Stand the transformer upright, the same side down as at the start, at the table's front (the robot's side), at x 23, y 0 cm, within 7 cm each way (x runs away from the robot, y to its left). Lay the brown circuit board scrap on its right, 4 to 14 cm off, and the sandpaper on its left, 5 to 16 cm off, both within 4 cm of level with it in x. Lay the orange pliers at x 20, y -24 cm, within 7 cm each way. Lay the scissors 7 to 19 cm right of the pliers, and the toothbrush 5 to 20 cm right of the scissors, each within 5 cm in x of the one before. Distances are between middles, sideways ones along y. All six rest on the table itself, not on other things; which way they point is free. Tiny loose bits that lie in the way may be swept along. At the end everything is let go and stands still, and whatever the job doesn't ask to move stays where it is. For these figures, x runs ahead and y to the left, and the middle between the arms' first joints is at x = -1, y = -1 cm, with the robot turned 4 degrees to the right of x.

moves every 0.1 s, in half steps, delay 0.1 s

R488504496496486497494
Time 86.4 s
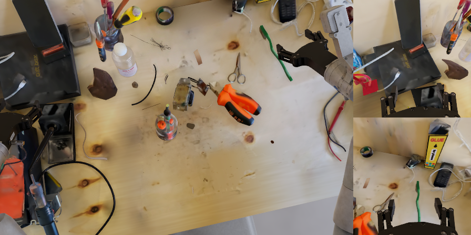C577 R570716342462558572588500547071e590709222 L413717308506559580600500492071e447710195

R479508493495474495495
R479508493493468491500
R477508493491464491500
R476506495493462491500
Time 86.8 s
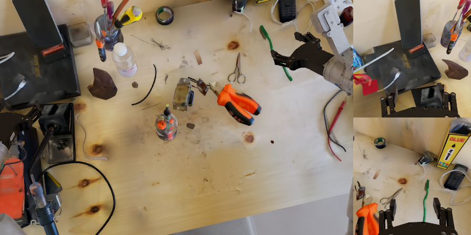C577 R565718340451563561578500563067e598706225 L413717308506559580600500492071e447710195

R476506495493464491500
R475508492493464491500e569452542
R473508492497464490500e571446544
R481512493498464484500
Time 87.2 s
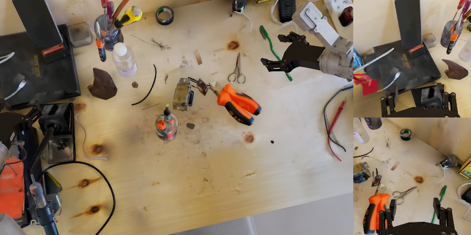C577 R558720337440568542557500582067e609699234 L413717308506559580600500492071e447710195

R475510492498464486500
R473506494500464488500
R471508494500464488500e529450554
R468506496500464488500e526446558
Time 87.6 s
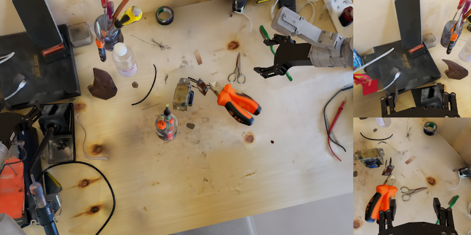C577 R552723334437574524533498594067e616691243 L413717308506559580600500492071e447710195

R478508497500464484500
R472504496500464488500
R470502498499464490500
R466502497499464490500e499444564
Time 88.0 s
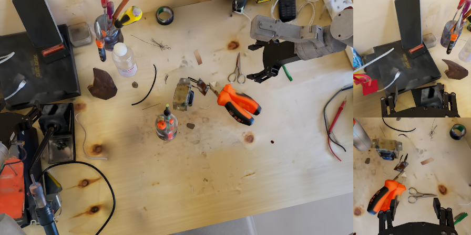C577 R546726332440580506506497600067e617683255 L413717308506559580600500492071e447710195

R472502498500464488500
R479500503502466486500
R474498500500464488500
R474500500504464488500
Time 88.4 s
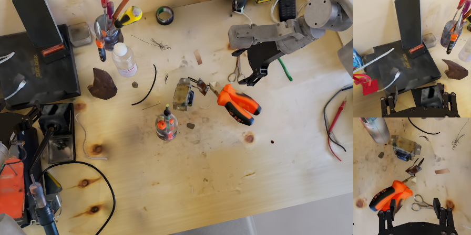C577 R539729329447584488479500598067e615672267 L413717308506559580600500492071e447710195

R473498504512464489500
R468500498511464491500
R467504493509464491500
R467504493507462491500
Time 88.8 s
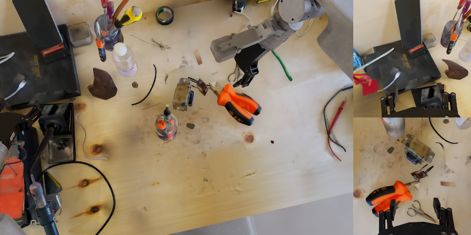C577 R534730327458589480454498589067e609663276 L413717308506559580600500492071e447710195

R467504493507462493500e458460539
R466502497509464491500
R466504497511464491500
R463506493509462491500
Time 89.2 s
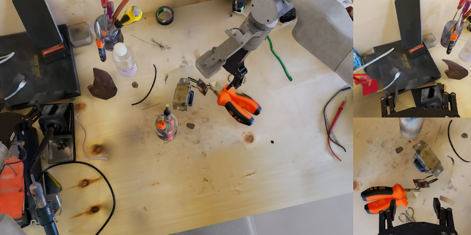C577 R527732325470592475431497573067e601657283 L413717308506559580600500492071e447710195

R465508491507462491500
R465506493509462491500
R465506493509464491500
R467508491509464491500
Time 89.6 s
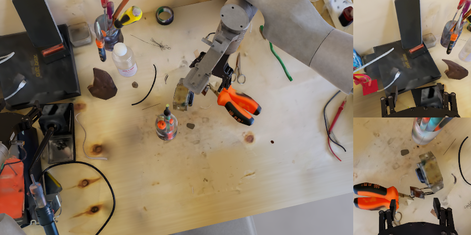C577 R520735323482595474414498551067e591653288 L413717308506559580600500492071e447710195

R467508493509462491500
R469508494509462495500e450472513
R471506494510464497500e458470510
R484500500508480497500
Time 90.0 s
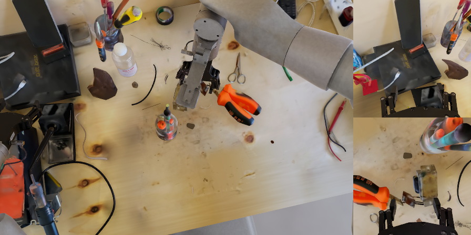C577 R514737321493597477403499526067e581650291 L413717308506559580600500492071e447710195

R484500498508480499500
R484504498508476499500
R481504493506478499500e469468506
R486502496504488499500e473460506
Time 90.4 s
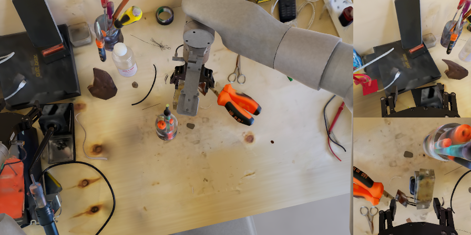C577 R511738320497598481401499511067e577647292 L413717308506559580600500492071e447710195

R493496505506488497500
R490498503504486499500
R488502496504484501500
R488502498506484501500e478472501
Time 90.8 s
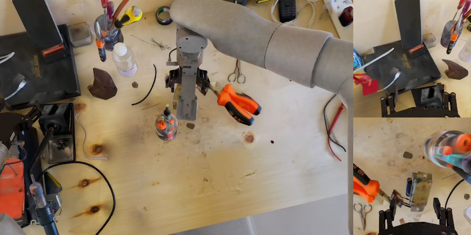C577 R509738320500599484400500501067e573643293 L413717308506559580600500492071e447710195

R492502497504490499500e476466501
R497496504503496496500
R497496504
hold
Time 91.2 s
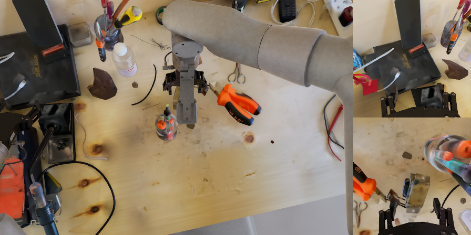C577 R507739319501599486400500495067e570639293 L413717308506559580600500492071e447710195

hold
hold
R500502500512500502500
R500506500524500501500
R501518496520500501500
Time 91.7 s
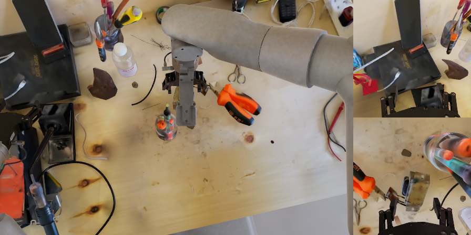C577 R507740320501600492400500496067e570638293 L413717308506559580600500492071e447710195

R501528496512500502500
R502536498
R503538496
R500534498
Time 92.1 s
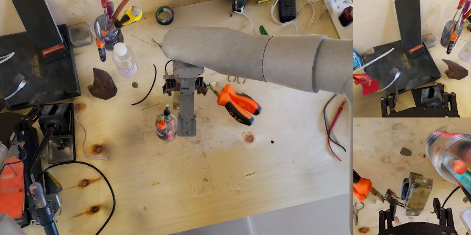C577 R507745320500600500400500495067e572639293 L413717308506559580600500492071e447710195

R499528496
R500520498
R500516498
R500510500500500500460
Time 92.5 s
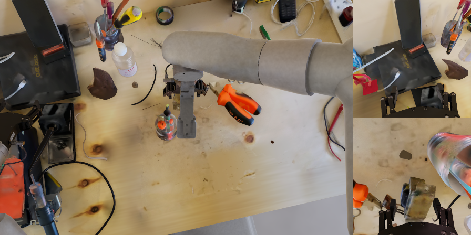C577 R507749319500600500400500495067e571641293 L413717308506559580600500492071e447710195

R500506498500500500460
R500502500500500500460
R500502500500500500464
R500502498500500500467
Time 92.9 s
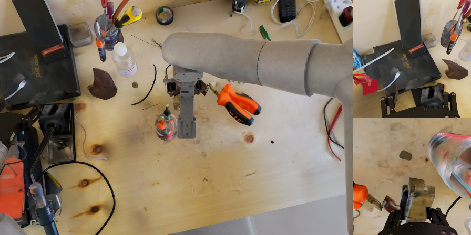C577 R507750319500600500400500495033e570642293 L413717308506559580600500492071e447710195

R500502498500500500467
R500502500500500500467
R500484500
R500464498
R498442502500502500469
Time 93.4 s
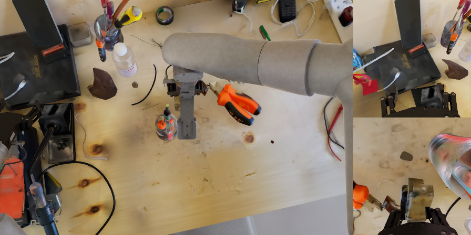C577 R508749318501600500400501495032e571641293 L413717308506559580600500492071e447710195

R495430509502502502469
R495452509502500502469
R497478508
R497492504
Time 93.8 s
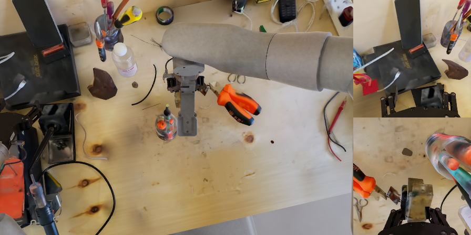C577 R508740319501600500400501496032e573636293 L413717308506559580600500492071e447710195

R497494504
R495494503
R497494504
R498496502
hold
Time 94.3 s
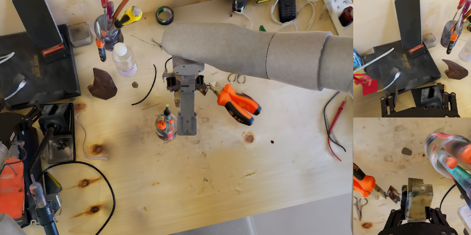C577 R507739319500600500400500496032e573636293 L413717308506559580600500492071e447710195

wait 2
R520500489500496500490
R542500475500492500490
R557502467500490500490
R561502464500488500490
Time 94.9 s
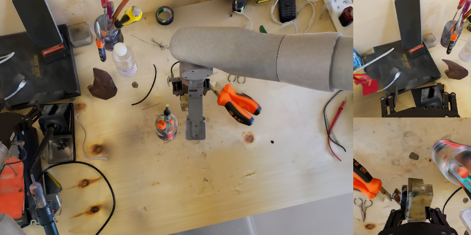C577 R512739316500600500400500491032e578634292 L413717308506559580600500492071e447710195

R560500460500486500490
R556500457500484500490
R551502451500484500490
R546502446500486500490
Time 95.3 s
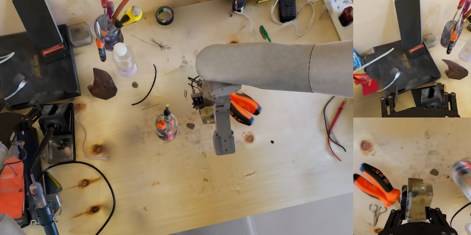C577 R524739307500600500402500480032e589631290 L413717308506559580600500492071e447710195

R535502438498488500490
R523502435498486500490
R505502432500484500490e519510495
R489502432500486500490e504512501
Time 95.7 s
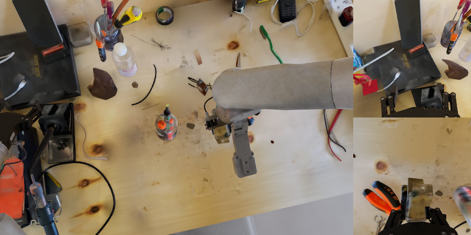C577 R530739295501600500405501470032e596630288 L413717308506559580600500492071e447710195

R471504433498486502490
R460504438498484500490
R451504447500484500490
R445504448498484500490
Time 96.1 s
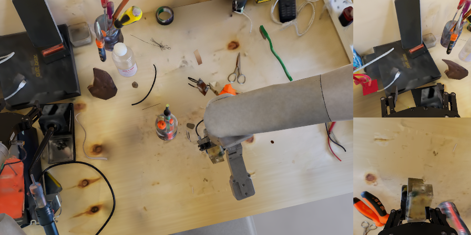C577 R523739284500600501408500461031e592632289 L413717308506559580600500492071e447710195

R442504454498484500490
R439504459500484500490
R442510466500484500490
R449516471498486500490
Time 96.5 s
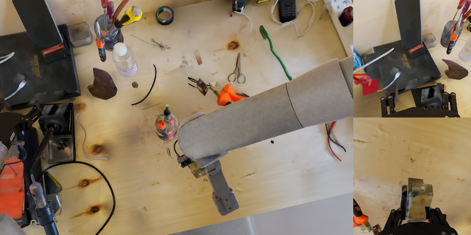C577 R512740276500600501413501452031e580634292 L413717308506559580600500492071e447710195

R465518477498490500490
R480524485
R491528491e476504501
R497526492e480502501
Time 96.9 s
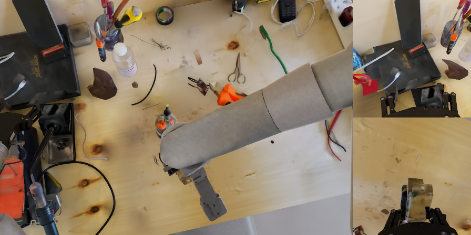C577 R505743273500600500415500447031e572637293 L413717308506559580600500492071e447710195

R499520496
R496518497
R499518494
R501516494
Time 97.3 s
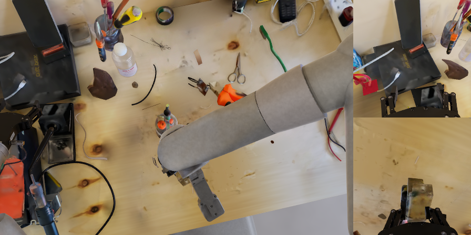C577 R504747273500600500415500447031e569638293 L413717308506559580600500492071e447710195

R503516494
R503518496
R501512496
R501506494500500500525
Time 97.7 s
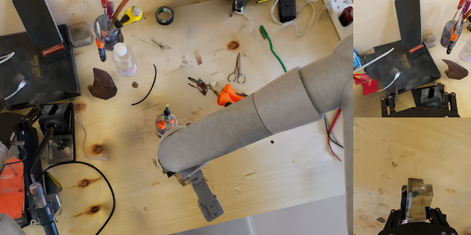C577 R504749273500600500415500447031e569639293 L413717308506559580600500492071e447710195

R501504494500500500525
R503504494498498500521
R503504496498498500506
R503504496
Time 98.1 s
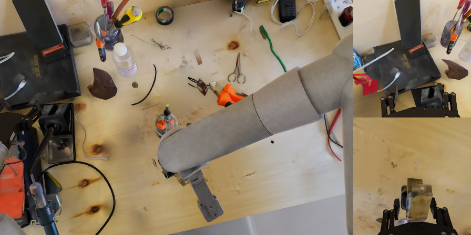C577 R504749272500600500416500446055e568639293 L413717308506559580600500492071e447710195

R503504496
R502504498
R500502498
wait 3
R500476500
R500452500
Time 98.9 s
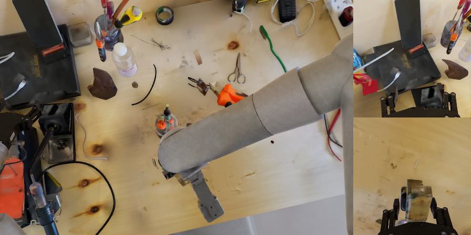C577 R505749272500600499416500446055e569639293 L413717308506559580600500492071e447710195

R499442510502496500500
R500444518502492500500
R506468531502478502507
R508490545502466502507
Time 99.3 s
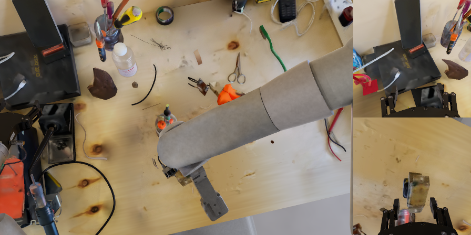C577 R505740273500600499419500441056e571633293 L413717308506559580600500492071e447710195

R516500559502470500500
R519502567502474500500
R521502569500474500500
R521502569500472500500
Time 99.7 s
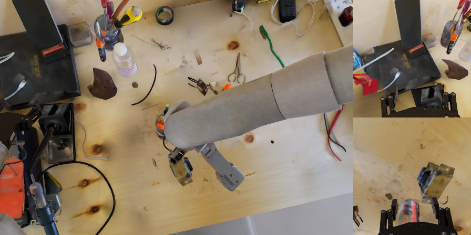C577 R508740284500600499436499423062e575631292 L413717308506559580600500492071e447710195

R518502571502468500500
R519504567500466500500
R518504563500466500500
R518504563500466500500
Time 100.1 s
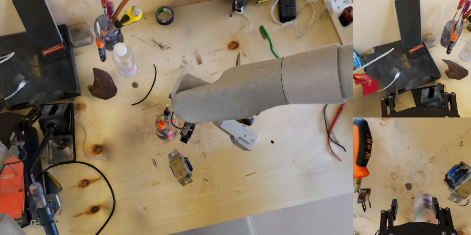C577 R512741298500600500458500409062e579633292 L413717308506559580600500492071e447710195

R518504561498466500500
R518504561498468500500e486476500
R518504561500472500500e470452500
R519498569504474499500
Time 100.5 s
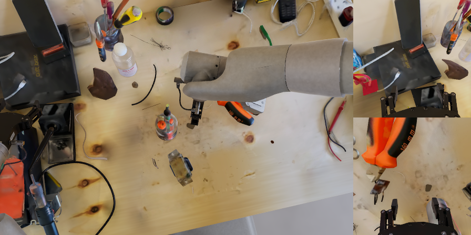C577 R516743310500600498483498401062e580634292 L413717308506559580600500492071e447710195

R512496548502484498500
R509498538502484500500
R506502533502482500500
R508502533502486498500
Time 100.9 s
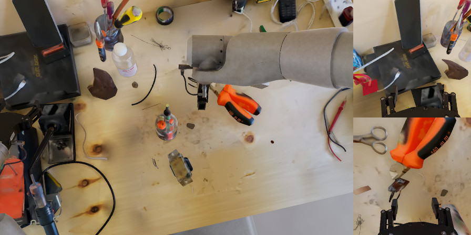C577 R518743319500600499498499400062e575629292 L413717308506559580600500492071e447710195

R503502525500486500500
R503500521502490500500e508514501
R504502517502490500500e514518502
R501508506498490502500
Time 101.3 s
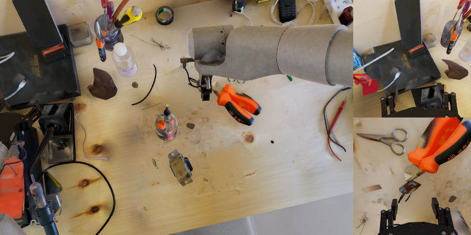C577 R520743325501600501508501400062e574629292 L413717308506559580600500492071e447710195

R501508508500490502500
R503506510500490500500
R503506510500488500500
R501504508500490500500e508518501
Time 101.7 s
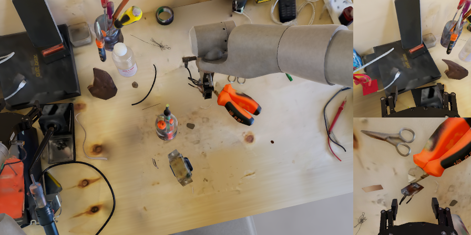C577 R520745326500600500515500401062e574631292 L413717308506559580600500492071e447710195

Re512518502
R498502498
hold
hold
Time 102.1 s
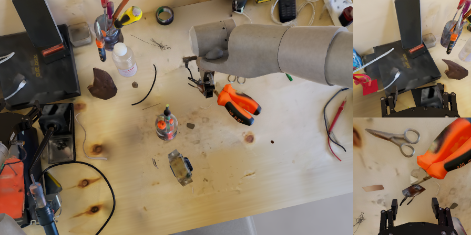C577 R520745327500600500519500402062e575633293 L413717308506559580600500492071e447710195

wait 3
R496520499500494500500
R494540497500486500500
R497546494500490500500
R501542494
R500534498
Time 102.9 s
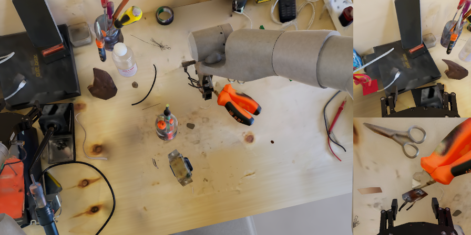C577 R519752327500600500524500403062e573637293 L413717308506559580600500492071e447710195

R500528498
R498520498
R500516498
R500508500500498500460
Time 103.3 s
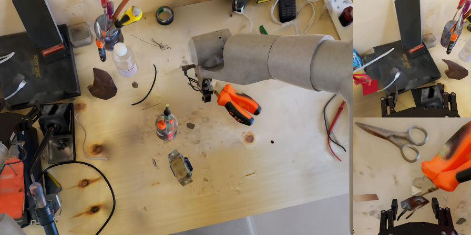C577 R520757327500600500524500403062e572640293 L413717308506559580600500492071e447710195

R500504500500498500460
R498502500500498500460
R500502498500500500460
R500502498500500500460
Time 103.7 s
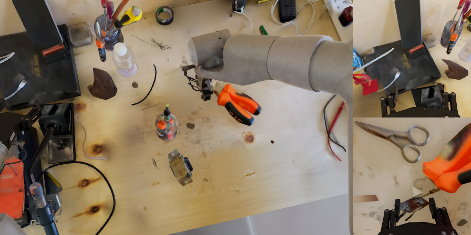C577 R519757327500600500524500403051e571641293 L413717308506559580600500492071e447710195

R488500502
R477498507
R464498509
R458498510
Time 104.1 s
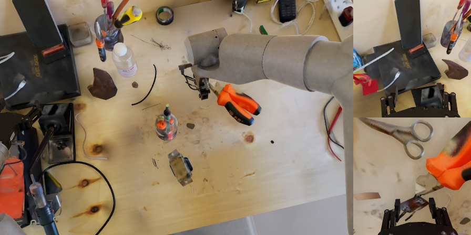C577 R517757328500600500524500403051e569641293 L413717308506559580600500492071e447710195

R462482509
R469468508
R481446509
R489432507
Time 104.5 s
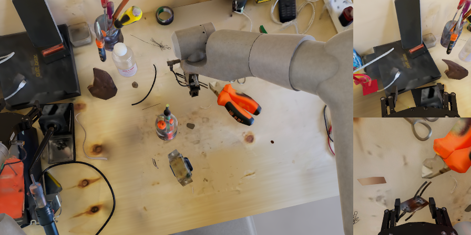C577 R511753329500600499525499403051e564641293 L413717308506559580600500492071e447710195

R495454505
R497480508
R500496502
hold
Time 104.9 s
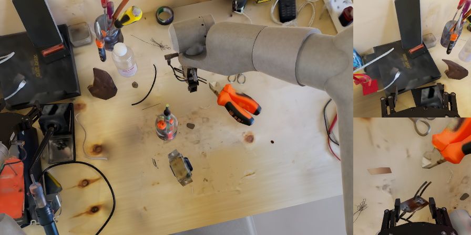C577 R510746330500600500525500403051e565636293 L413717308506559580600500492071e447710195

R498496502
R498496502
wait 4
R507498477500502500490
R512494455500504500490
R516492442498504500490
R516490440500504500490
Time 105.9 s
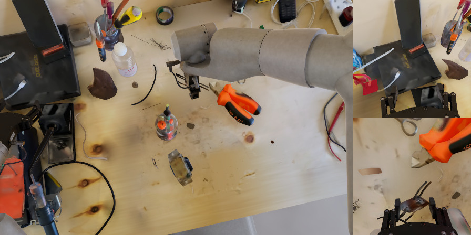C577 R512746324500600500522500403051e569634293 L413717308506559580600500492071e447710195

R517492438500504500490
R517494436500504500490
R519496436500506500490
R519498436500508502490
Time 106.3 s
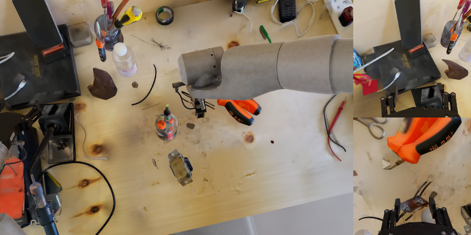C577 R515744311501600500519500402051e577633292 L413717308506559580600500492071e447710195

R517502434498508502490
R518504430498506500490e527506496
R517506432498504500490e521502497
R521508436500504500490
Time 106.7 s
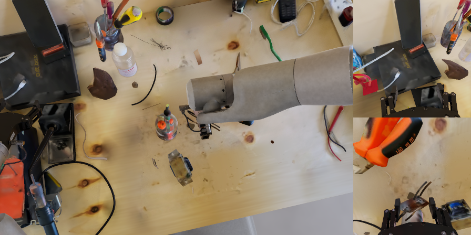C577 R518744297500600500513500401051e585635291 L413717308506559580600500492071e447710195

R521510436500506500490
R518514428e512508498
R515524435498504500490e498498500
R514524457500504498490
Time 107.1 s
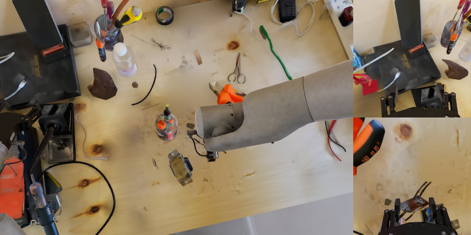C577 R522746284500600500509500400051e589638291 L413717308506559580600500492071e447710195

R511522465
R508526475
R504528486e475486505
R503528494e469480506
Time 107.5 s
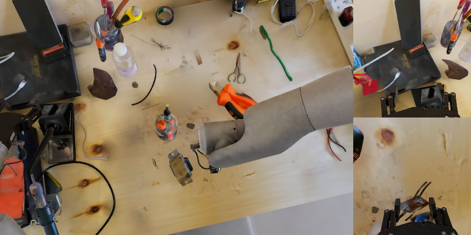C577 R524751278500600499507499400051e588640291 L413717308506559580600500492071e447710195

R503518505
R502516500
R500514498
R502514498
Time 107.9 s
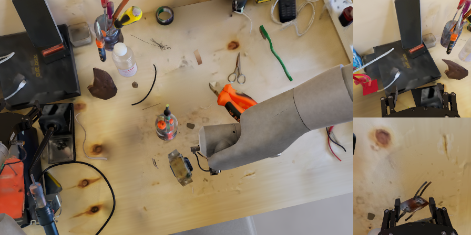C577 R524754278500600500508500400051e584638292 L413717308506559580600500492071e447710195

R502516500
R500518498
R501512496e490498503
R500506498500500500514e494494501
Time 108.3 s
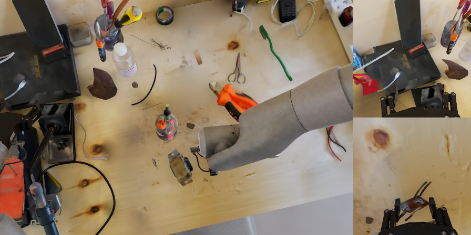C577 R524756278500600499507499400051e583640292 L413717308506559580600500492071e447710195

R502502502502500500511
R500502502502500500509
hold
hold
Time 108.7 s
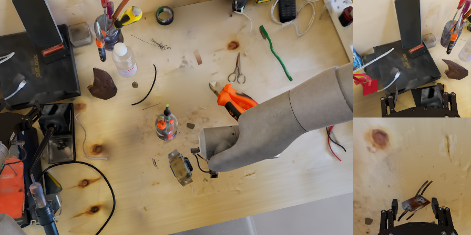C577 R524757278500600500507500400061e583639292 L413717308506559580600500492071e447710195

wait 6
R500476500
R500452500
R499442520502506502500
R501446535502512502500
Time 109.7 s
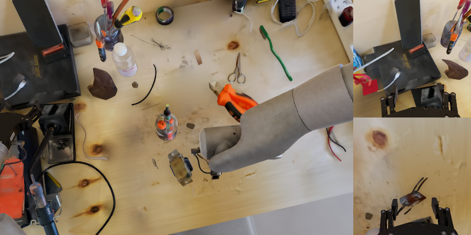C577 R524752277501600499507499400061e584636292 L413717308506559580600500492071e447710195

R503464551502524500489e513464494
R504482561502534500489e506476497
R506492574504538501492
R506496574502538500500
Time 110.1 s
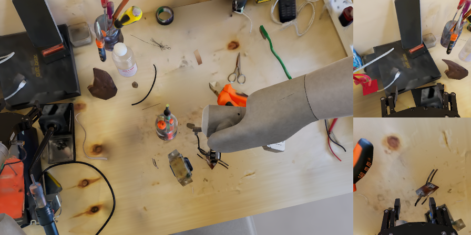C577 R525746286500600499487499401052e587631290 L413717308506559580600500492071e447710195

R504496573502538500500
R505496569502538500500
R505498565500536500500
R505498563500536500500
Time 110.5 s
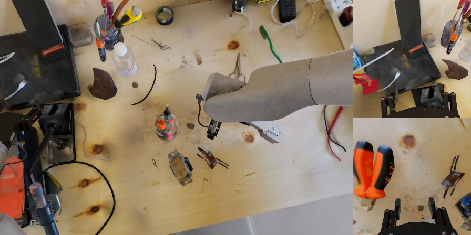C577 R526745300501600499460500408051e588631290 L413717308506559580600500492071e447710195

R505498563502538500500
R503498565502536500500
R500498540502520500500
R499498534502516500500
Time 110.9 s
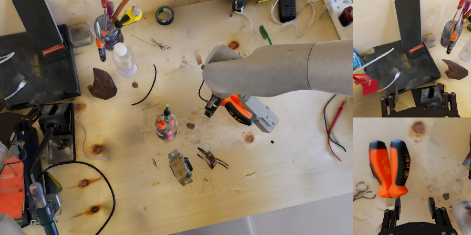C577 R528745312501600500439500421051e587632291 L413717308506559580600500492071e447710195

R501498536500520502500
R502498543502518502500
R500498528500512500500
R499498520500510500500
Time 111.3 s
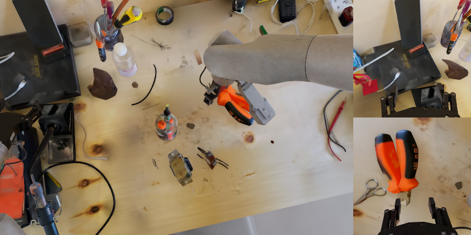C577 R528745319500600500429500429051e586633291 L413717308506559580600500492071e447710195

R500498518500510500500
R500498518500510500500
R500498516500508500500
R500500514500506500500
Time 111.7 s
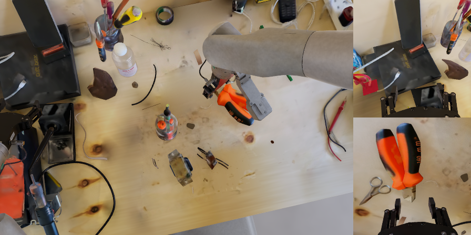C577 R529745323500600500424500434051e585633291 L413717308506559580600500492071e447710195

R500500514500506500500
R500500512500506500500
R501498510
R501498504
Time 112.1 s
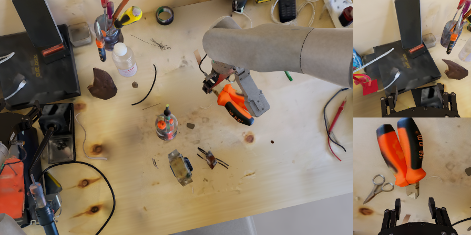C577 R529745325500600500422500438051e584634291 L413717308506559580600500492071e447710195

hold
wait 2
R500518502
R499538504
R498544500
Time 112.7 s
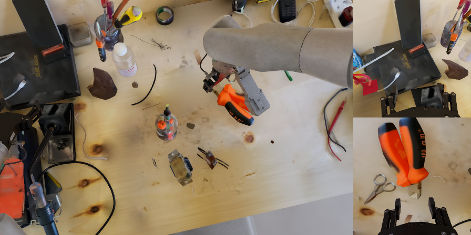C577 R529747326500600500422500438051e584635292 L413717308506559580600500492071e447710195

R499540496
R498532498
R500528498
R500520500
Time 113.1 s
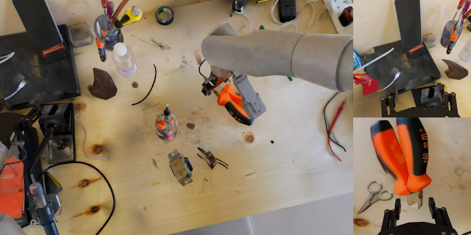C577 R529754326500600500422500438051e582640292 L413717308506559580600500492071e447710195

R500514498
R500508500500502500460
R500504500500502500460
R500502500500500500462
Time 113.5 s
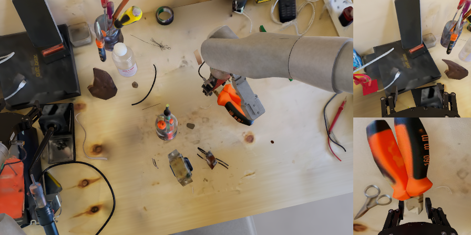C577 R529757326500600499421500438034e581641292 L413717308506559580600500492071e447710195

R500500500502500500471
R500500500502500500471
R500500500500500500471
R500482500
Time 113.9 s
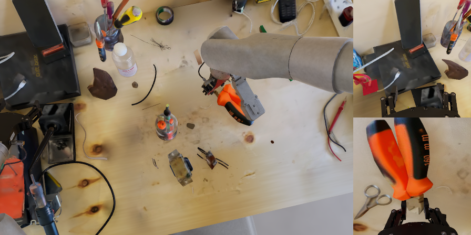C577 R529757326500600500421500438030e581641292 L413717308506559580600500492071e447710195

R500464500
R499442504
R499432508
R497454508
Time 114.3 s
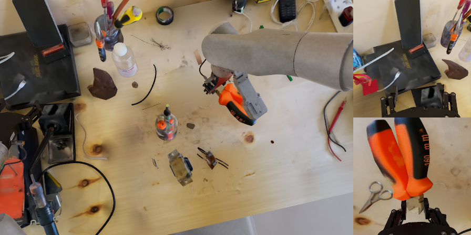C577 R529750325501600499421500438030e583637292 L413717308506559580600500492071e447710195

R499480508
R500494502
R500496502
R498496502
R498494502
R498496502
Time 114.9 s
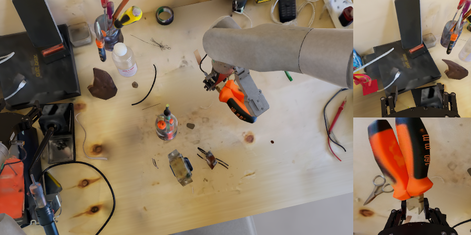C577 R529746326500600500421500438030e584634291 L413717308506559580600500492071e447710195

hold
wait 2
R511500481500512500490
R521500463500522500490
R531502450500526500490
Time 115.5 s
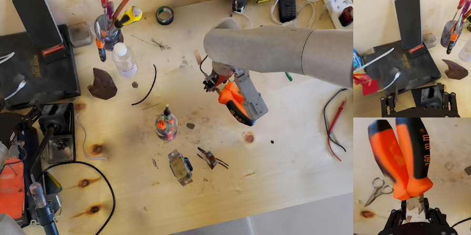C577 R530746323500600500418500443030e586634291 L413717308506559580600500492071e447710195

R533502448500530500490
R533502448500532500490e557508482
R533500450500534500490e559516480
R528504441498536502490
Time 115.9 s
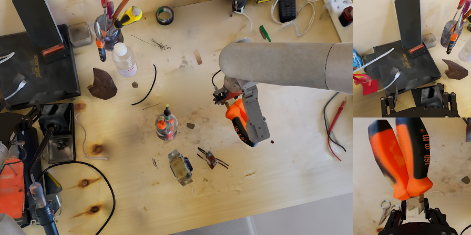C577 R536745314501600501407501463030e595633288 L413717308506559580600500492071e447710195

R531504440498534500490
R532504440498532500490
R534504442498532500490
R521502467500520500490e535516481
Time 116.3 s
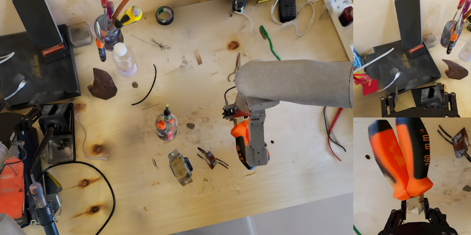C577 R542746302500600500401500488030e605634284 L413717308506559580600500492071e447710195

R516512474500516500490e528522486
R514522470500522502490
R515520468496516499490
R509522481496506499490
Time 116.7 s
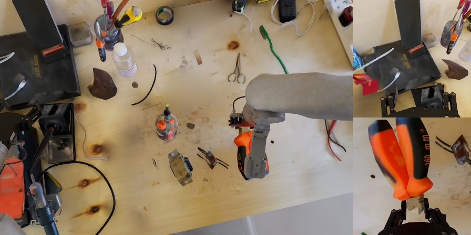C577 R545748297500600501400500502030e610637281 L413717308506559580600500492071e447710195

R505526491
R505528493
R503522492
R501518494
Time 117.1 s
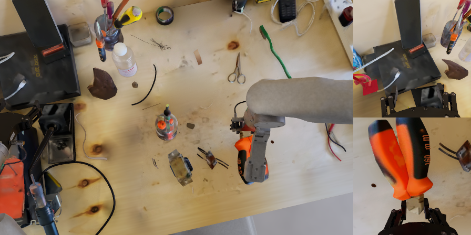C577 R546752295500600500400500503030e610639281 L413717308506559580600500492071e447710195

R501514496
R501516496e502516498
R501516496e502518498
R501516494
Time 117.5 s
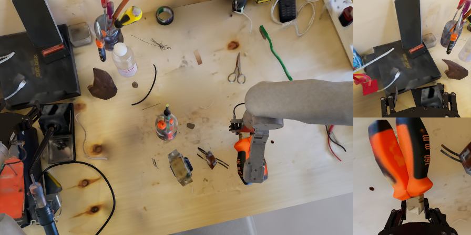C577 R546755295500600500400500503030e610641281 L413717308506559580600500492071e447710195

R503512496
R500506498500500500515
R500504498500500500515
R500502498500500500513
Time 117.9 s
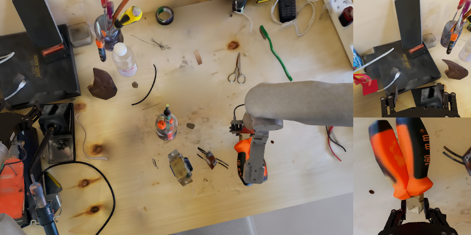C577 R546756295500600500400500503035e610642281 L413717308506559580600500492071e447710195

hold
hold
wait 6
R500478500
R500454500
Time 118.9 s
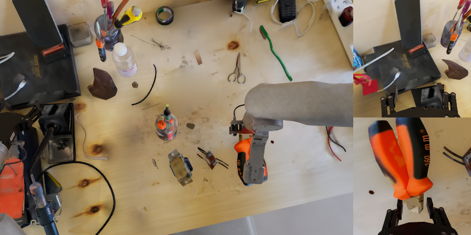C577 R546756294500600499400500503044e610642281 L413717308506559580600500492071e447710195

R497442524
R494444542502502500500
R496466562504504501527
R496486572502504500527
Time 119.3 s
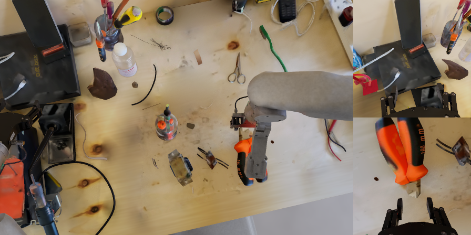C577 R546747298501600499400501504048e611638280 L413717308506559580600500492071e447710195

R494494574502506500517
R492496576
R492498572500504502500
R495500568
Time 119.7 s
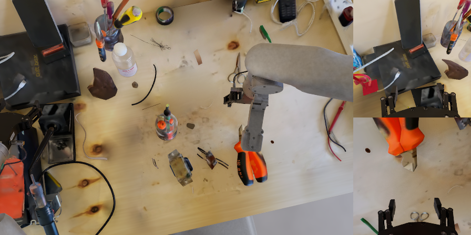C577 R545746313500600500400500507070e607638283 L413717308506559580600500492071e447710195

R496500542
R495500536502504500500
R495500538
R495498540
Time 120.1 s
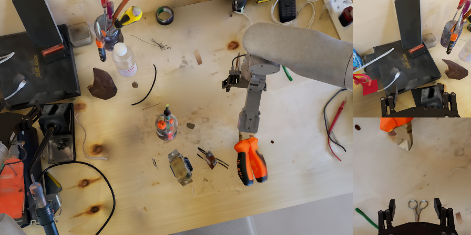C577 R545746322500600500400500509070e603639285 L413717308506559580600500492071e447710195

R494498527
R495498522
R497500520498502500500
R497500520
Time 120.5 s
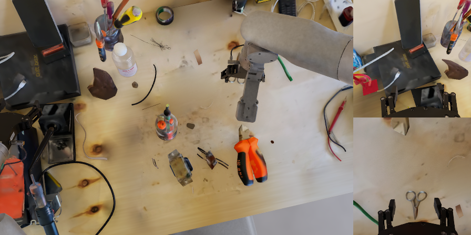C577 R544746328500600500400500509070e600639287 L413717308506559580600500492071e447710195

R498498516
R498498514
R496498514
R496498514
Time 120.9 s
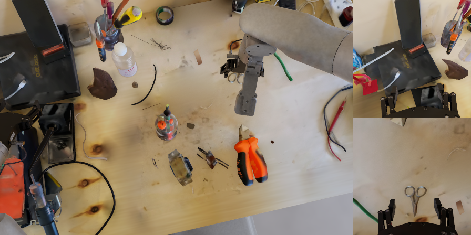C577 R544746331501600500400501510070e598640288 L413717308506559580600500492071e447710195

R496498512
R497498506
hold
hold
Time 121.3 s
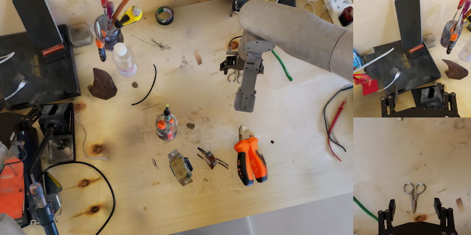C577 R544746333501600500401501510070e596640288 L413717308506559580600500492071e447710195

hold
R496518497500502502500
R497538495
R501544496
R502540498
R502532498
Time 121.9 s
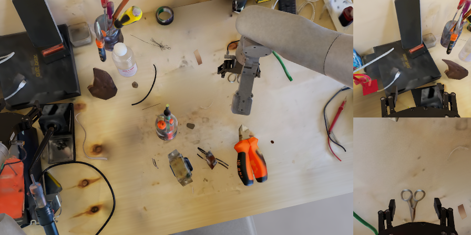C577 R543752332499600500401499511070e595643288 L413717308506559580600500492071e447710195

R502526498
R504520501
R504514501
R502508500500500498460
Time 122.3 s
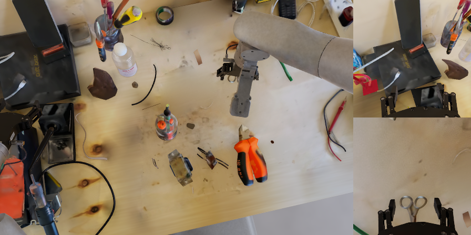C577 R543757332499600500401500511070e593646289 L413717308506559580600500492071e447710195

R502504500500500498460
R504502501500500500460
R504502501500500500460
R504500501500500498460
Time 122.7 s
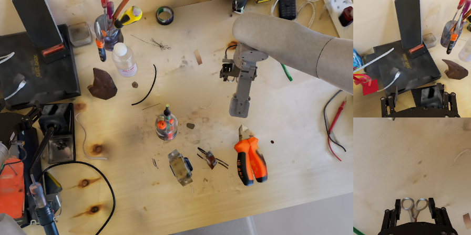C577 R543757332500600500401500511050e593646289 L413717308506559580600500492071e447710195

R504500501500500498460
R502482500
R502462500
R499442504e525480493
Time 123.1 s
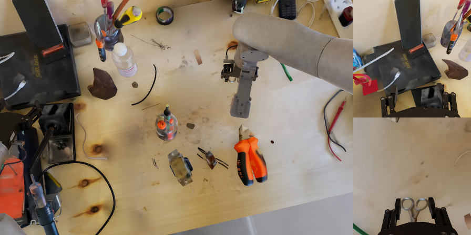C577 R544756332501600499401501510050e594645289 L413717308506559580600500492071e447710195

R497432506e527478492
R493458505
R495482505
R498494502
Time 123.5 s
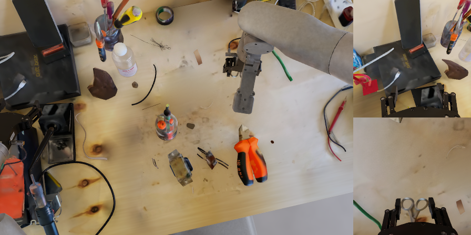C577 R544747332501600500401501511050e597642288 L413717308506559580600500492071e447710195

R498496502
R496496501
R496496501
R498496502
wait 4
R509500479
R520500458
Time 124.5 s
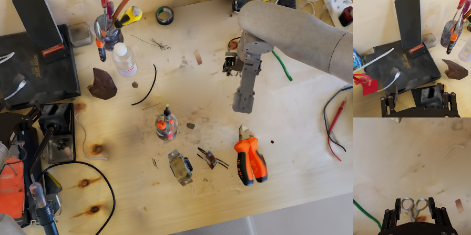C577 R543746331500600500401500511050e598642287 L413717308506559580600500492071e447710195

R531502448
R536502444
R536502442
R534502442
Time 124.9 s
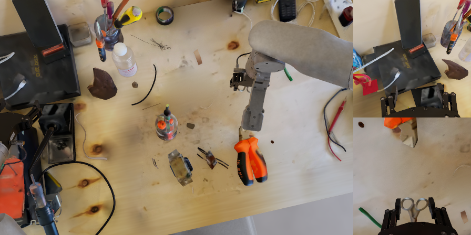C577 R548746321500600500401500510050e607640283 L413717308506559580600500492071e447710195

R534502442
R534502442
R534502442
R534502440
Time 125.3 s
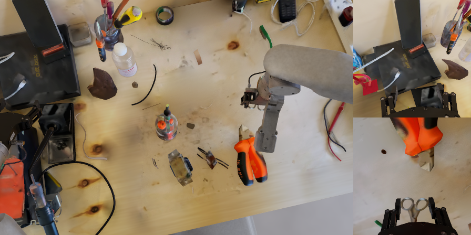C577 R554747309500600500401500510050e616639277 L413717308506559580600500492071e447710195

R532502440
R532502440
R532502440
R534502440
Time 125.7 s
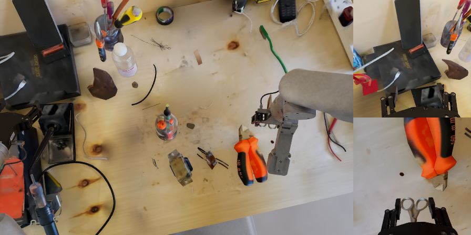C577 R561747297500600500401500510050e624639269 L413717308506559580600500492071e447710195

R532502440e542508447
R532502440
R528514441
R525520451
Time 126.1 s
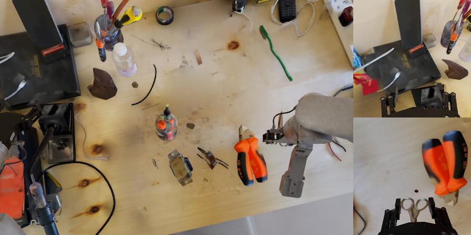C577 R567747286500600501400500510050e631640260 L413717308506559580600500492071e447710195

R519518462
R511522475
R506528487
R505526491
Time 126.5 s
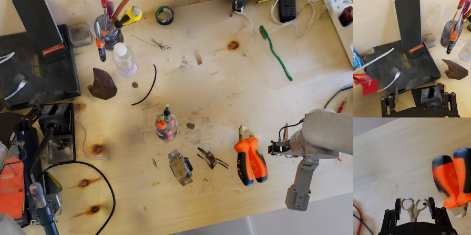C577 R570750280500600500401500510050e634641256 L413717308506559580600500492071e447710195

R505522493
R503518492
R503516494
R503514496
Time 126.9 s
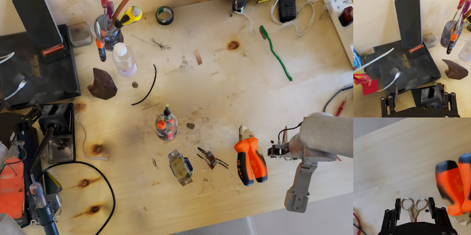C577 R570754279500600500401500511050e633642257 L413717308506559580600500492071e447710195

R503516496
R501516496
R501512496
R502506498500500500514e503508494
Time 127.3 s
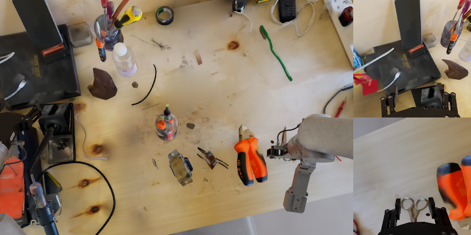C577 R570756279500600500401500511050e632643258 L413717308506559580600500492071e447710195

R502504498500502500512e503506492
R505504495500502500510
R503504496
hold
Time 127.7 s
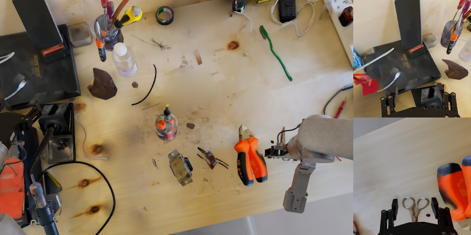C577 R570757279500600500401500511060e632644258 L413717308506559580600500492071e447710195

hold
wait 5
R500474500
R500448502
R498442526500496500500
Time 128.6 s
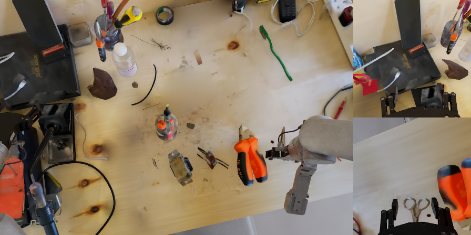C577 R571754277500600499401500511060e633643257 L413717308506559580600500492071e447710195

R500448546502490500500
R501468567504486501469
R502486575502484500469
R501494579502484500480
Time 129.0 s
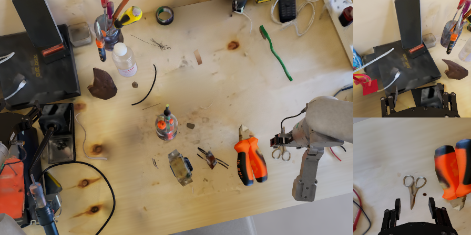C577 R571746286500600499400500503043e633641256 L413717308506559580600500492071e447710195

R499496579502484500495
R500496577502482500500
R499496579502482500500
R502496577502484500500
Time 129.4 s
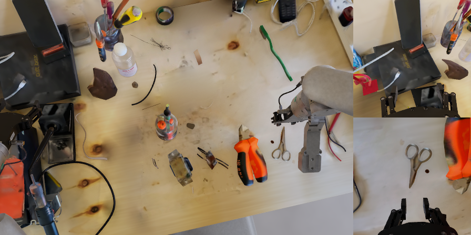C577 R571746301500600499401500490030e629640263 L413717308506559580600500492071e447710195

R502496577502482500500e474512531
R500496577500482498500e471516532
R498502570498484500500
R498502570500482500500
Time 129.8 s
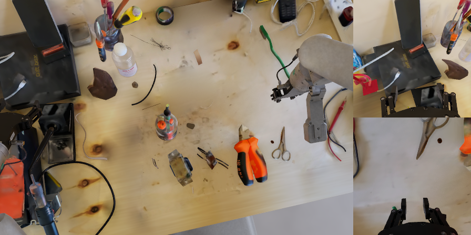C577 R571745317500600500403500477030e623642270 L413717308506559580600500492071e447710195

R502500573500484500500
R500500571500484500500
R500500571500484498500
R497500540500490500500
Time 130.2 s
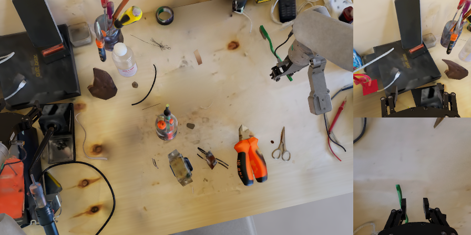C577 R572745332500600500407500464030e616643277 L413717308506559580600500492071e447710195

R495500534500492500500
R501500538500490500500e466490524
R499498540500492500500e462484525
R504494533500494498500
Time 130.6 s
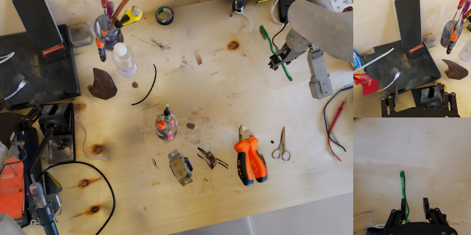C577 R571746339499600499409499458030e610644281 L413717308506559580600500492071e447710195

R500494526500494498500
R501498522
R502500518500496500500e476480515
R502500514e476474515
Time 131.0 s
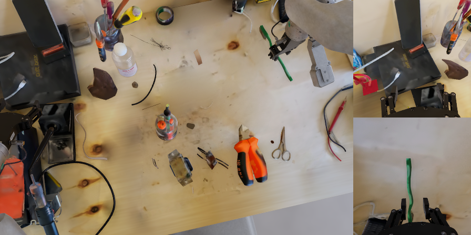C577 R571746344499600499411499454030e605643284 L413717308506559580600500492071e447710195

R505492521502496498500
R499492520
R502498514500498498500
R502498514500496498500e476484511
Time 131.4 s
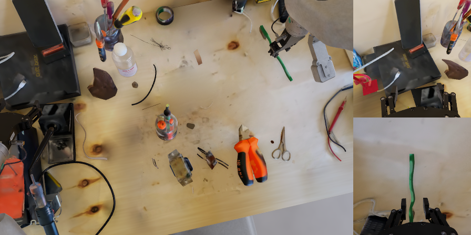C577 R571745348500600500412500452030e601640286 L413717308506559580600500492071e447710195

R501500506e483484508
R503494508
R501496504
R502496502
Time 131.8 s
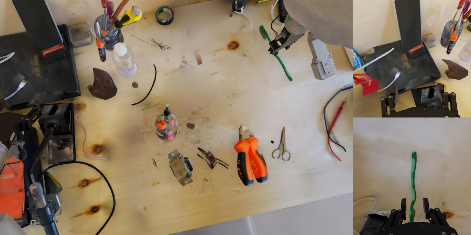C577 R571746348500600499413500451030e599639287 L413717308506559580600500492071e447710195

R502496502
hold
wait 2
R500520500
R500540500
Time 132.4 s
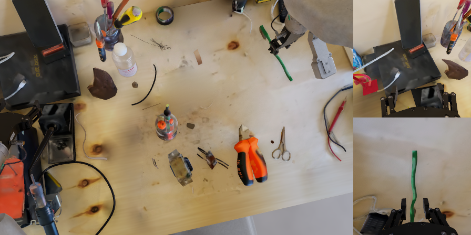C577 R571746349500600500413500451030e598639287 L413717308506559580600500492071e447710195

R499546496
R499542496
R500534498
R501530496
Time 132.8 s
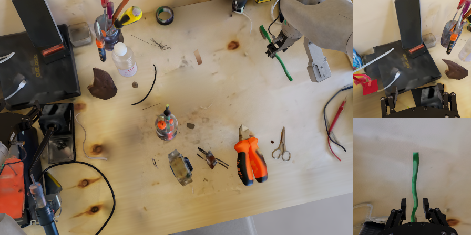C577 R571753349500600500413500451030e596643288 L413717308506559580600500492071e447710195

R501522496
R499518496
R500510498500498500470
R500506498500498500470
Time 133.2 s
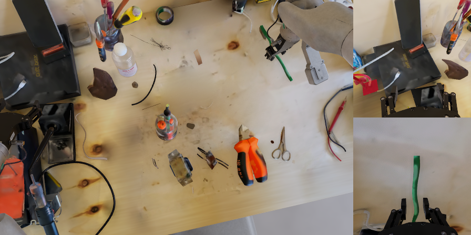C577 R571757349500600500413500451024e595645288 L413717308506559580600500492071e447710195

R500502498500500500482
R498502498500500500488
R498502498500500500488
R500502498500500500488
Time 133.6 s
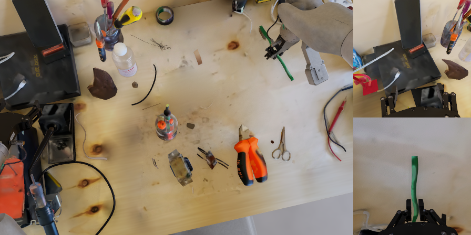C577 R571757349500600500413500450013e595645288 L413717308506559580600500492071e447710195

R500482498
R500464498
R499444504
R497434508
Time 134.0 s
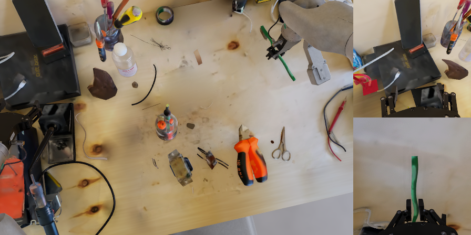C577 R572753348501600500413500450013e597643288 L413717308506559580600500492071e447710195

R497456508
R499482508
R500496502
hold
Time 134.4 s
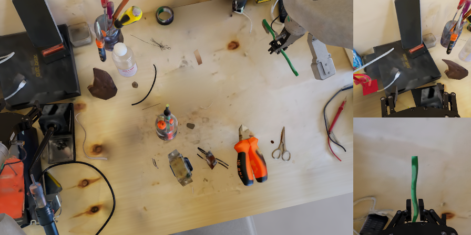C577 R571746349500600500413500450013e600639287 L413717308506559580600500492071e447710195

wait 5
R507500477
R517500452
R523500439
R523498437
R525500435
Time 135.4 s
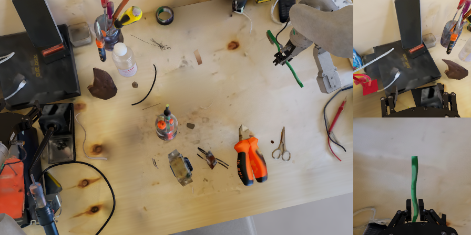C577 R574746339501600500413501450013e608636282 L413717308506559580600500492071e447710195

R525500433
R525500433
R523500433
R525502433
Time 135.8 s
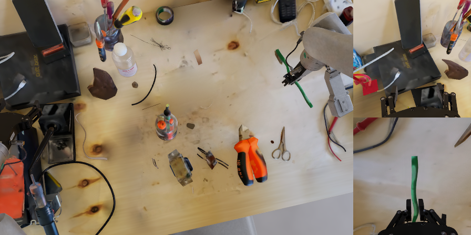C577 R579746325501600500413501450013e619635274 L413717308506559580600500492071e447710195

R524502431
R525502433
R525500433
R525500433e545518436
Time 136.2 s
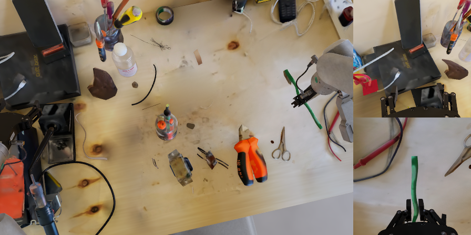C577 R584746311501600500413501450013e628635264 L413717308506559580600500492071e447710195

R523502433e543522433
R524506427
R524506427
R521512434
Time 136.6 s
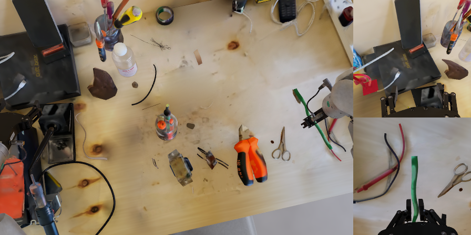C577 R589746298500600501413501450013e636638251 L413717308506559580600500492071e447710195

R518516444
R514516456
R510522471
R504528484
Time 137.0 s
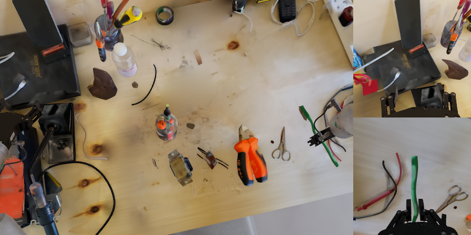C577 R592749289500600501413501450013e639639243 L413717308506559580600500492071e447710195

R504526488
R503522490
R503518490
R503516492
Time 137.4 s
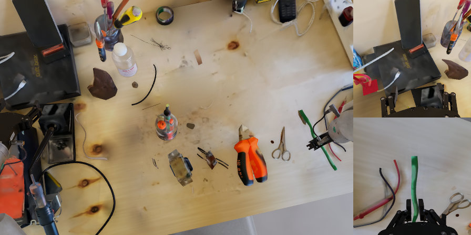C577 R593753287500600501413501451013e639639244 L413717308506559580600500492071e447710195

R501516494
R501518496
R501518496
R503512494e500510500
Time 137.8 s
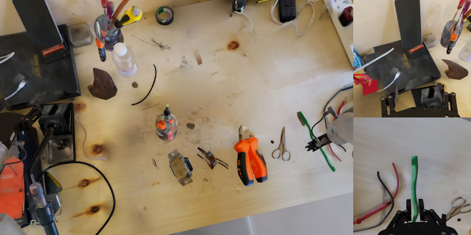C577 R593756287500600501413500451013e639640245 L413717308506559580600500492071e447710195

R503506494498500500514e503510494
R504506488496500499514
R503506490498500500511
R502502498
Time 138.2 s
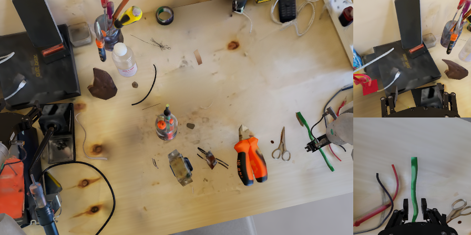C577 R593756287500600500413500450024e639641245 L413717308506559580600500492071e447710195

R500502498
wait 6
R500470500 L511508506496514501500
R500442500 L523516511492526503500
R499426508 L522516513489528505500
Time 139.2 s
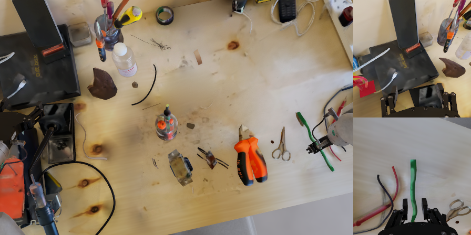C577 R593753285500600499413500450025e639640243 L415718309511561578599500486071e444709195

R499424508 L524516513489528505500
R499432508 L521514511493524505500e437476501
R499462508 L522516513491528505500e431468505
R499488508 L527526512487534506500
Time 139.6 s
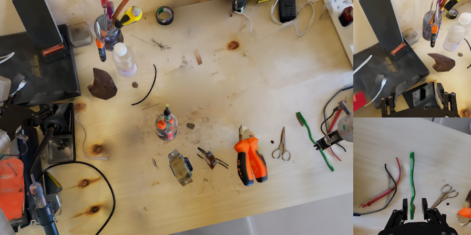C577 R593740286500600500413500450025e642640235 L421721311525566571594501466071e432705197

L530522516487536506500
L530520516487536506500e433454535
L526518518489536509500e432448537
L520522515490534511500
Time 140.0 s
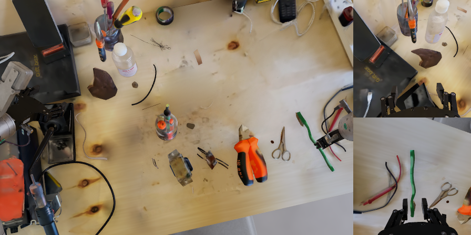C577 R593740286500600500413500451025e642640234 L428726314539573556582500443071e419697203

L524518513490536511500
L524518515490536511500e464454554
L522514517492536511500e466450554
L516516514492536513500
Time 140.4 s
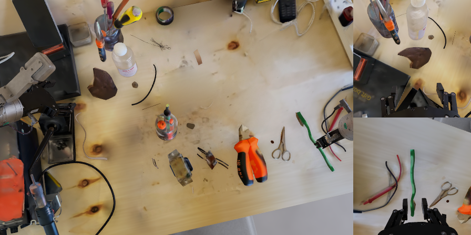C577 R593739286500600500413500451025e642640234 L434731316547579539563500423071e412689213

L522516515492536513500
L526516516494534511500
L528516516494536511500
L526518516494536513500e495442566
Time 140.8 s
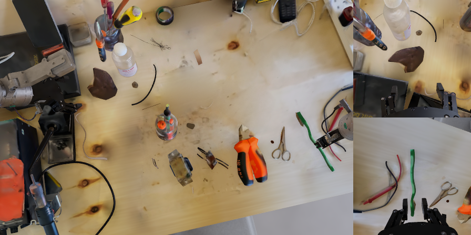C577 R593739286500600500413500450025e642640234 L439735319548585522541501409071e410681226

L526516518496536514500
L526518520500536516500
L532520518500536514500
L532520517498536514500
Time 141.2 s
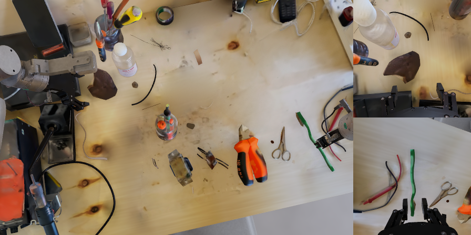C577 R593739286500600500413500450025e642640234 L445739322543590508515501401071e412672238

L518510513499520508500
L514508512501516508500
L515512510499520508500e521476535
L523510509499522506500e525472538
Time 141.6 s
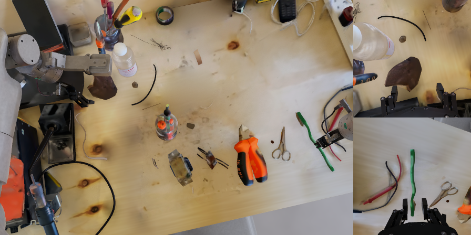C577 R593739286500600500413500450025e642640234 L449743324538593500498501400071e417668246

L507506511501514508500
L507506507499512506500
L509506505499512504500
L511506506499512504500
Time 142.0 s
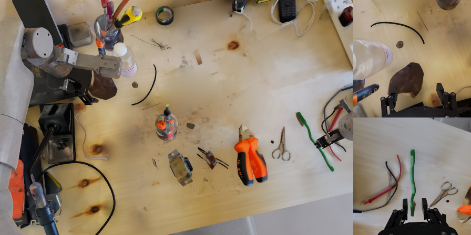C577 R593739286500600500413500450025e642640234 L452744325534594496487500401071e421665252

L509506505499512506500e515476522
L511506508501512506500e515474522
L499502506501508506500
hold
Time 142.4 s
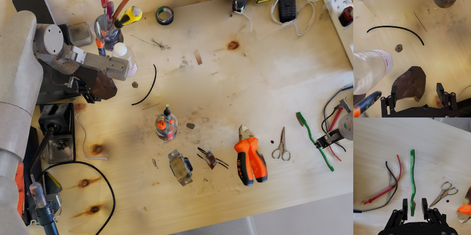C577 R593739286500600500413500450025e642640234 L454746326530595493479500402071e425662256

hold
hold
hold
L507508505
L513518510
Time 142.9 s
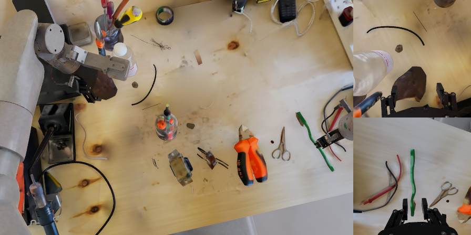C577 R593739286500600500413500450025e642640234 L454746327530595493478500402071e426662256

L513524508
L506530501
L500534498
L500538498e523504509
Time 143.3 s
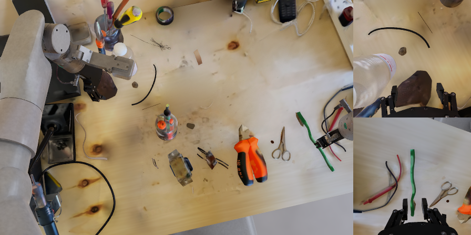C577 R593739286500600500413500450025e642640234 L456750328530595493478500402071e430663258

L500534498e521502511
L494526499
L498516500
L500516498
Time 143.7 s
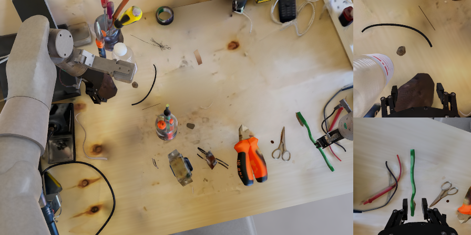C577 R593739286500600500413500450025e642640234 L456756328530595493478500402071e434664260

L500510498500500500460
L502506498500500500460
L500504498500500500460
L499506496500500500460
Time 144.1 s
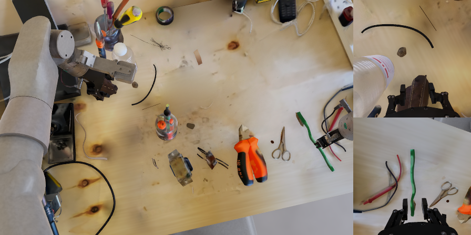C577 R593739286500600500413500450025e642640234 L456757329530595494478500403036e435665260

L499506496498500500470
L497506495498500502486
L499504496500500502495
L500504498500500500495
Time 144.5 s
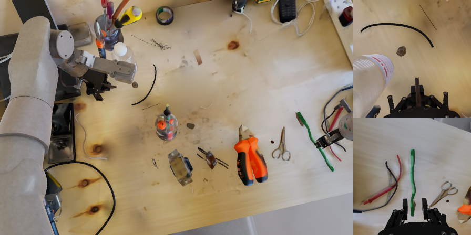C577 R593739286500600500413500450025e642640234 L456757328530595493478500402005e435665260

L498502498500500500495
L498482500
L500462500
L499442504
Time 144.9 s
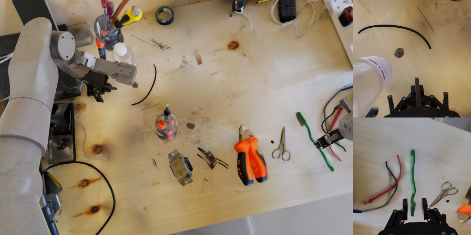C577 R593739286500600500413500450025e642640234 L456756327530595492478499403005e433664259

L499432506
L499454508e482466502
L501480508e495478505
L495494503
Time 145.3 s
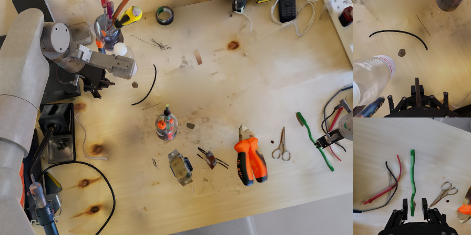C577 R593739286500600500413500450025e642640234 L456747327530595493478499402005e427659258

L501494504
L501494506
L501494506
L501496504
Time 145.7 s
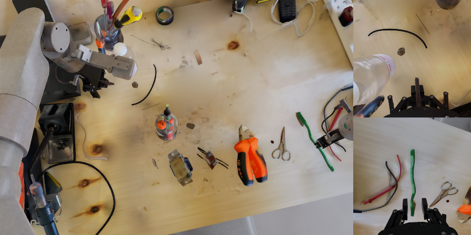C577 R593739286500600500413500450025e642640234 L456747328530595493478500403005e427658258

hold
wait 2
L509498477
L518496454
L519498438
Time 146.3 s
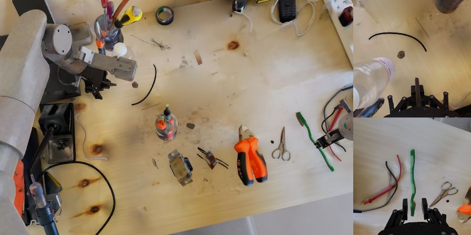C577 R593739286500600500413500450025e642640234 L458746325530595494478500402005e424658257

L521498434
L521498432500502502495e454478467
L521498434e462476471
L521496434
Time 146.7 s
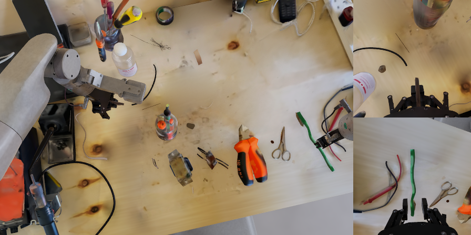C577 R593739286500600500413500450025e642640234 L463746312530595494478500403005e413655249

L523496433500500502495
L523498433
L523498435
L521498432499500504495
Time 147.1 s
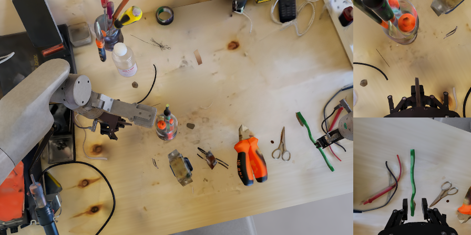C577 R593739286500600500413500450025e642640234 L468745299529596494478500402005e407653243

L524498431
L525498433
L523500433
L524500431
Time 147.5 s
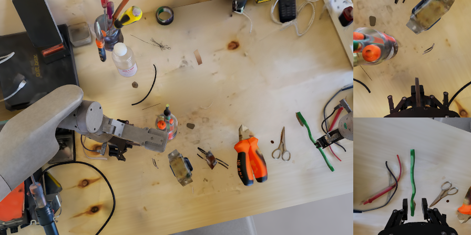C577 R593739286500600500413500450025e642640234 L473744286527596494478500402005e403652238

L524500431500502502495
L524500431
L526498431
L523506437500500502495
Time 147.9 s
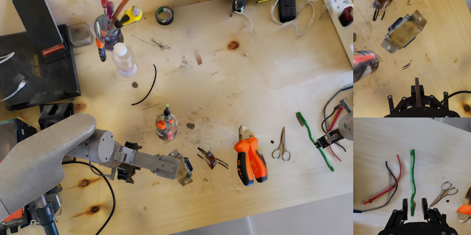C577 R593739286500600500413500450025e642640234 L478743272526596494477500403005e400652233

L518514446
L514514456e498522486
L508520475e501524490
L506524487
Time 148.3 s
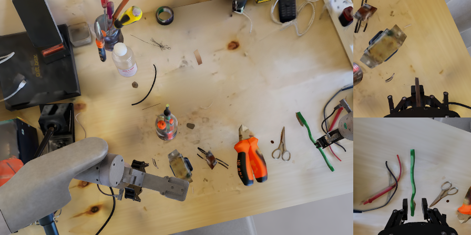C577 R593739286500600500413500450025e642640234 L481746263525597494477500403005e400655231

L501524492
L501522492
L503518494
L503514494
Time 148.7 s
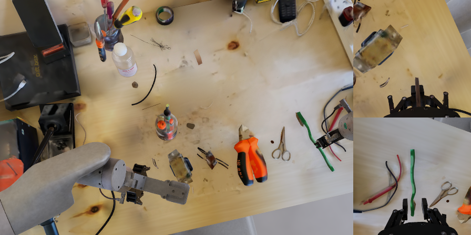C577 R593739286500600500413500450025e642640234 L482750261526597494478500402005e400658230

L501514496
L501516496
L500516498
L500510498500500500540
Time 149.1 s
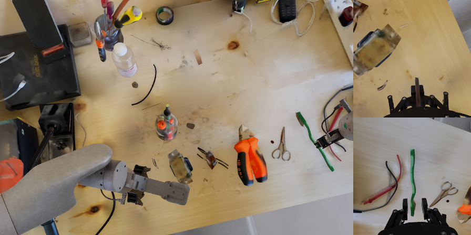C577 R593739286500600500413500450025e642640234 L482752261526597494478500402005e401659230

L500504498500500502540
L500502498500500502540
L502502498500500500525
L500502498500500500512
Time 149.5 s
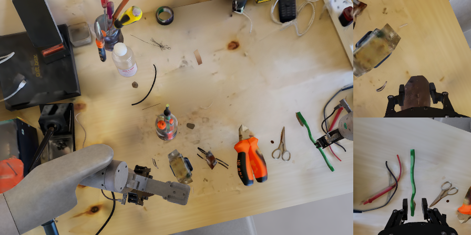C577 R593739286500600500413500450025e642640234 L482753261525597495478500402049e401659231

hold
hold
hold
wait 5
L500470500500500500513
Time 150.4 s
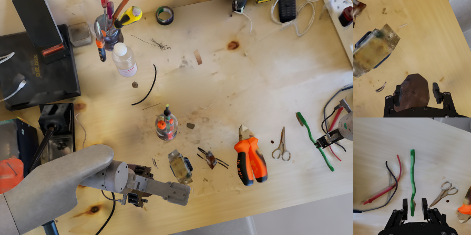C577 R593739286500600500413500450025e642640234 L482753261525597494478500402057e401659231

L500440500500500500513
L501414508502500498509
L499404508
L499440510
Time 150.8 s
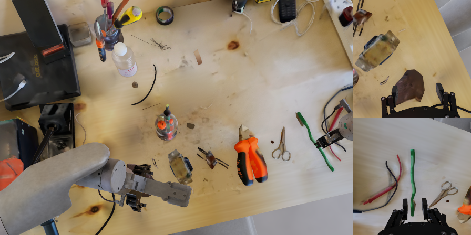C577 R593739286500600500413500450025e642640234 L482741260525597493478499403069e399655230

L499480508
hold
hold
hold
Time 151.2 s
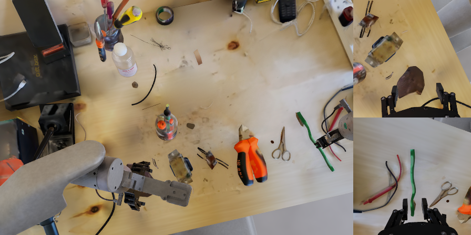C577 R593739286500600500413500450025e642640234 L482736261525597494477500403070e398652229

hold
hold
hold
hold
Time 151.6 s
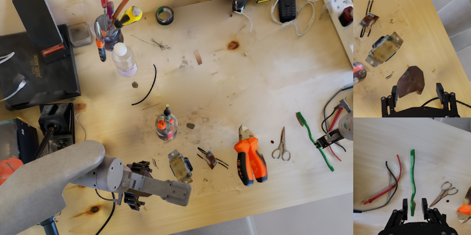C577 R593739286500600500413500450025e642640234 L482736261525597494478500403070e398652229

hold
hold
hold
hold
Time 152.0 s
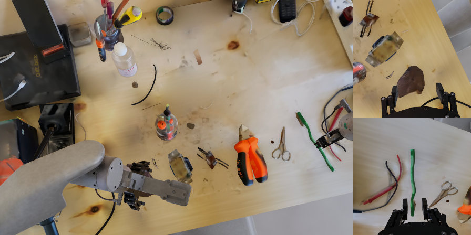C577 R593739286500600500413500450025e642640234 L482736261525597494478500403070e398652229

hold
hold
hold
hold
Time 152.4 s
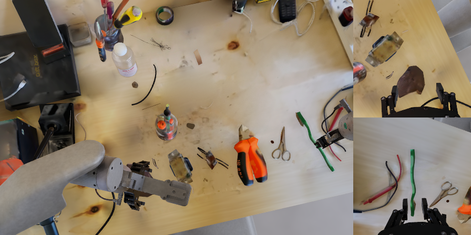C577 R593739286500600500413500450025e642640234 L482736261525597494478500403070e398652229

done
